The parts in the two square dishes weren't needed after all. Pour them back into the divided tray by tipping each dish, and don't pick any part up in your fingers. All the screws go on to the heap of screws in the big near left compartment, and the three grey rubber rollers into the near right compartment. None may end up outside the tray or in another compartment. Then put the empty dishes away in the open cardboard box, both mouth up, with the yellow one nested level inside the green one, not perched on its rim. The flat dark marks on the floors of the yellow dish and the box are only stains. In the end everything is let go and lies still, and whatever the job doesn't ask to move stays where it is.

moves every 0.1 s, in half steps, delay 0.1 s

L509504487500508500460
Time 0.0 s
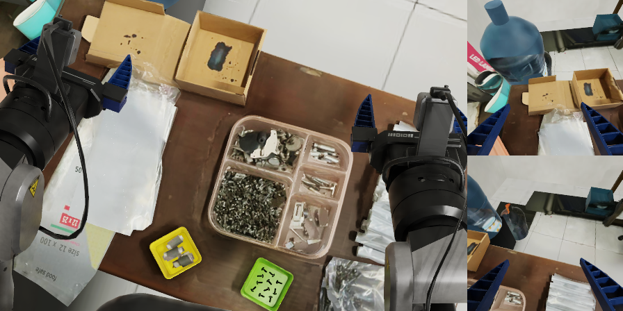C579 R558726310506558581600498493102e556719199 L448729331528558576594501465102e415725226

L517510472500516502460
L533520442500532504460e425482460
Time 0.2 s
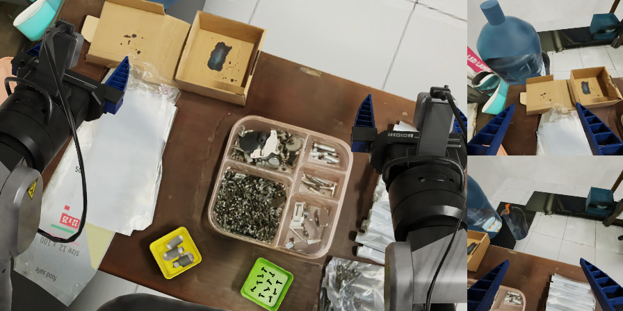C579 R558726310506558581600498493102e556719199 L450730329531558575592501461078e413725225

L551528418500546504460e400470451
L555538401501552506460
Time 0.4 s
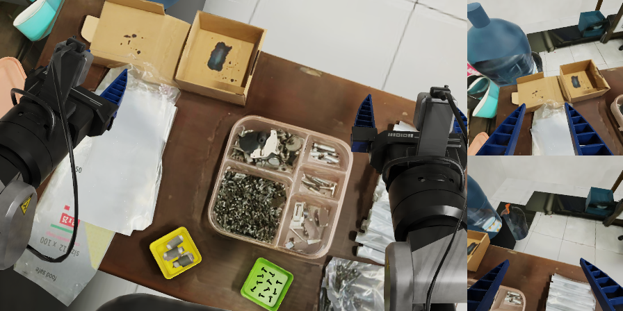C579 R558726310506558581600498493102e556719199 L454731322540558571586502449048e406723221

L559536398500552504474
L558536397498552504490
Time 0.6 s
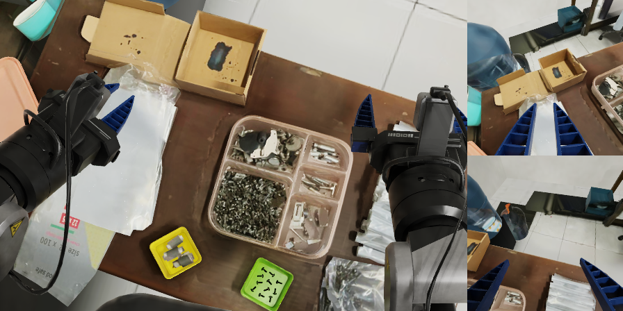C579 R558726310506558581600498493102e556719199 L461735312552558562574504433020e398720215

L559536398500554504500
L559536398502554502500
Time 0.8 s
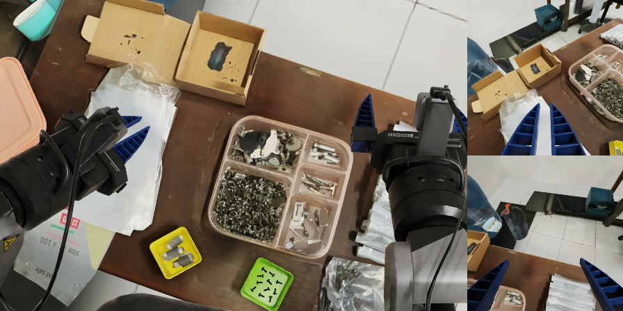C579 R558726310506558581600498493102e556719199 L467738302563559551560506420014e392716212

L556538397500554504500
L558538397500554504500
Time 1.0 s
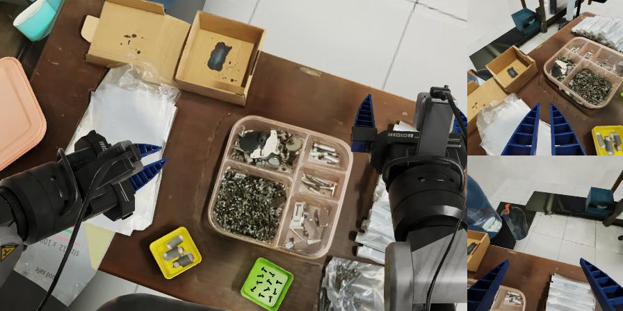C579 R558726310506558581600498493102e556719199 L473742291571559538542507410014e388713212

L561534400502554502500
L561534400502554502500
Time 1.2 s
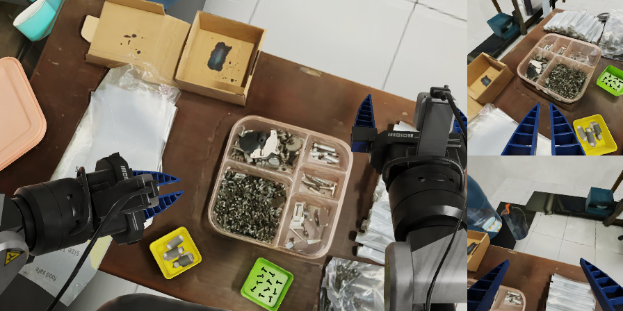C579 R558726310506558581600498493102e556719199 L479746280577560523523508403014e385712214

L561532400502554502500
L559532398502556502500
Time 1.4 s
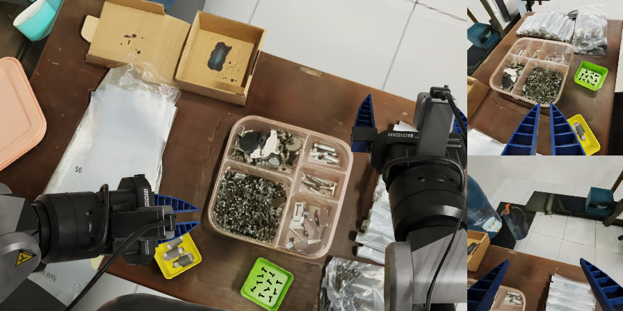C579 R558726310506558581600498493102e556719199 L486749270579560509503510401014e385712217

L559532398504556500500
L555530405504552500500
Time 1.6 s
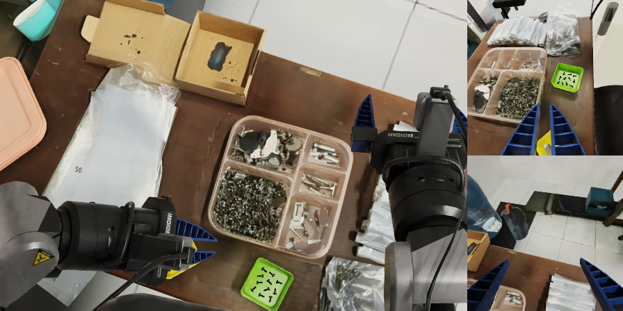C579 R558726310506558581600498493102e556719199 L492753259579561493483511402014e386713222

L554528411502548500500
L539518439502534500500
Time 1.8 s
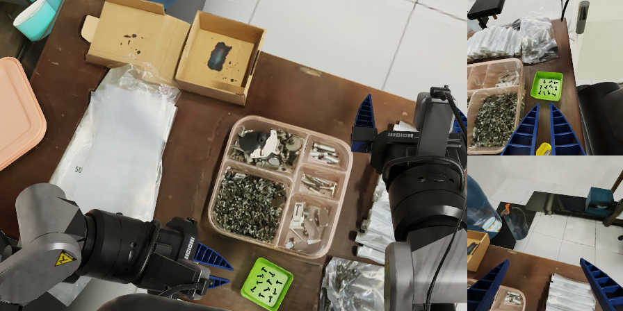C579 R558726310506558581600498493102e556719199 L497756249577561479465512407014e389715226

L524510461500520500500
L510506483500510500500
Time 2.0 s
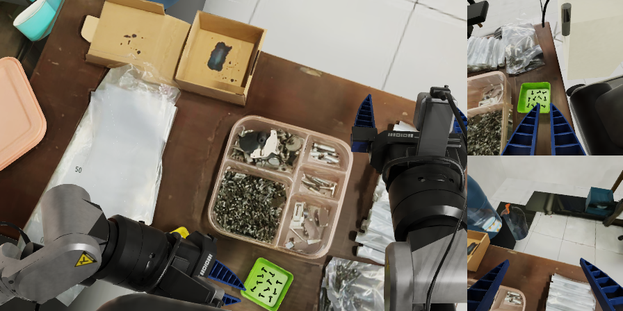C579 R558726310506558581600498493102e556719199 L501757244574561472456513411014e393717229

L504502496
hold
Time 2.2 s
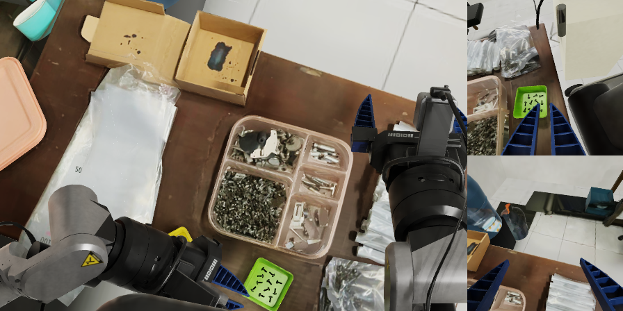C579 R558726310506558581600498493102e556719199 L501758242573561470453513412014e394717230

hold
hold
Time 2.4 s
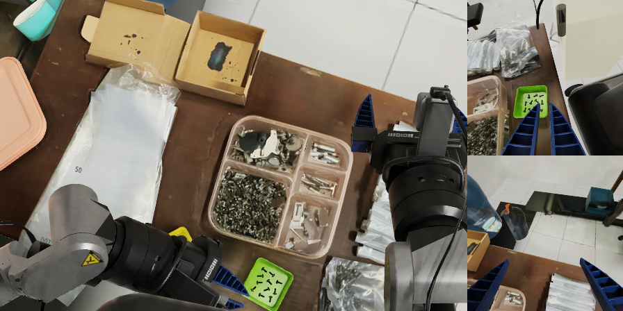C579 R558726310506558581600498493102e556719199 L501758243573561470453513412014e394717230

L509510495
L519518490
L535532486
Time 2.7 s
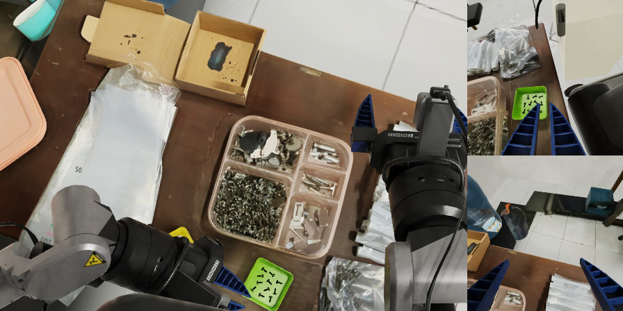C579 R558726310506558581600498493102e556719199 L503759242573561469453512413014e395718230

L544542483
L537544486
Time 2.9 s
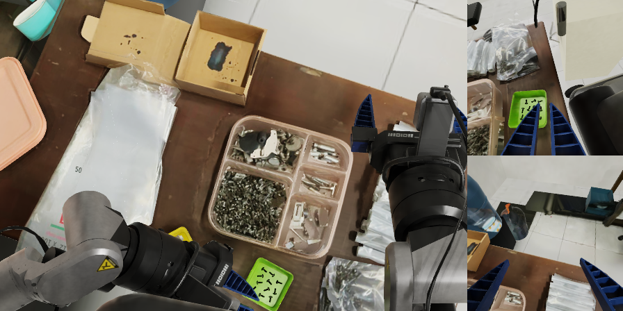C579 R558726310506558581600498493102e556719199 L506763240573561470453513413014e398720229

L525542491
L512532499
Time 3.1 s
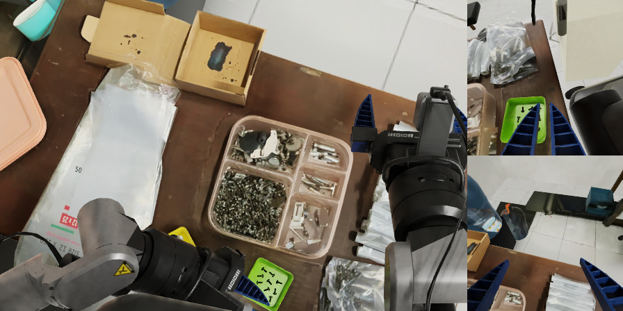C579 R558726310506558581600498493102e556719199 L510768239573561469453513413014e401721228

L508518499
L504508502
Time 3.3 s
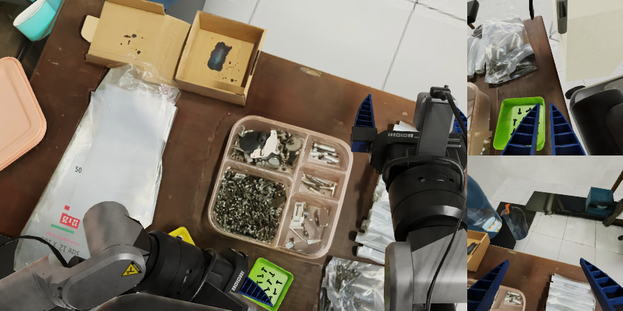C579 R558726310506558581600498493102e556719199 L511770239573561469453512413014e403722228

hold
hold
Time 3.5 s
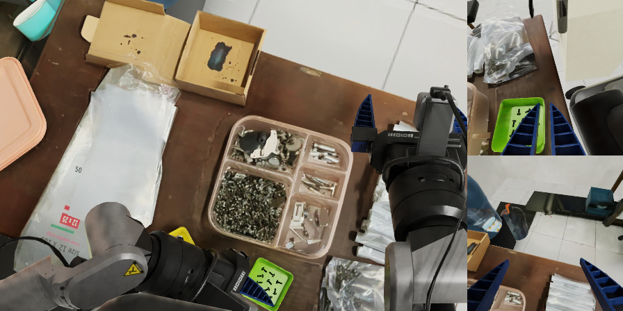C579 R558726310506558581600498493102e556719199 L511771239573561469453512413014e403722228

hold
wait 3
L500500500500500500486
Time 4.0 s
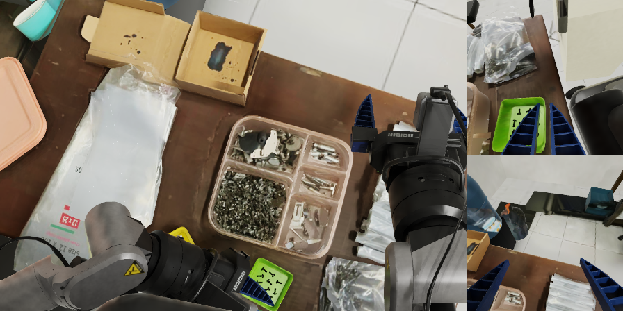C579 R558726310506558581600498493102e556719199 L511771239573561469453513413014e403722228

L500500500500500500486
hold
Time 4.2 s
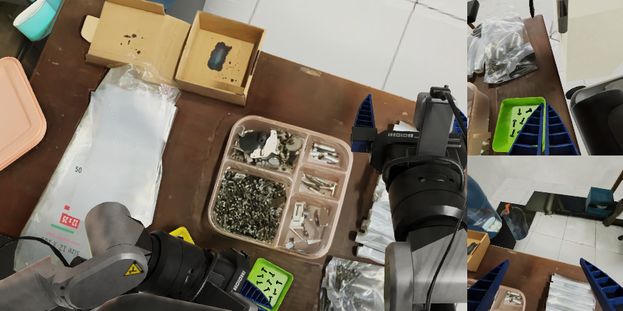C579 R558726310506558581600498493102e556719199 L511771239573561469453513413003e403722228

hold
L500488500
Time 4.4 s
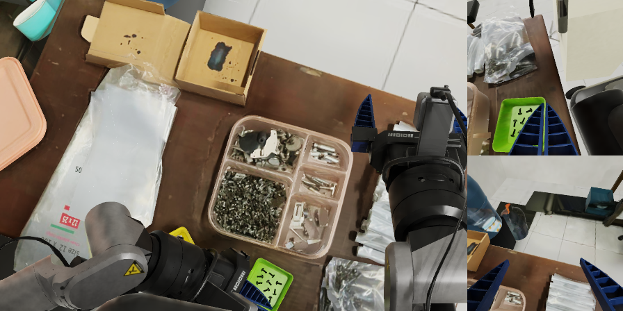C579 R558726310506558581600498493102e556719199 L511771239573561469453513413002e403722228

L500478500
L500452500
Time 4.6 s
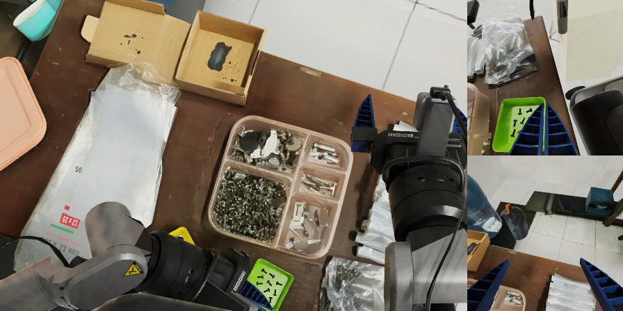C579 R558726310506558581600498493102e556719199 L511770238573561469453512413002e403722228

L498434502
L500438504
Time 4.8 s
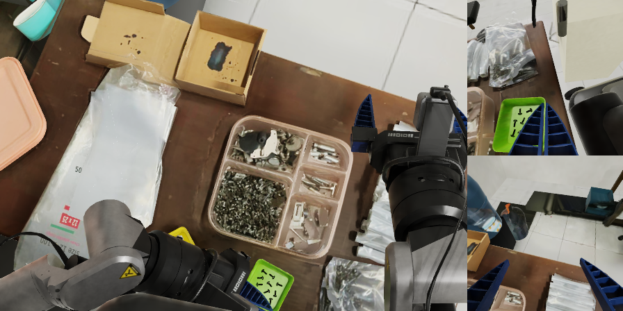C579 R558726310506558581600498493102e556719199 L511764238573561469453512413002e402721229

L500452504
L500476502
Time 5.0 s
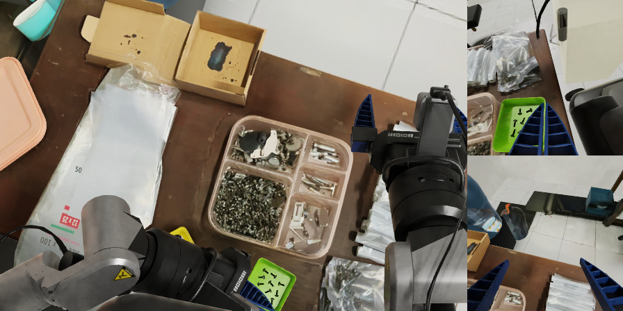C579 R558726310506558581600498493102e556719199 L511758238573561469453512413002e402721230

L500492502
hold
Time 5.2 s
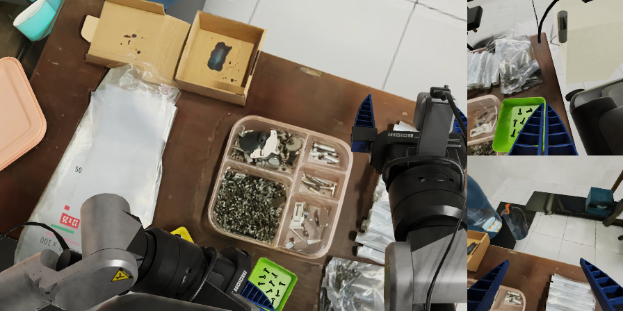C579 R558726310506558581600498493102e556719199 L512756238573561469453513413002e402721230

hold
L495496511494494503498
L490492519487488506498
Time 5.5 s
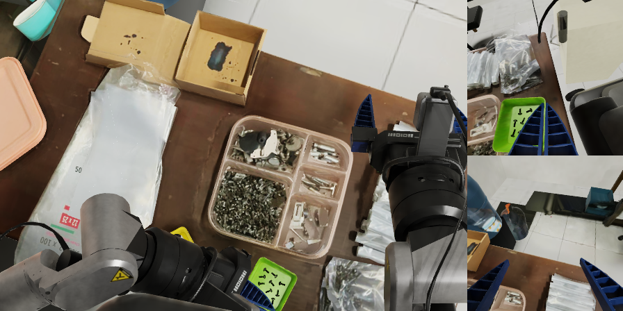C579 R558726310506558581600498493102e556719199 L511756239573561469454512412002e402721230

L485484540471474511498
L482480556460462517498
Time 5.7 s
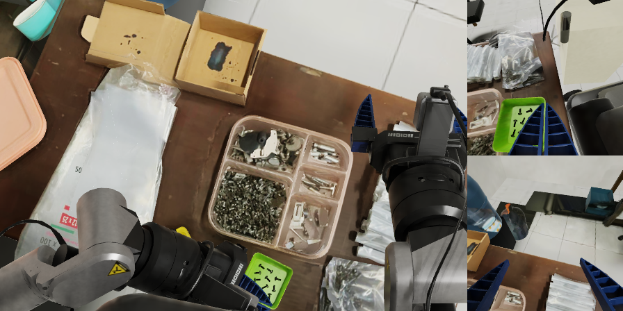C579 R558726310506558581600498493102e556719199 L510755241573561469459503409002e402721231

L487478564456458517498e494492535
L491476559453456516498e491488543
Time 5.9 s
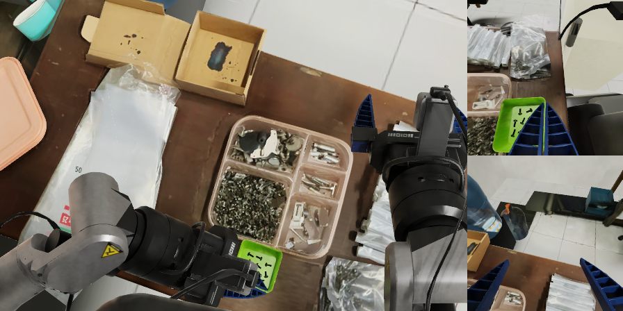C579 R558726310506558581600498493102e556719199 L508753247574561470474485405002e403721233

L495478557453458516498
L500478550451458514498
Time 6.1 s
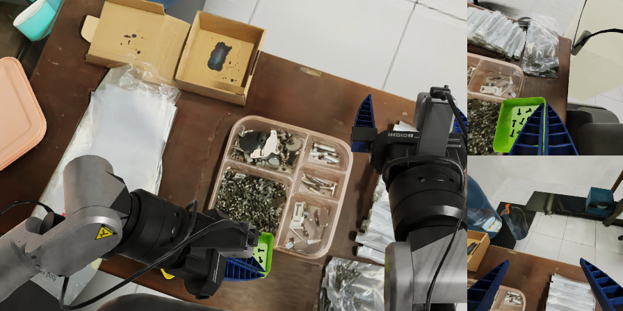C579 R558726310506558581600498493102e556719199 L507751253575560471491467406002e402720237

L507480543449458512498
L513482539449458510498e500490532
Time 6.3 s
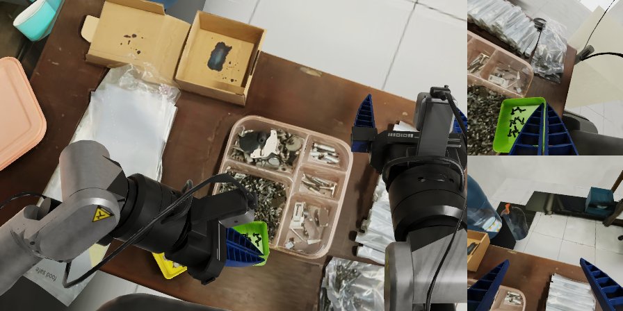C579 R558726310506558581600498493102e556719199 L508749258576558472507450414002e404720238

L516486532447460508498e494488535
L513492527447464510498
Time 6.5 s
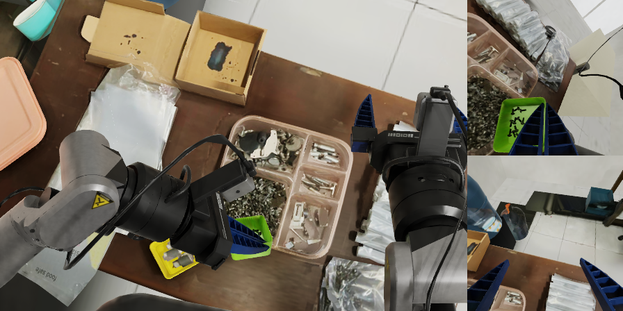C579 R558726310506558581600498493102e556719199 L509747261579556473522434428002e405720241

L515496524448466506498
L513496527450470504498
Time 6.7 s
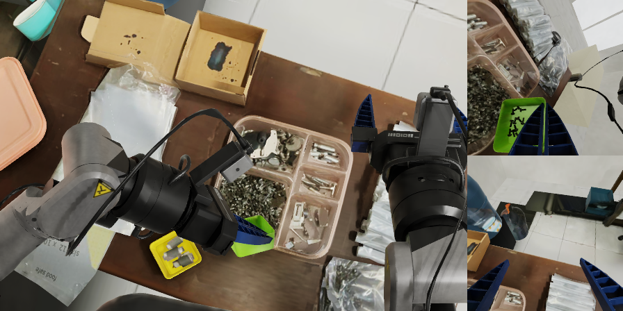C579 R558726310506558581600498493102e556719199 L511746264580553473533422446002e406720242

L509502527454474503498e500494516
L507502527458476503498e494492519
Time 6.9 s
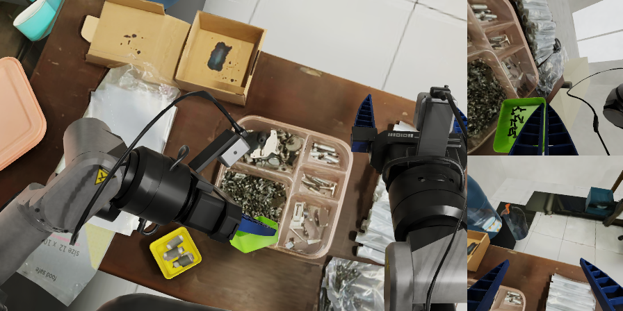C579 R558726310506558581600498493102e556719199 L512746266583549472539415465002e407720243

L503506524462480502498
L503504522464482500498
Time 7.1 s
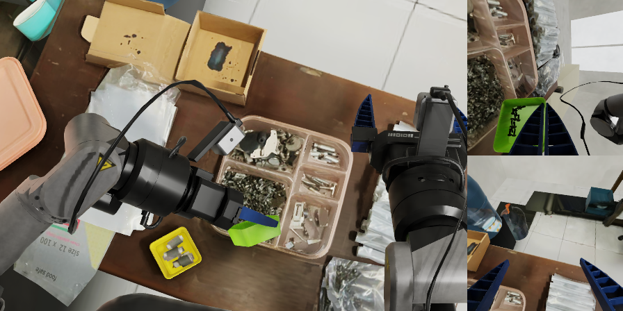C579 R558726310506558581600498493102e556719199 L513746269584546472542411482002e407719245

L501504524464482500498
L501504522466484500498
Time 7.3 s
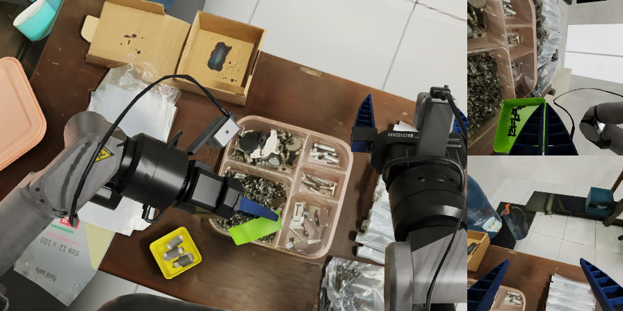C579 R558726310506558581600498493102e556719199 L513746271586542472543410497002e408720245

L501502522466486498498e502494514
L501502522466488498498e500494518
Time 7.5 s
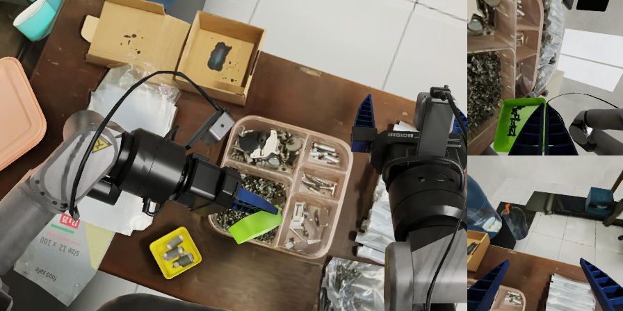C579 R558726310506558581600498493102e556719199 L513747273588538472542410511002e409720245

L497506523466490500498
L496504521466490498498
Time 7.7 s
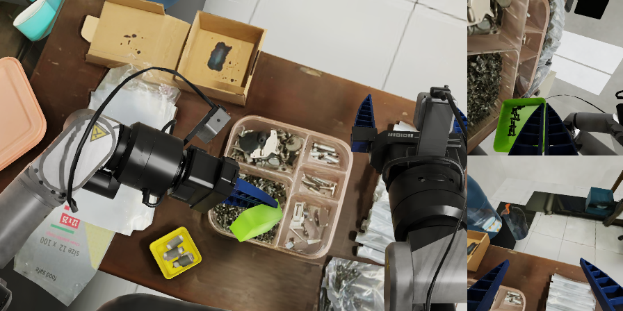C579 R558726310506558581600498493102e556719199 L513747276589534471541412524002e409719247

L496504521465488496498
L496506521465490496498
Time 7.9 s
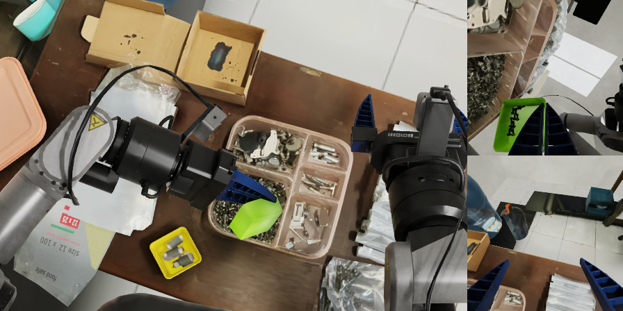C579 R558726310506558581600498493102e556719199 L513747278591529470539415536002e410719248

L498508518465492496498e507492521
L498506520465492496498e505490524
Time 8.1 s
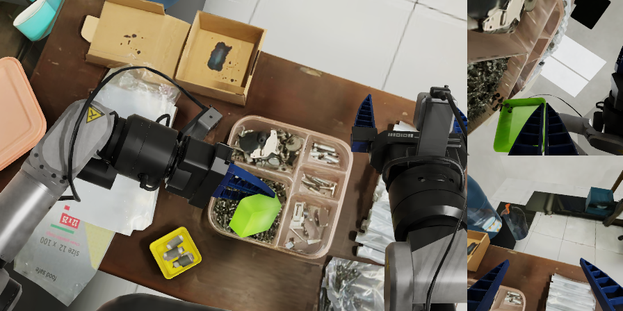C579 R558726310506558581600498493102e556719199 L512748280592523470536420548002e412719249

L495510513476496499498
L497506506486498500498
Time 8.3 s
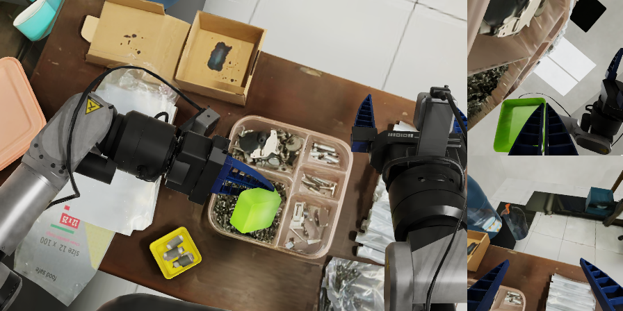C579 R558726310506558581600498493102e556719199 L512749281593519470534426558002e412718251

L500500502494500499498
hold
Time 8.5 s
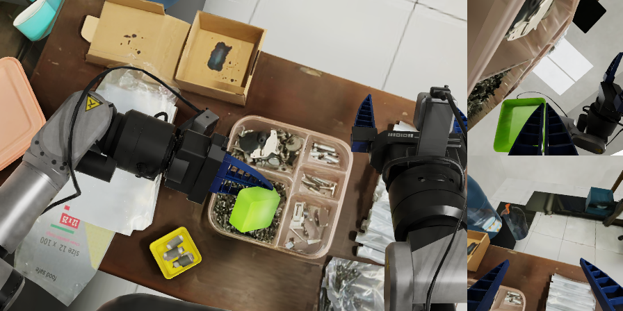C579 R558726310506558581600498493102e556719199 L512749282594518470533428561002e413718252

hold
hold
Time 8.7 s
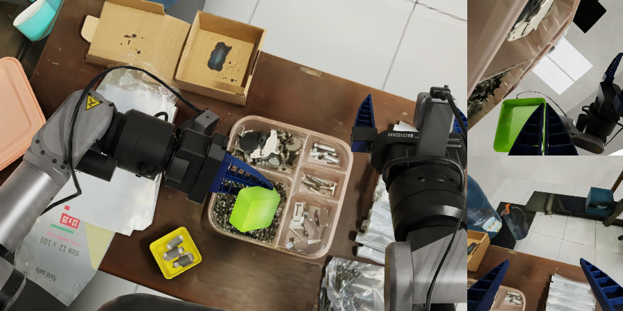C579 R558726310506558581600498493102e556719199 L512749282594517469533428561002e413718252

hold
L500494500508500501498
L500488502519502504498
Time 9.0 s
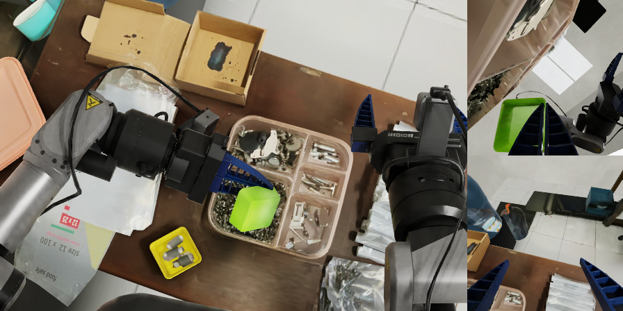C579 R558726310506558581600498493102e556719199 L512749282594518470533428560002e413718252

L496480504539506506498
L495476507555508506498
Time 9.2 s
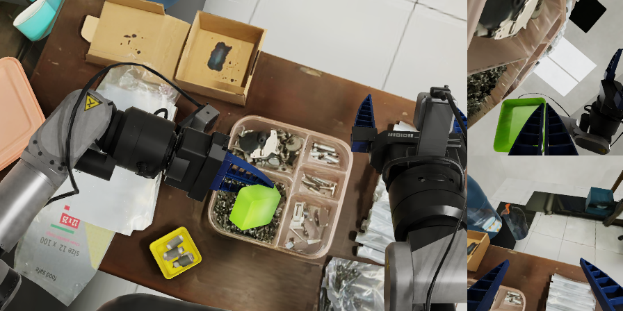C579 R558726310506558581600498493102e556719199 L512747283593522470535423553002e411717252

L490476519561506509498
L485478530564502511498
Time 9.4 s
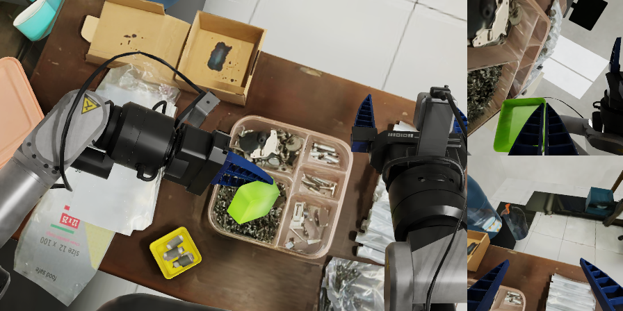C579 R558726310506558581600498493102e556719199 L511745284592530474538414534002e408716252

L481480545566500510498
L478484551566498512498
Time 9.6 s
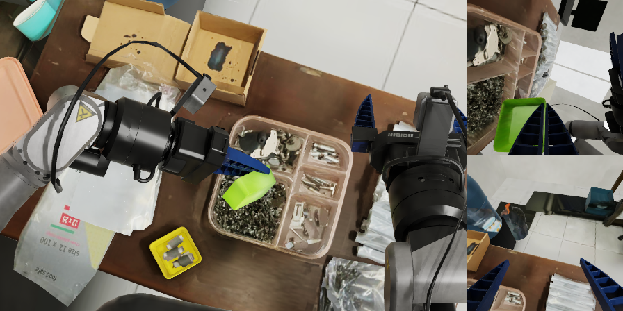C579 R558726310506558581600498493102e556719199 L510743288590539482542410513002e404714253

L474488557566500516498
L475490559565502519498
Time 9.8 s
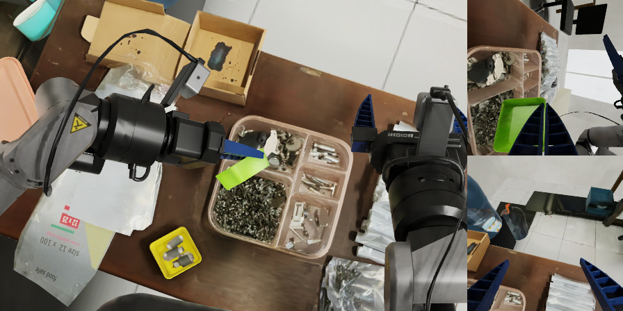C579 R558726310506558581600498493102e556719199 L507741294588547493547412491002e400713254

L475496563563504521498
L475500561561506523498
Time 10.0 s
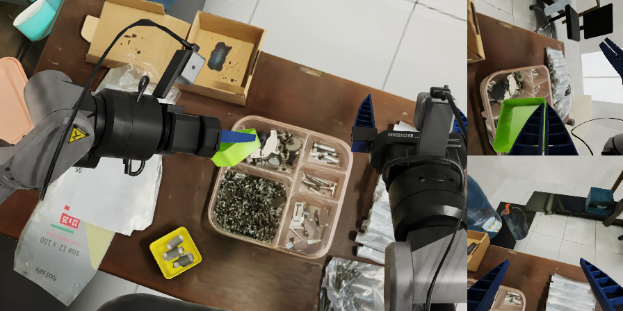C579 R558726310506558581600498493102e556719199 L504741301584554505553420471002e397711255

L473506564559508525498
L473512566560510527498
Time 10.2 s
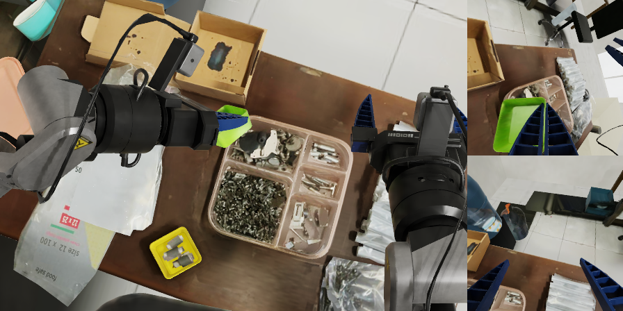C579 R558726310506558581600498493102e556719199 L501741308579559516559434453002e396709256

L472520568558512531498
L472526568556514534498
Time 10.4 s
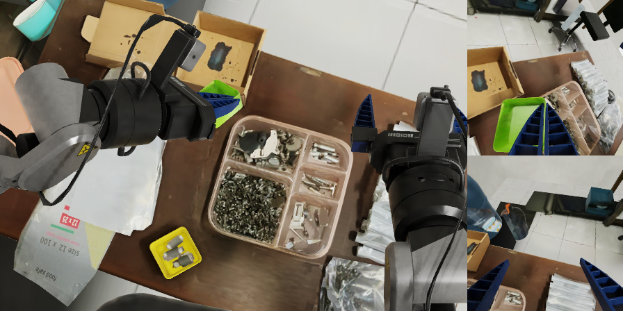C579 R558726310506558581600498493102e556719199 L498743315573563526563453438002e395707258

L473532566550514532498
L475536559544512531498
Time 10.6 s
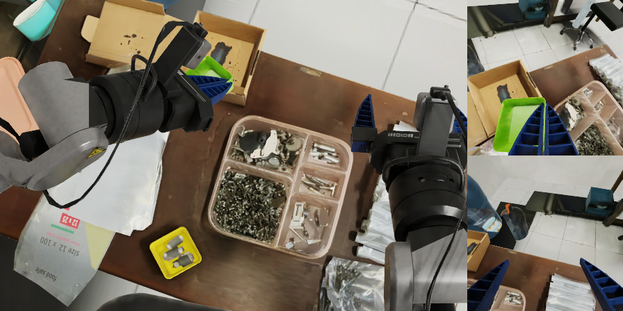C579 R558726310506558581600498493102e556719199 L495746323567565536564475427002e396706260

L483530542531508523498
L491522523518506514498
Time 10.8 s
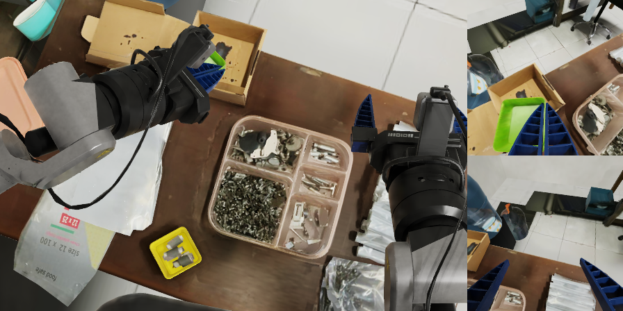C579 R558726310506558581600498493102e556719199 L492749329562566543563492422002e396706261

L497512510509504507498
L498504502
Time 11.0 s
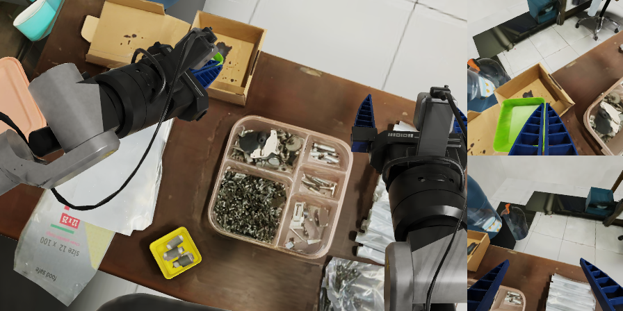C579 R558726310506558581600498493102e556719199 L492751331560566545561499421002e397706261

hold
hold
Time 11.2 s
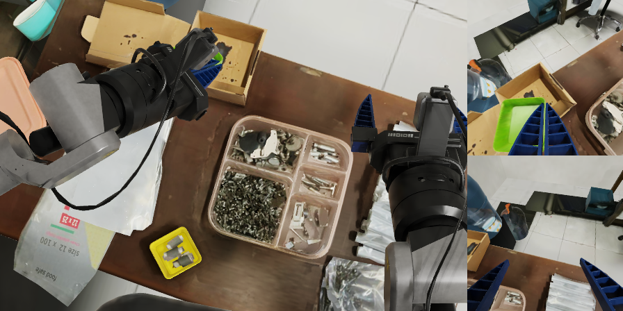C579 R558726310506558581600498493102e556719199 L492751331559566546561500421002e397706261

L513500509498502500498
L526498519496506500498
L542508531492508503498
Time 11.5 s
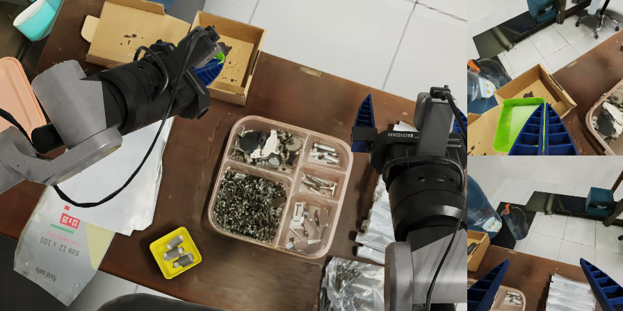C579 R558726310506558581600498493102e556719199 L493752332560567544560499420002e399705263

L549522539491508505498
L533544524496506502498
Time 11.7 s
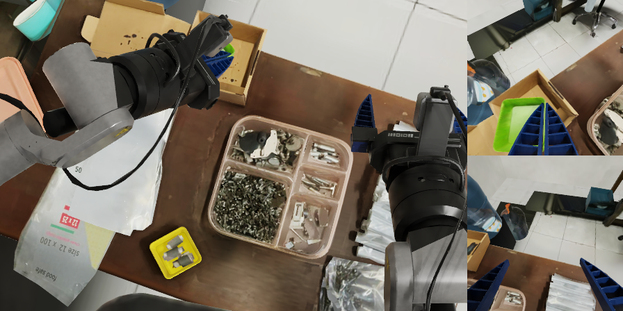C579 R558726310506558581600498493102e556719199 L497753335560569540558497418002e403704267

L513560509
L498566496
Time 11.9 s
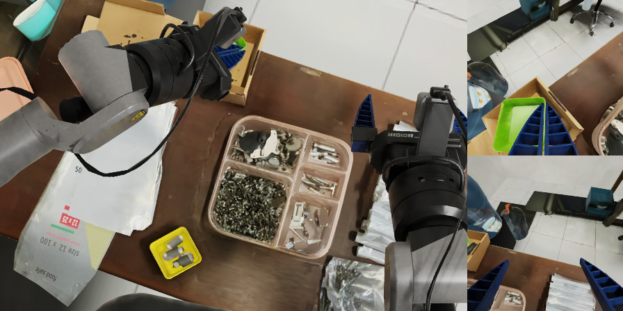C579 R558726310506558581600498493102e556719199 L501757338561569539556497417002e408704269

L498554496
L500534500
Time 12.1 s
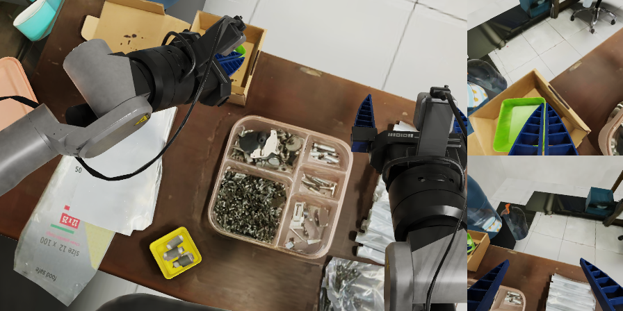C579 R558726310506558581600498493102e556719199 L500764338560570539556497417002e409705268

L500522498
L500510498
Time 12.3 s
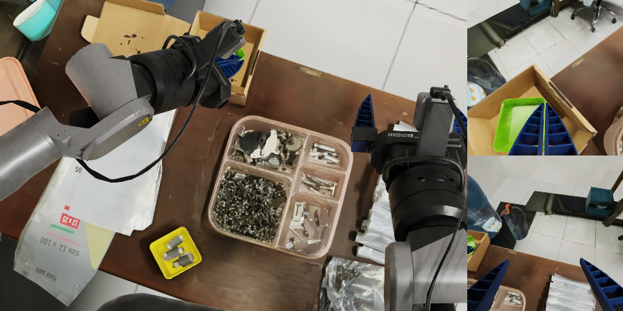C579 R558726310506558581600498493102e556719199 L500767338560570539556497417002e410706268

L500504498
hold
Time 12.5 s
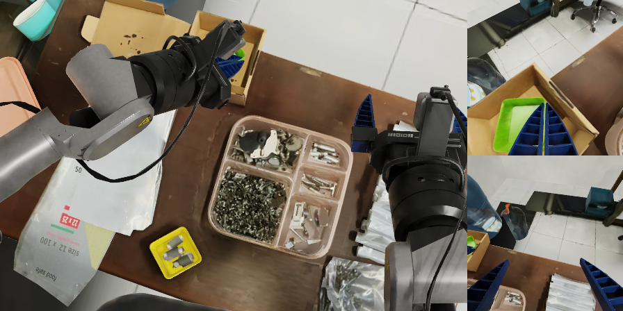C579 R558726310506558581600498493102e556719199 L500767338560570539556497417002e410706268

hold
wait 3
L500502498498500500514
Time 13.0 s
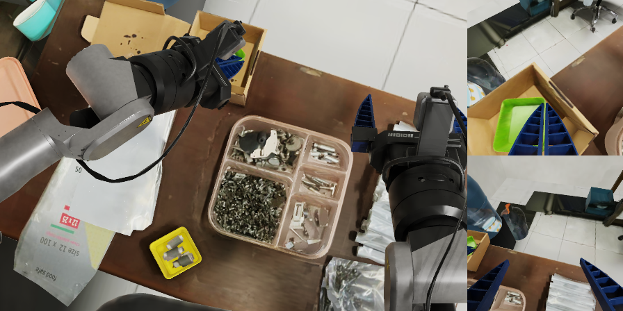C579 R558726310506558581600498493102e556719199 L500767338560570539556497417002e410706268

L500500500498500500511
L500484500500500500507
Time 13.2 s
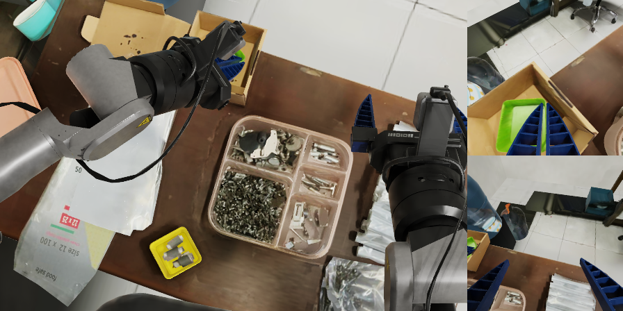C579 R558726310506558581600498493102e556719199 L500768337560570538556496417009e410706268

L500468500
L485442494
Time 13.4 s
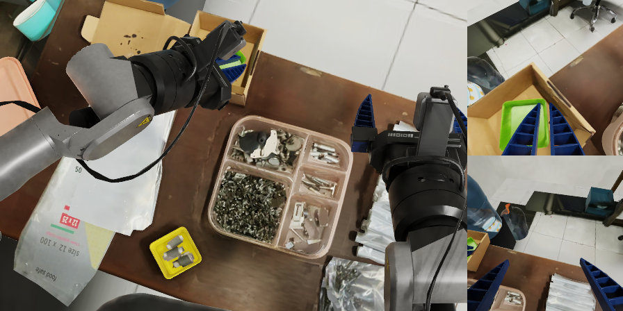C579 R558726310506558581600498493102e556719199 L500766337560570538556496417013e409706268

L470424487
L466430486
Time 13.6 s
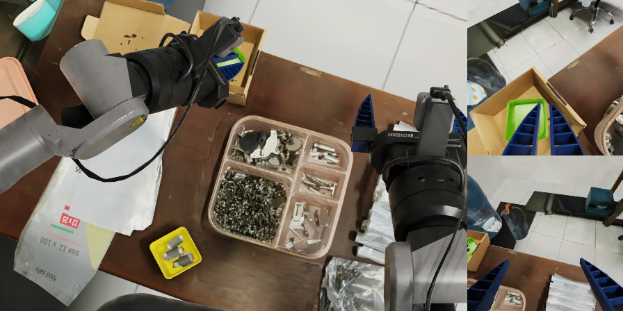C579 R558726310506558581600498493102e556719199 L499759336560570538556496417013e406704268

L470444483
L483472490
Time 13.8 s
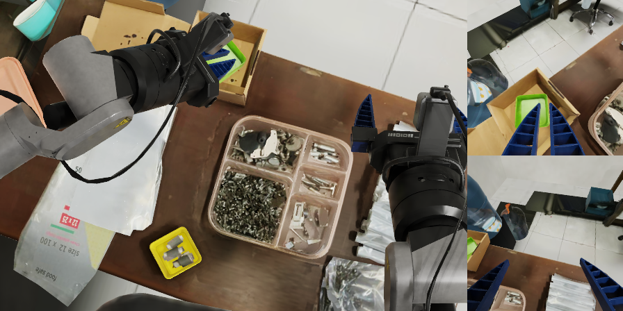C579 R558726310506558581600498493102e556719199 L495753334560570538556497417013e402702268

L494492499
hold
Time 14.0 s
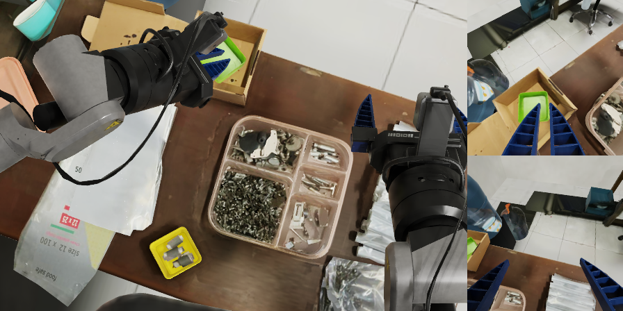C579 R558726310506558581600498493102e556719199 L494750334561570538556497417013e399702268

hold
hold
R485506494500490500460 L474488499502490498500
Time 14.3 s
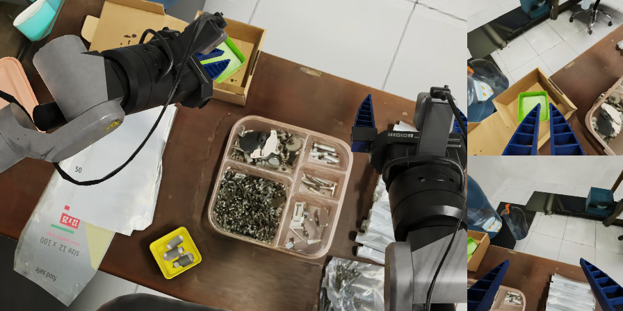C579 R558726310506558581600498493102e556719199 L494750334561570538556497417013e399702267

R470510485500480502460 L449476498504480498500
R442524469498458502460e558470447 L413462494508468497500
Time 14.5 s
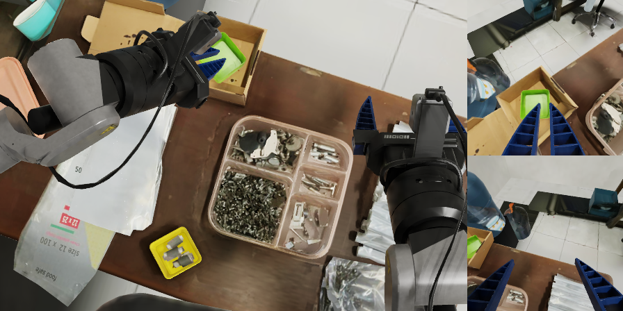C579 R555727309501558581600499499078e558718197 L491749334559569542560497420013e397702265

R416534457498440502460e577456439 L390448491509458495500
R409548446494434501462 L378446488509454495500
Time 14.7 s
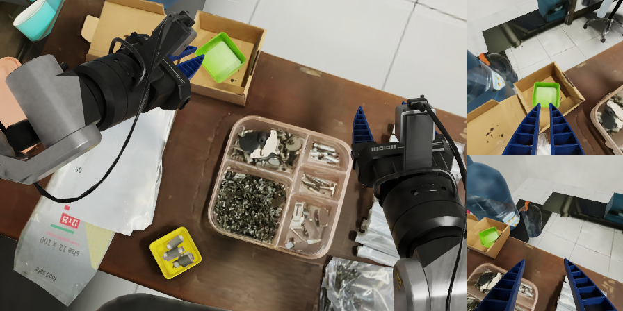C579 R547728306485557581598501518048e563715192 L481744333554567552570498429013e391703260

R405548445494432503478 L380446488511454495500
R403546445494430503493 L386450491510458497500
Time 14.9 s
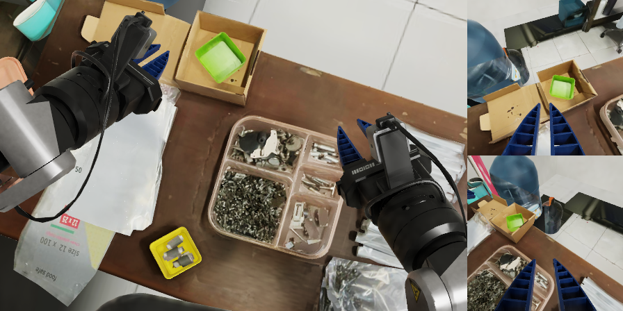C579 R536732300464558573590502543022e570711188 L468738332545563563582499442013e384703252

R405548447494430501500 L394454490510462499500
R402544451494430501500 L427464494508472499500e488510453
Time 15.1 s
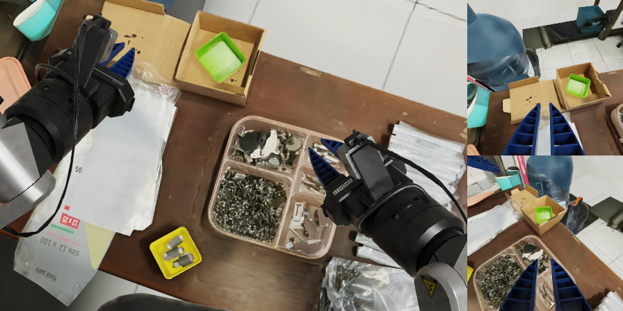C579 R525737294446559560576504565018e576707190 L457733331536561571589500455013e381704245

R400542451494428501500 L455480493504484500500e498512468
R398540452494428501500 L480490498502492500500
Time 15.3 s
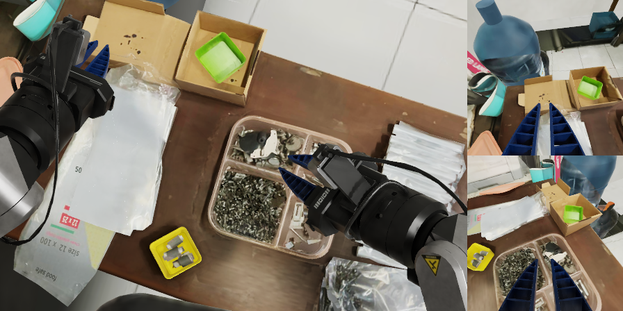C579 R514742289432559543556505583018e578706196 L450730331529559575593501463013e379704241

R398540452494428499500 L492498499
R393538450494428499500 L500498500
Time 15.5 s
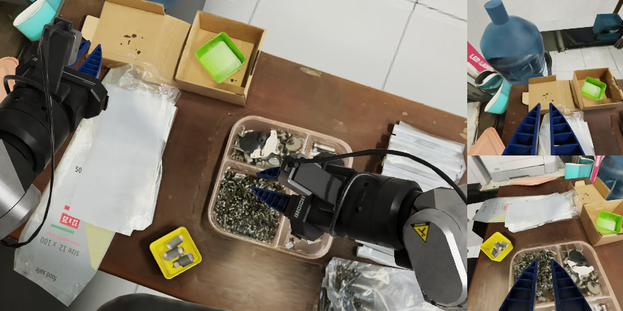C579 R504746283423560522532507594018e578706206 L448729331528559576594501465013e379705239

R392536452496426498500
R400532457496432498500e452484624
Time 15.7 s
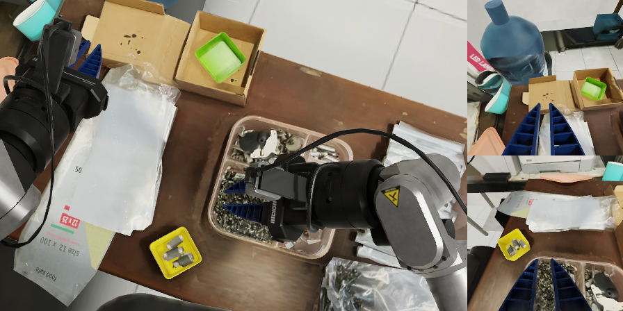C579 R493750277421561499506509599018e574707218 L448729331528558576594501465013e379705239

R411528462496440498500e447474617
R444524472498460496500
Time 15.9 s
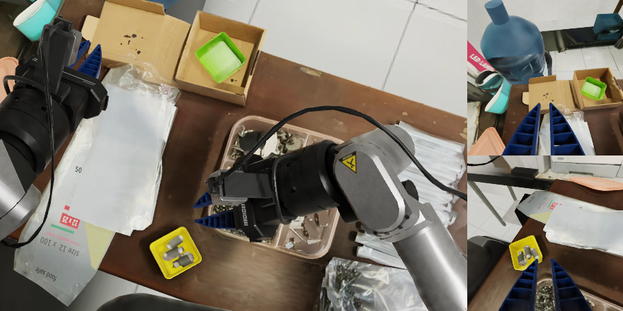C579 R483753273423560480482510598018e568706230 L448729331527559576594501465013e379705239

R464512482498476498500
R485506494500488500500
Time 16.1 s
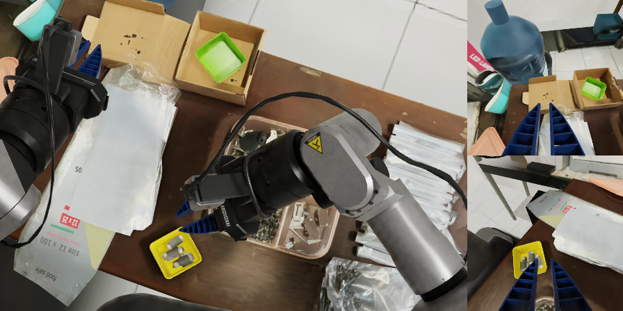C579 R478756270427561470470511595018e564705237 L448729331527559576594501465013e380705239

R494500499e502488516
Re509488509
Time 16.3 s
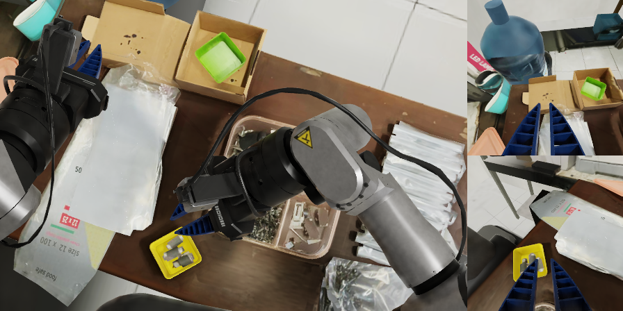C579 R476756270428561467467511594018e562704239 L448729331527559576594501465013e380705239

R504502502
R500500500
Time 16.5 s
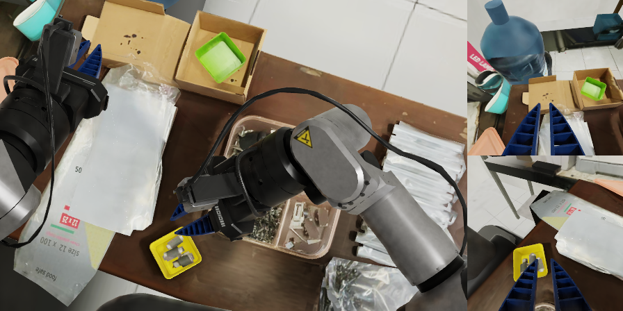C579 R477756270428561467467511594018e563703239 L448729331527558576594501465013e380705239

hold
R489510495
R479520492
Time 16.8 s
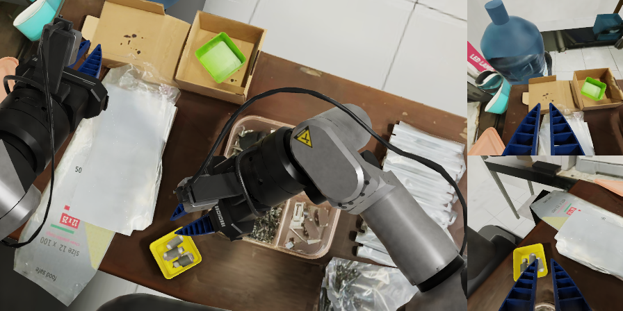C579 R476756270428561467467511594018e563703239 L448729331527558576594501465013e380705239

R466536484498502500500
R457546479e486504504
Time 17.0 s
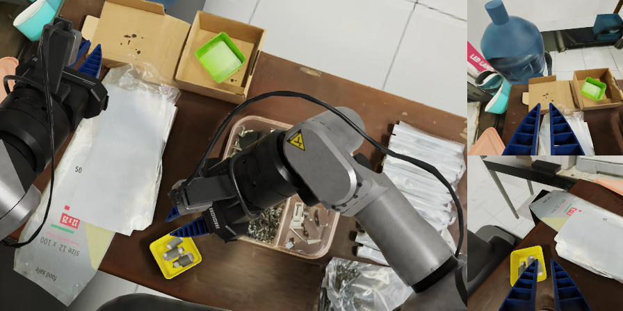C579 R474759269428561468467510594018e561704239 L448729331527558576594501465013e380705239

R465548478e489502505
R482546484
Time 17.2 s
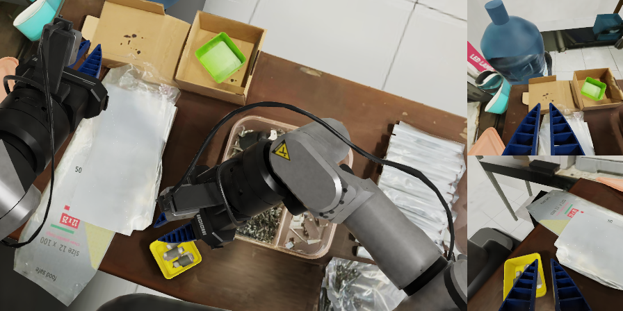C579 R469763267427560468468511594018e560705239 L448729331527558576594501465013e380705239

R491532491
R493522493
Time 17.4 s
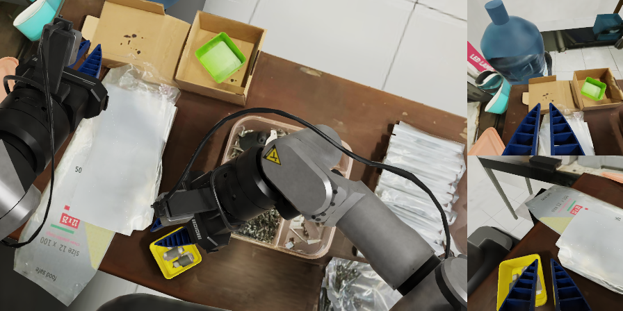C579 R468767266428561468467511594018e558705240 L448729331527558576594501465013e380705239

R498512496
R500504498
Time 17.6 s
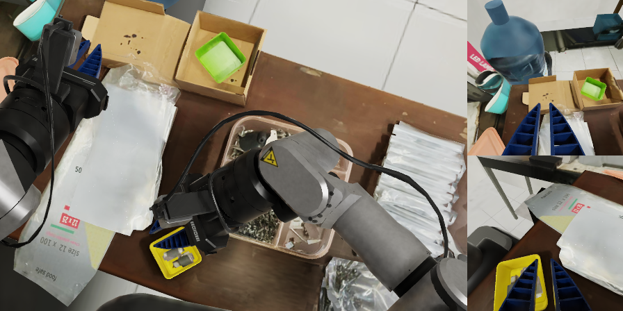C579 R467769266428561468467511594018e557706239 L448729331527558576594501465013e380705239

hold
hold
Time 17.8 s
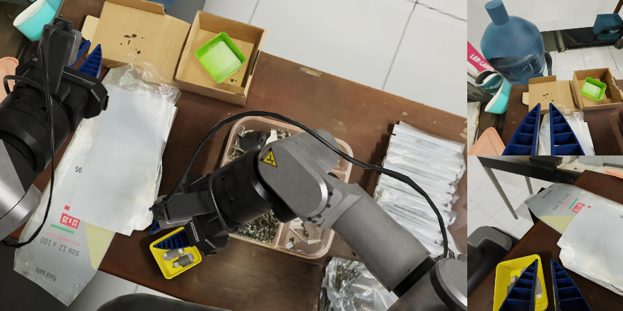C579 R467769265428561468467511594018e557706239 L448729331527558576594501465013e380705239

R500502498500500500482
R500502498500500500482
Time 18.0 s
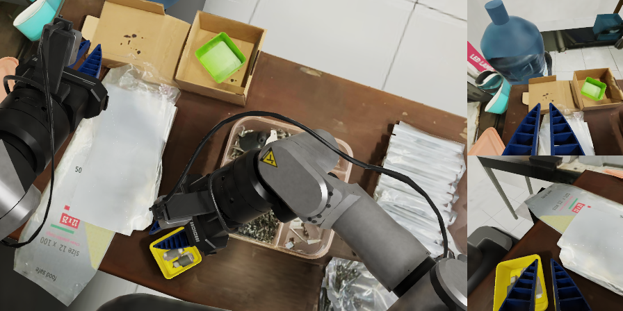C579 R467769265428561468467511594012e557706239 L448729331527558576594501465013e380705239

R500502498500500500495
R500500500
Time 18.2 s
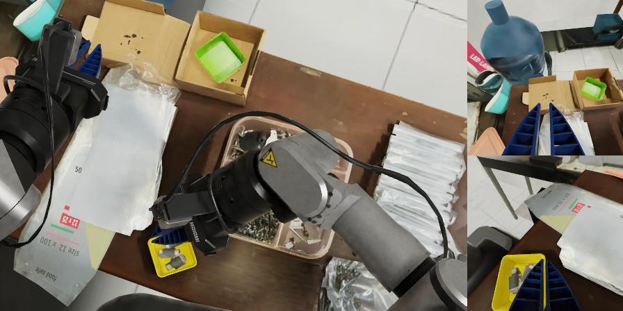C579 R467769265427561468467511594002e557706239 L448729331527558576594501465013e380705239

R500490500
R500478500
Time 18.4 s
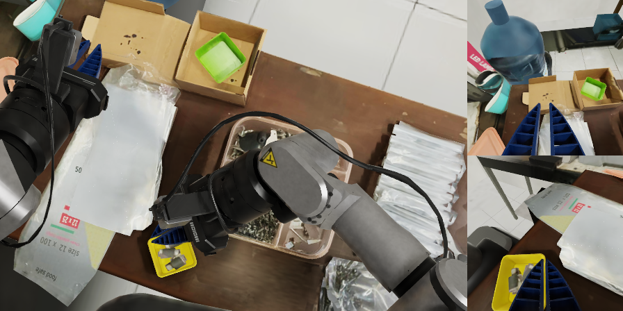C579 R467769265427561468468511594002e557706239 L448729331527558576594501465013e380705239

R500452500e526478513
R500430504e532470518
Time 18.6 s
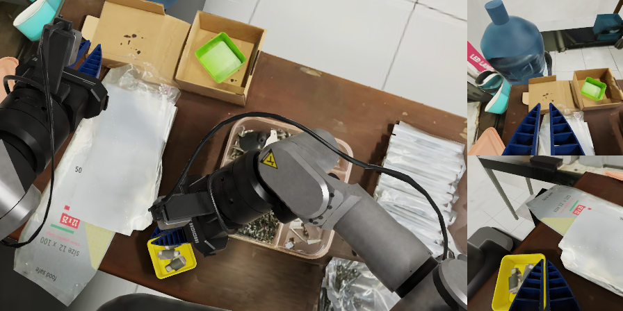C579 R467766265427561467468512594002e559705240 L448729331527558576594501465013e380705239

R500438504
R500452502
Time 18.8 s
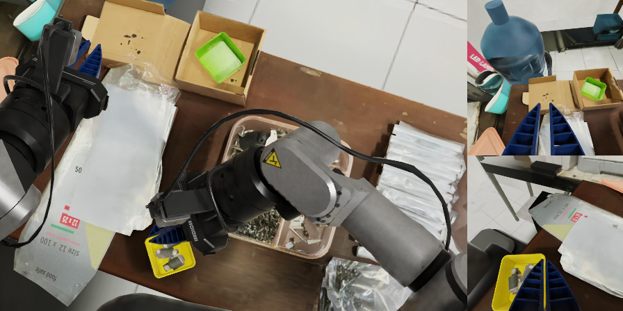C579 R467759265428561468468512594002e562702241 L448729331527558576594501465013e380705239

R500472502
R500488502
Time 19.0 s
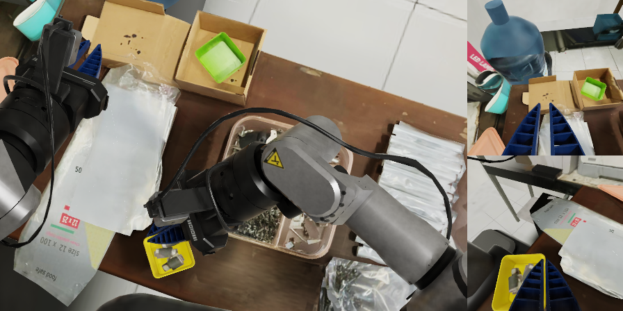C579 R467756265428561468467511594002e563701242 L448729331527558576594501465013e380705239

hold
hold
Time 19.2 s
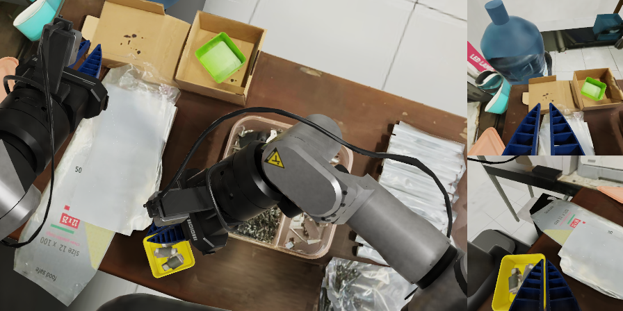C579 R467755265428561468467511594002e563701242 L448729331527558576594501465013e380705239

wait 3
R515496508504504500499
R530496515506510501499
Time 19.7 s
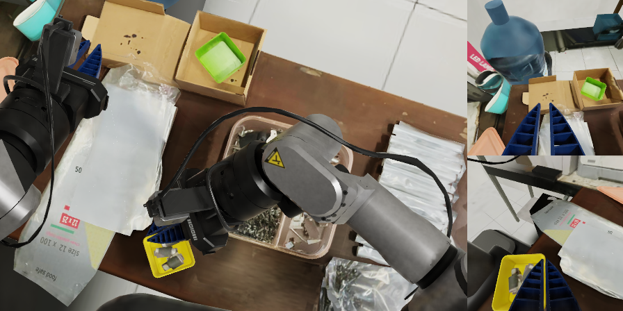C579 R468755265427561468468511594002e564701241 L448729331527558576594501465013e380705239

R566496527515520504499
R597494535521526506499
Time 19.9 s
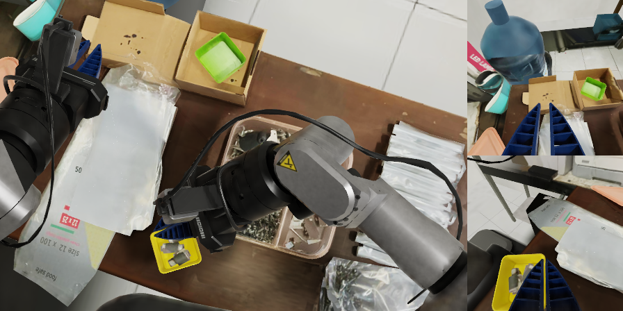C579 R472754268425561474472507596002e569700238 L448729331527558576594501465013e380705239

R618494541523530503499
R618492541525532503499
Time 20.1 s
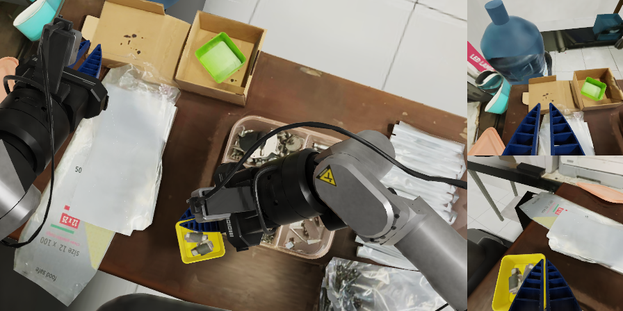C579 R482753272422561487482498598002e577698230 L448729331527558576594501465013e380705239

R621490538528532501499
R623490534528532499499
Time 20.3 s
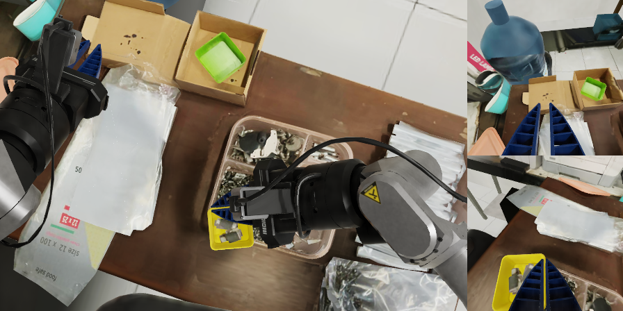C579 R494751277421561502493488599002e585695221 L448729331527558576594501465013e380705239

R623490532532534494499
R622490530535534490499e529472386
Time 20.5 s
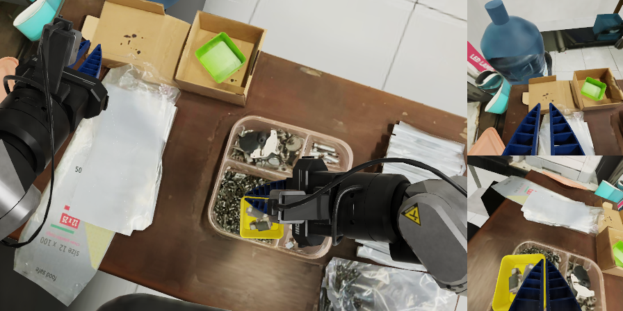C579 R507750281422560518505476597002e591692210 L448729331527558576594501465013e380705239

R617490522542534481499e516468381
R613488521548538476499
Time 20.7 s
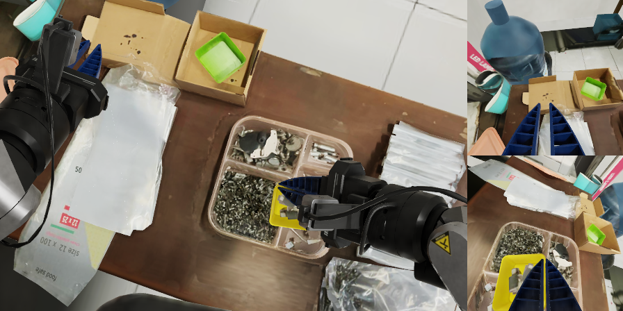C579 R519748285429560537515461591002e593688199 L448729331527558576594501465013e380705239

R574488499549530468499
R543490485548524460499
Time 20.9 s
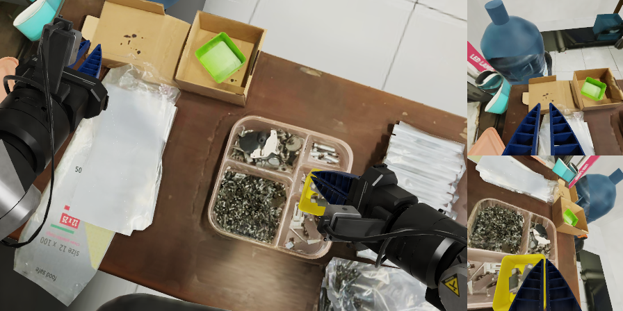C579 R530747288441558556521444580002e594686188 L448729331527558576594501465013e380705239

R503488477549516456499e396568369
R489488475551514452499e357580364
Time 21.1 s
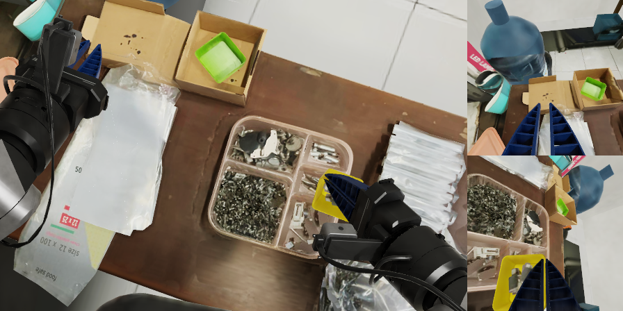C579 R533746287453556568515429569002e589688178 L448729331527558576594501465013e380705239

R483494474545510452499e358562386
R477500477538504459499e373536414
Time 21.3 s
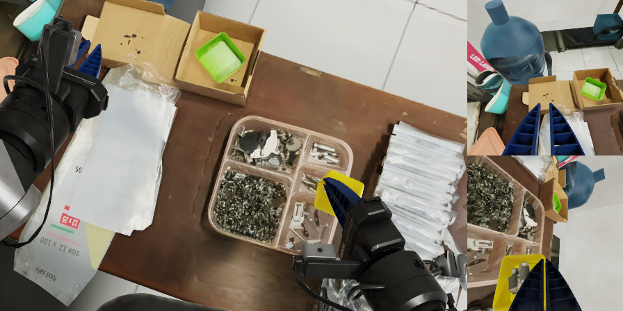C579 R533745285465551579502416555002e576695166 L448729331527558576594501465013e380705239

R473508479527498469499
R480514482523498469499
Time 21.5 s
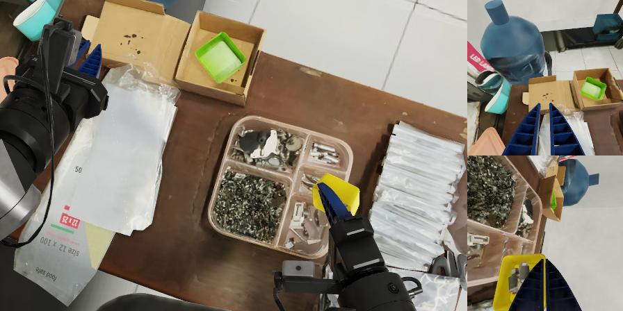C579 R530745283472544585489410543002e565698158 L448729331527558576594501465013e380705239

R482514482521496471499
R480514482519494474499
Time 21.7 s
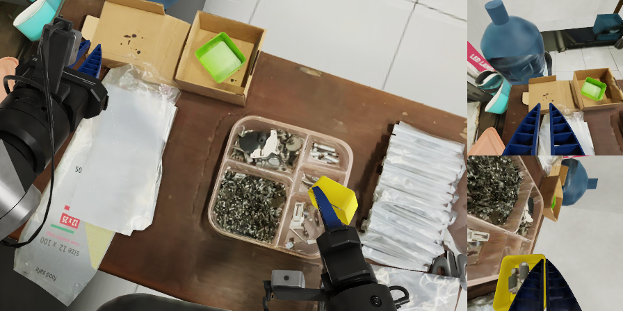C579 R528745282475539589478409534002e558699155 L448729331527558576594501465013e380705239

R482512484519492472499
R482512484519492474499
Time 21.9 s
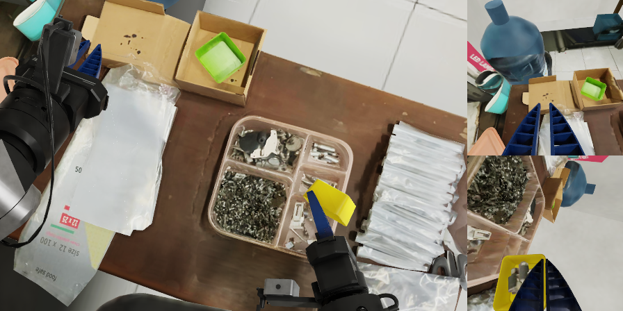C579 R527746281477535591467409526002e554699153 L448729331527558576594501465013e380705239

R484510484519492474499
R484510484519492474499
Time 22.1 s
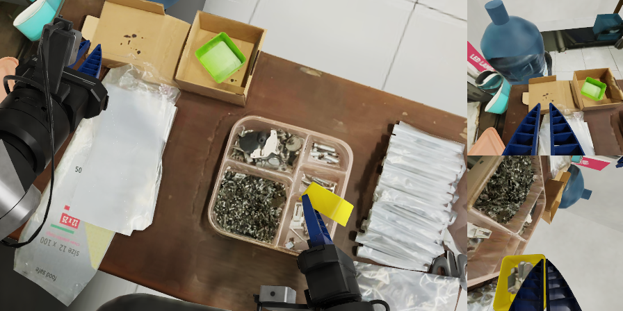C579 R525746279477530593457412518002e551699152 L448729331527558576594501465013e380705239

R484510484521492473499
R484510484521492473499
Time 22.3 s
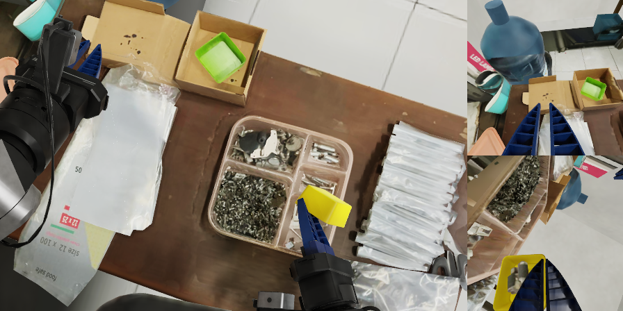C579 R523747278477525594448415509002e549699152 L448729331527558576594501465013e380705239

R486510484521494473499e499506506
R486508484523494473499e499508508
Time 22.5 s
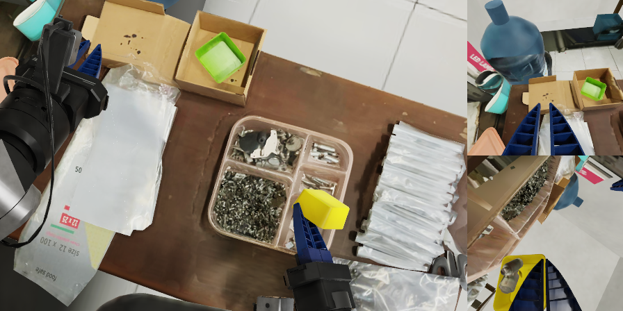C579 R522747276477519595439421501002e548700152 L448729331527558576594501465013e380705239

R484508486521494475499
R486510487522496477499
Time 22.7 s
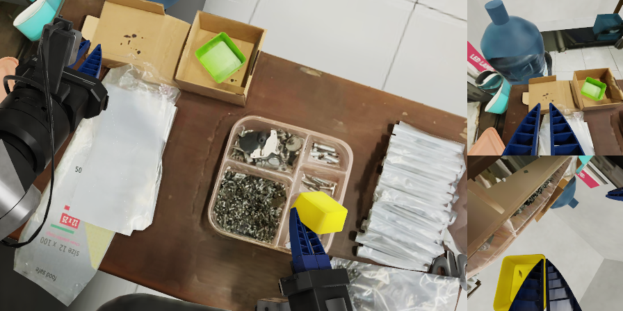C579 R521747275476513596431428493002e548701153 L448729331527558576594501465013e380705239

R489508491516498484499
R493510495509500489499
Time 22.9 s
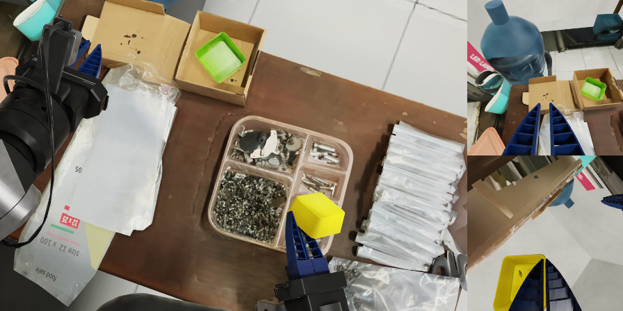C579 R520748274476507597426434487002e546702154 L448729331527558576594501465013e380705239

R496502498505500495499e515504508
R496502498e519502508
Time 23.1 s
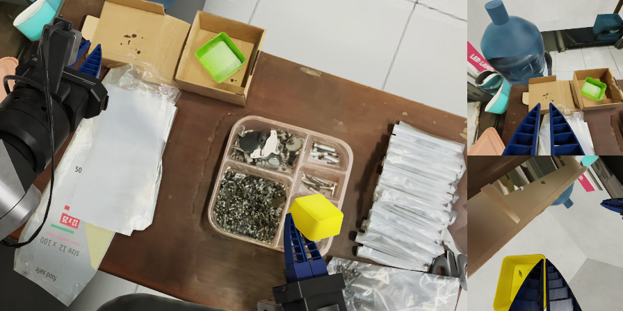C579 R520749273477505597424436485002e546703154 L448729331527558576594501465013e380705239

R494502499
hold
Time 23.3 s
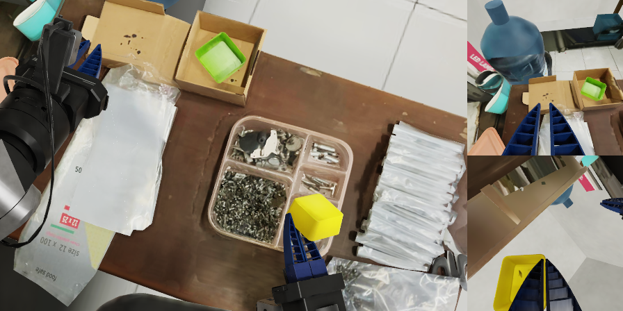C579 R519749273476505597424437485002e548703155 L448729331527558576594501465013e380705239

hold
hold
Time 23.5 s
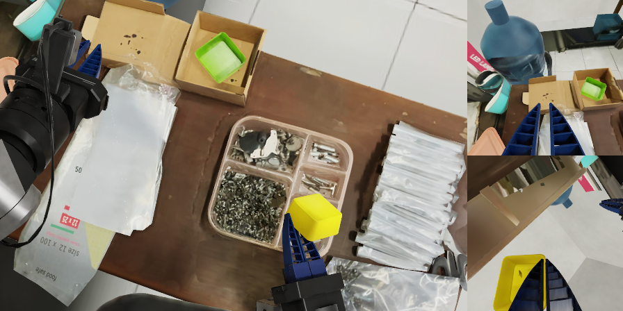C579 R519749273476505597424437485002e548703155 L448729331527558576594501465013e380705239

hold
R498496500493496507499
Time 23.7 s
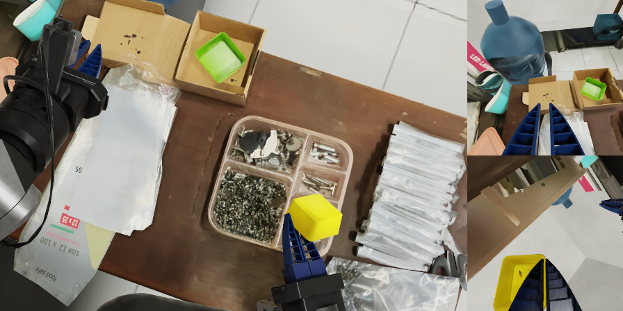C579 R519749273476505597424437485002e548703155 L448729331527558576594501465013e380705239

R498492500487492512499
R496484502475486525499
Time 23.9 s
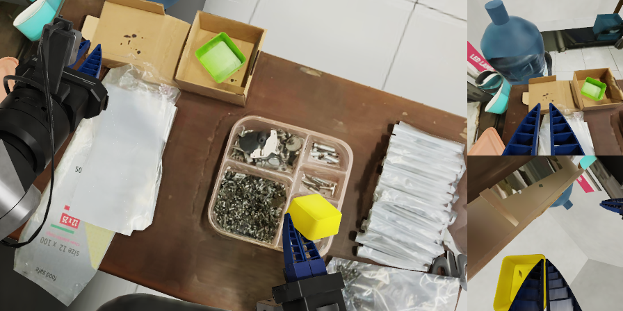C579 R519749273474508596427434486002e550702155 L448729331527558576594501465013e380705239

R495486505460482537499
R490478519454480538499e613464535
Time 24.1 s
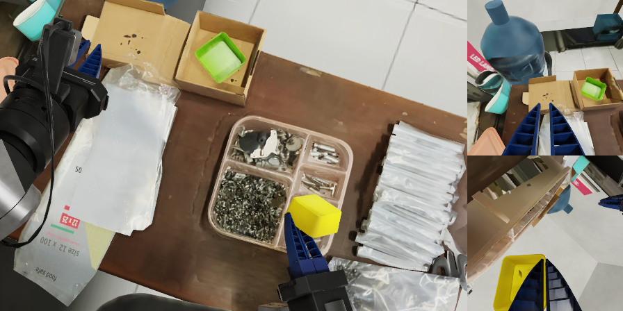C579 R519748274468516593436424491002e558699155 L448729331527558576594501465013e380705239

R488476534454480538499e616470563
R482474548454480538499
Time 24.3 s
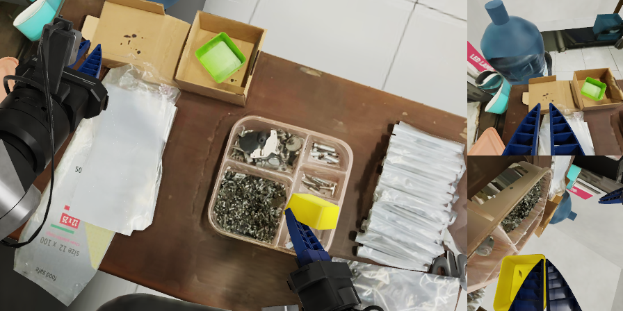C579 R519747276460528587449414504002e569696159 L448729331527558576594501465013e380705239

R483480560450482534499
R484478572449492530499
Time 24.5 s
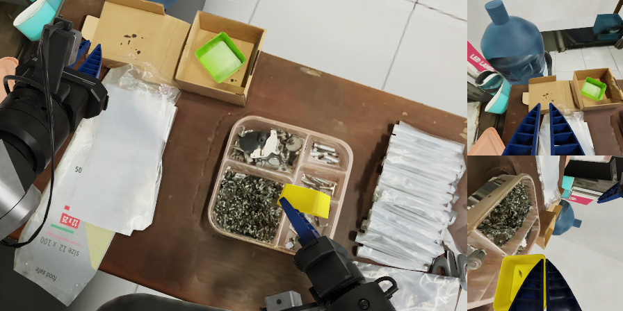C579 R516747280449537578462409519002e578695168 L448729331527558576594501465013e380705239

R485478578449498528499e558502634
R484478584449508530499e542506638
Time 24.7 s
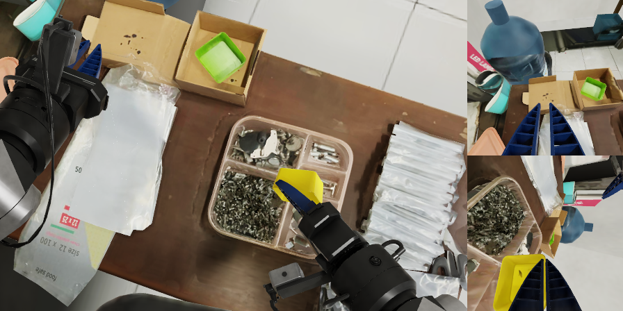C579 R515745287443546568473411537002e582697179 L448729331527558576594501465013e380705239

R488492584444512525499e514518635
R484488584449524526499
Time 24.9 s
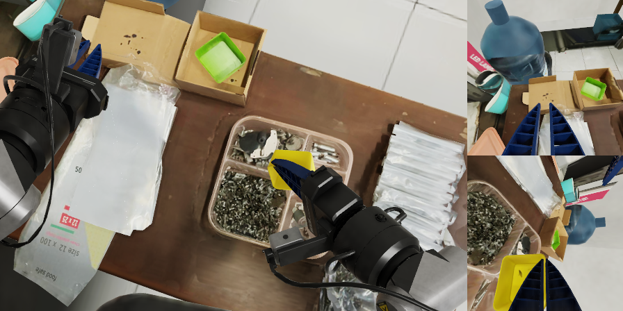C579 R513745294440553560484419556002e586698192 L448729331527558576594501465013e380705239

R486490584453532526499
R485496580455536525499
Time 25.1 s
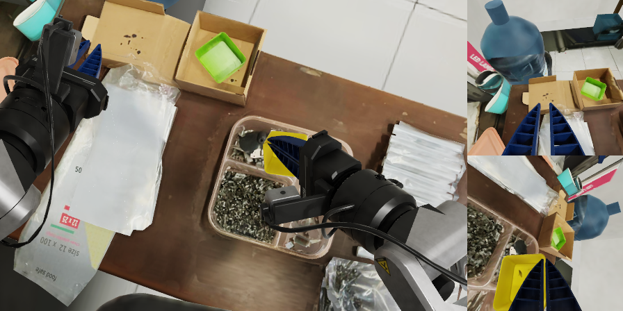C579 R512745302441559555498431572002e583702203 L448729331527558576594501465013e380705239

R485498576457540525499
R484502572463544525499
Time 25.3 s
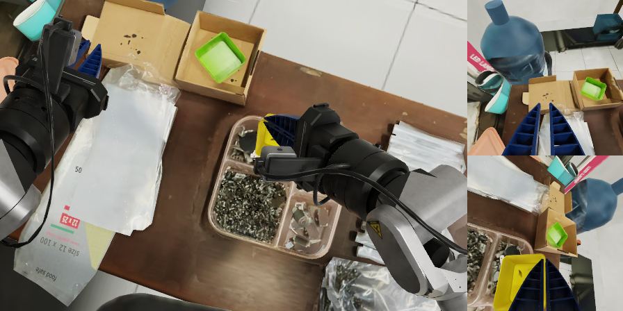C579 R511745310443563553516446582002e579705212 L448729331527558576594501465013e380705239

R484504570465548524499
R485508564465550528499
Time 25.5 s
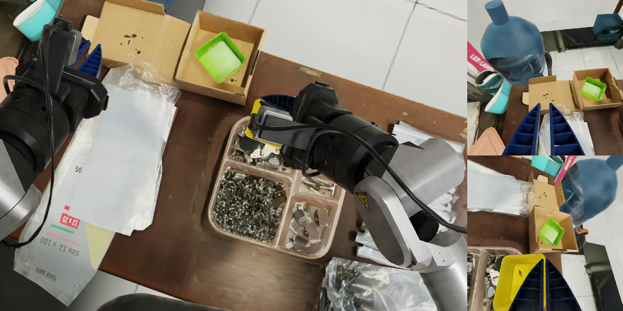C579 R510746317446566553535460585002e573707220 L448729331527558576594501465013e380705239

R485506564469550528499
R487512558473548527499
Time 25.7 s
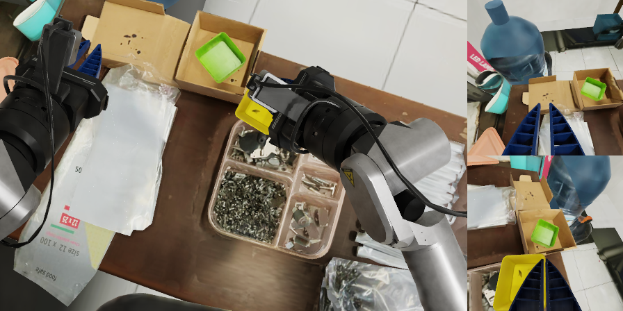C579 R508747324450567555554475580002e567709225 L448729331527558576594501465013e380705239

R486510554477544527499
R492510537484532518499
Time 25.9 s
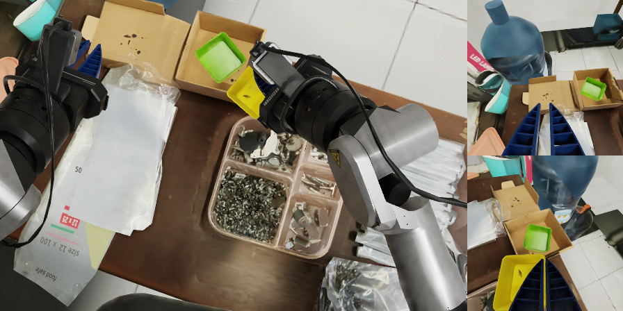C579 R507748330453568557570489571002e561710229 L448729331527558576594501465013e380705239

R495506523491520511499
R495504511496508504499
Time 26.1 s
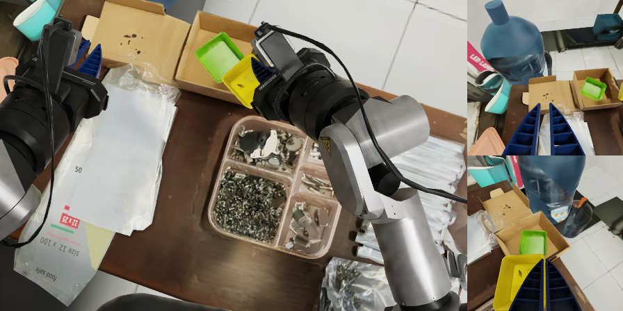C579 R506749333455568558577497564002e558711231 L448729331527558576594501465013e380705239

R498500504
hold
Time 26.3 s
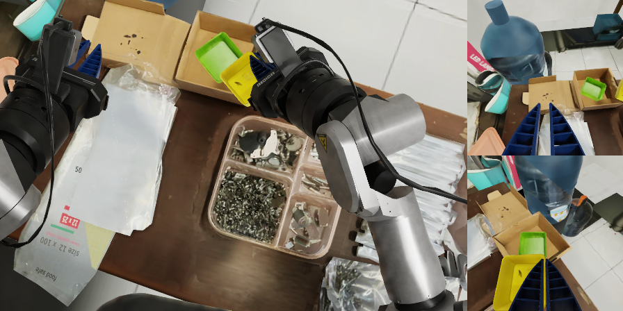C579 R506750334455568558579498562002e557711231 L448729331527558576594501465013e380705239

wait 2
R488500518498500500499
R476500535
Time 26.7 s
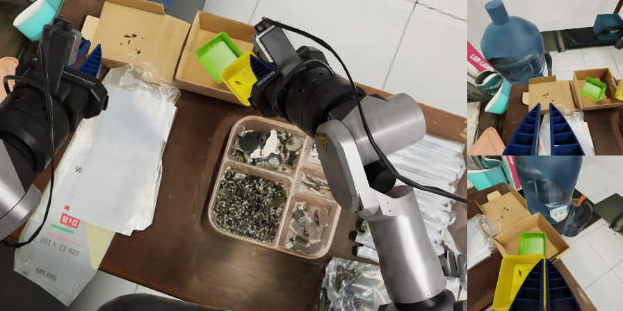C579 R506750334455568558579499562002e556711232 L448729331527558576594501465013e380705239

R460498553496500496499
R453500562495500495499
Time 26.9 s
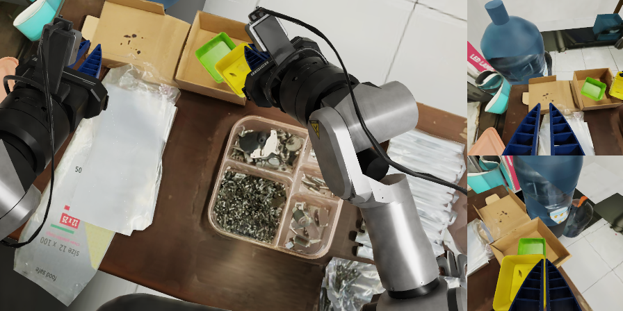C579 R503750339456569558579499562002e553709237 L448729331527558576594501465013e380705239

R456516553e473462562
R467538542498500498499e481466545
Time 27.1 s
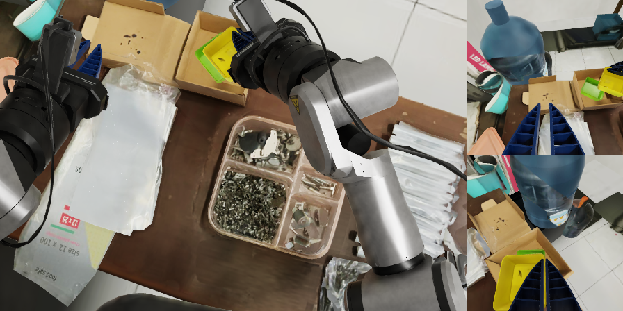C579 R498750345457570557579499562002e549706243 L448729331527558576594501465013e380705239

R490544519
R496532504
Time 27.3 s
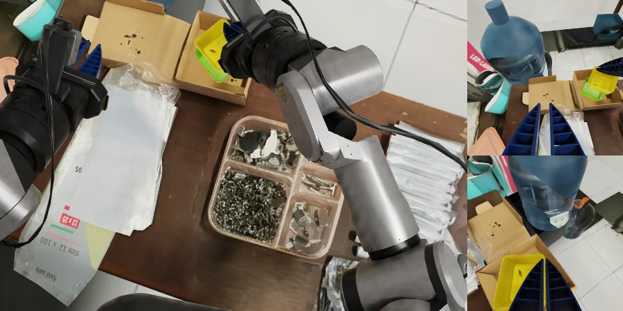C579 R496754349457571557579498561002e548703247 L448729331527558576594501465013e380705239

R498526498
R498524498
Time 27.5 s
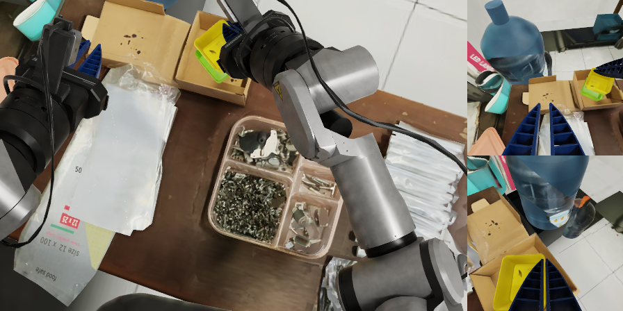C579 R495757349458571556579498562002e547703248 L448729331527558576594501465013e380705239

R494520497e509492507
R492516497e511490509
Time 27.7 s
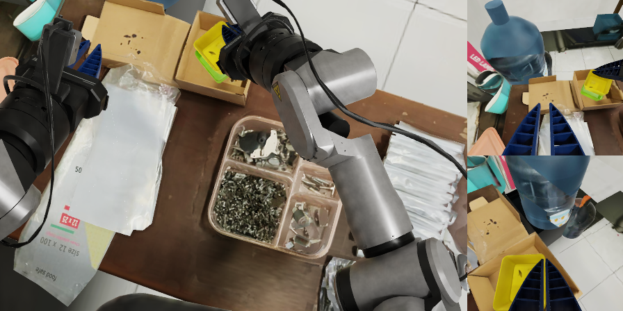C579 R495759349457571556579499561002e547703248 L448729331527558576594501465013e380705239

R496510500
R496508500
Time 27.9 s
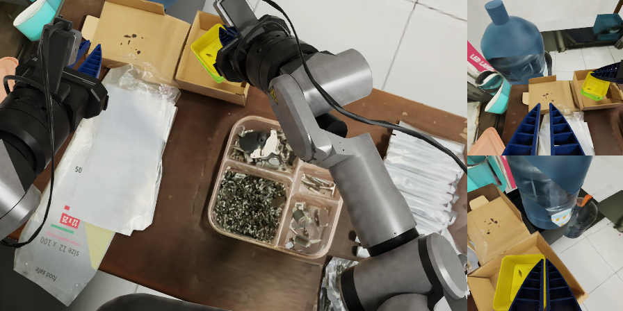C579 R494760349457571556579498562002e547702249 L448729331527558576594501465013e380705239

R498508500499500510499
R500512498500500520499
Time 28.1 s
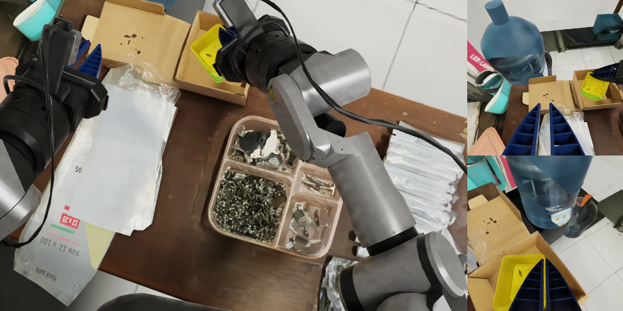C579 R493761349456570556578499562002e547702249 L448729331527558576594501465013e380705239

R512518499501502524499
R518520496501502522499e521504489
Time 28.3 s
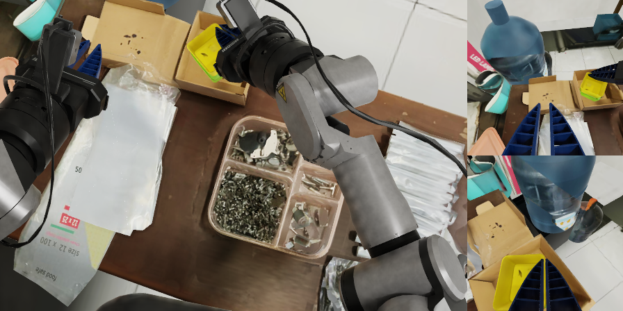C579 R492761349450566556578505563002e548702248 L448729331527558576594501465013e380705239

R516514498499504512499e517500494
R512512497
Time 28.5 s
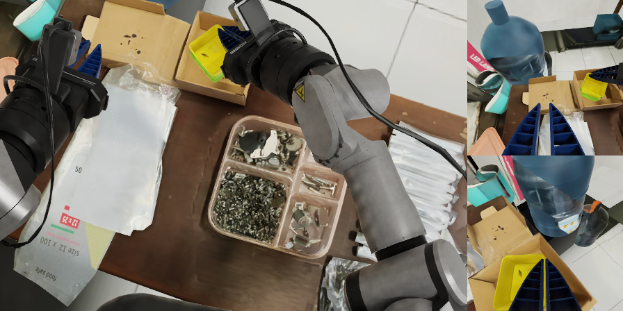C579 R494762349446562557578511562002e549703247 L448729331527558576594501465013e380705239

R500504498
hold
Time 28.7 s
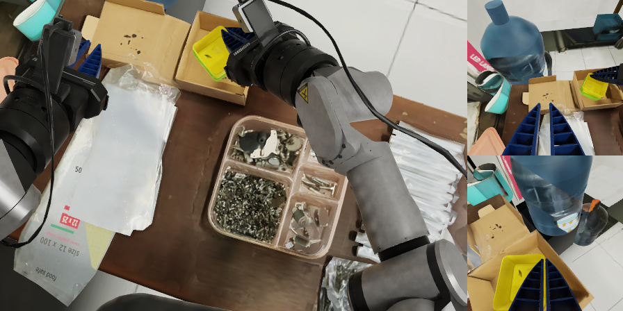C579 R494763349446562557578511562002e550703247 L448729331527558576594501465013e380705239

hold
hold
R502502498500500500514
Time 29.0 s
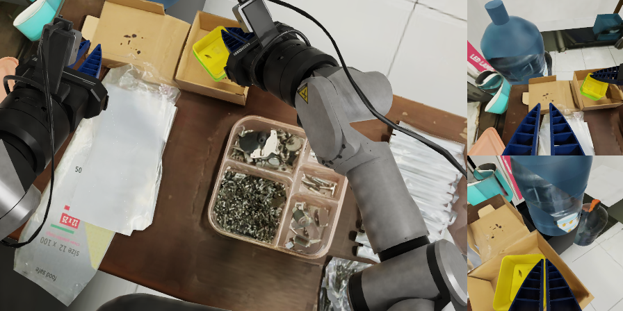C579 R494763349446562557578511562002e550703247 L448729331527558576594501465013e380705239

R502502500500500500512
R504482498500500500507
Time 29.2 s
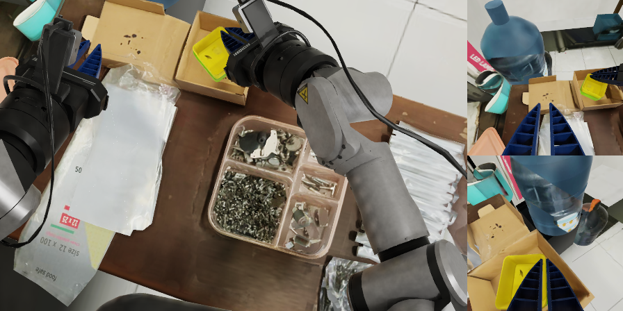C579 R494763349446562557578511562009e550703247 L448729331527558576594501465013e380705239

R508462497
R528434479
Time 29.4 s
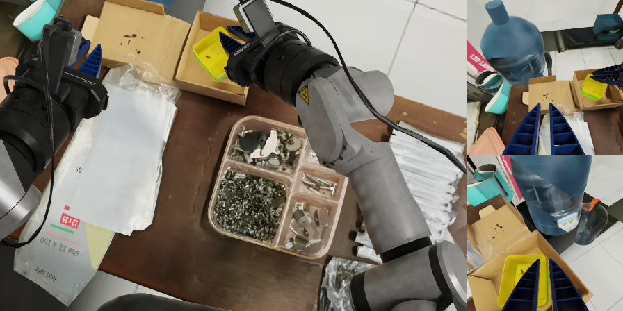C579 R495761349446562557578512561013e552703246 L448729331527558576594501465013e380705239

R545418458
R549424458
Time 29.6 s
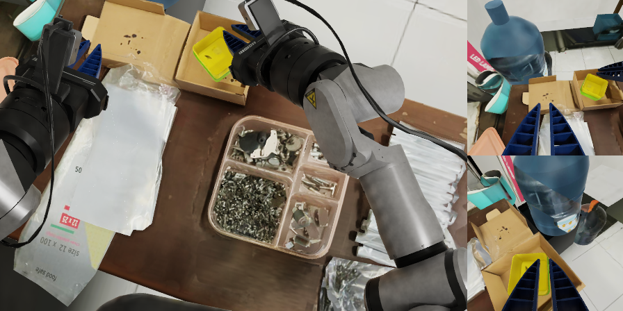C579 R498754346446562557578512561013e557703244 L448729331527558576594501465013e380705239

R540438463
R524468479
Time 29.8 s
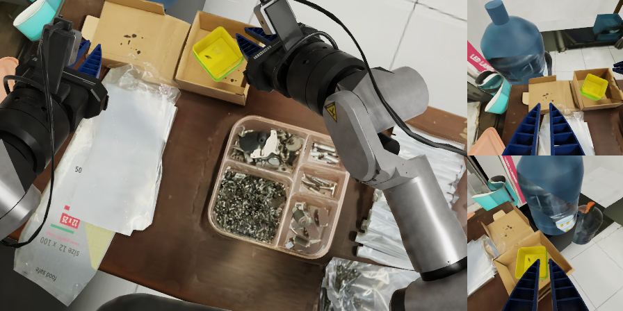C579 R502747341446562557578512561013e563702240 L448729331527558576594501465013e380705239

R507490495
hold
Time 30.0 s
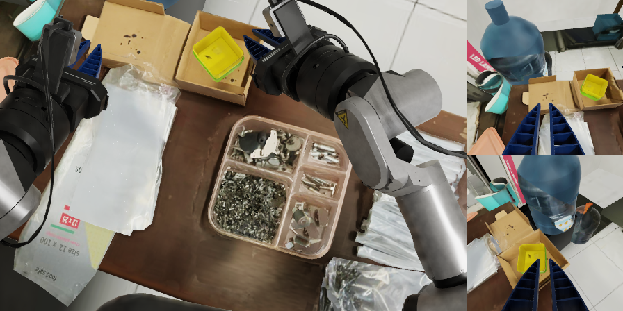C579 R504744340446562557578511561013e566702239 L448729331527558576594501465013e380705239

hold
hold
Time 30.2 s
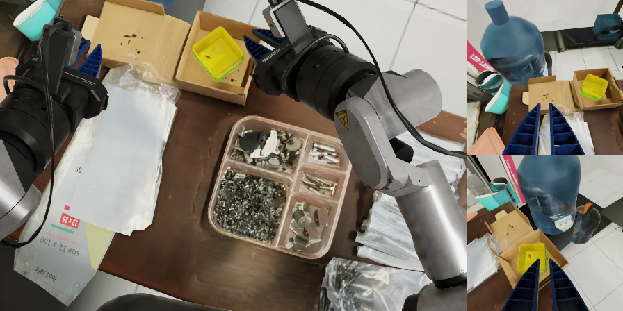C579 R504744340446562557578511561013e566702239 L448729331527558576594501465013e380705239

hold
hold
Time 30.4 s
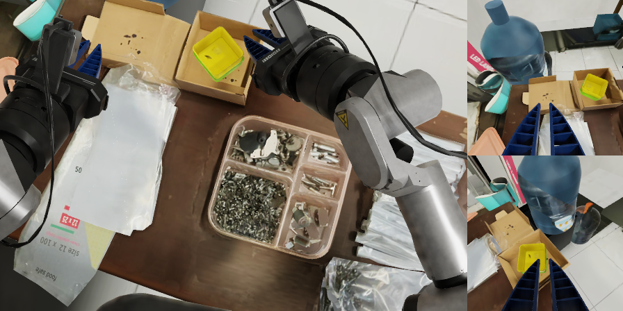C579 R504744340446562557578511561013e566702239 L448729331527558576594501465013e380705239

hold
hold
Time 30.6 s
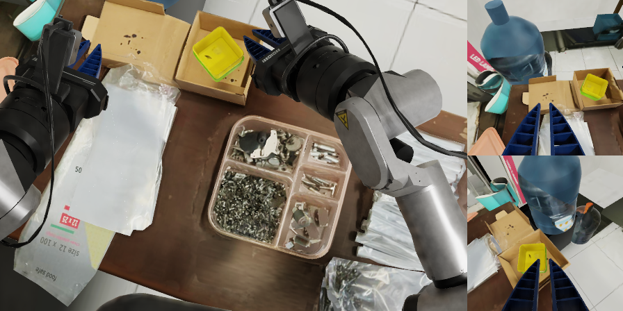C579 R504744340446562557578511562013e566702238 L448729331527558576594501465013e380705239

hold
hold
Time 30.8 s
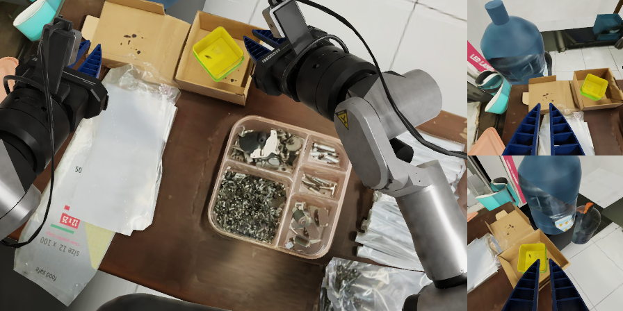C579 R504744340446562557578511562013e566702238 L448729331527558576594501465013e380705239

hold
hold
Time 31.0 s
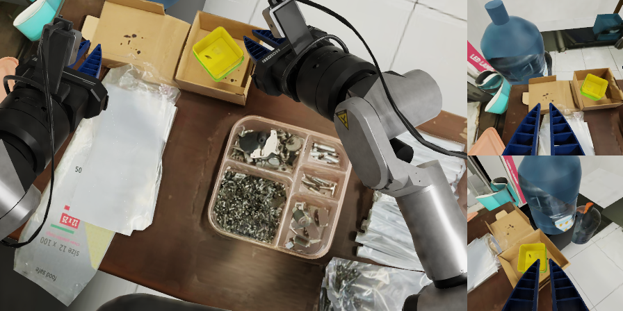C579 R504744340446562557578511562013e566702238 L448729331527558576594501465013e380705239

hold
hold
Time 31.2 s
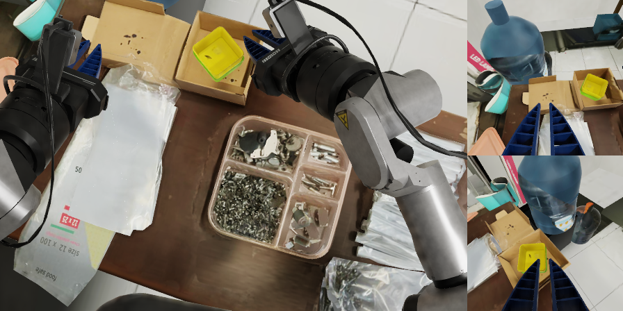C579 R504744340446562557578511562013e566702238 L448729331527558576594501465013e380705239

done
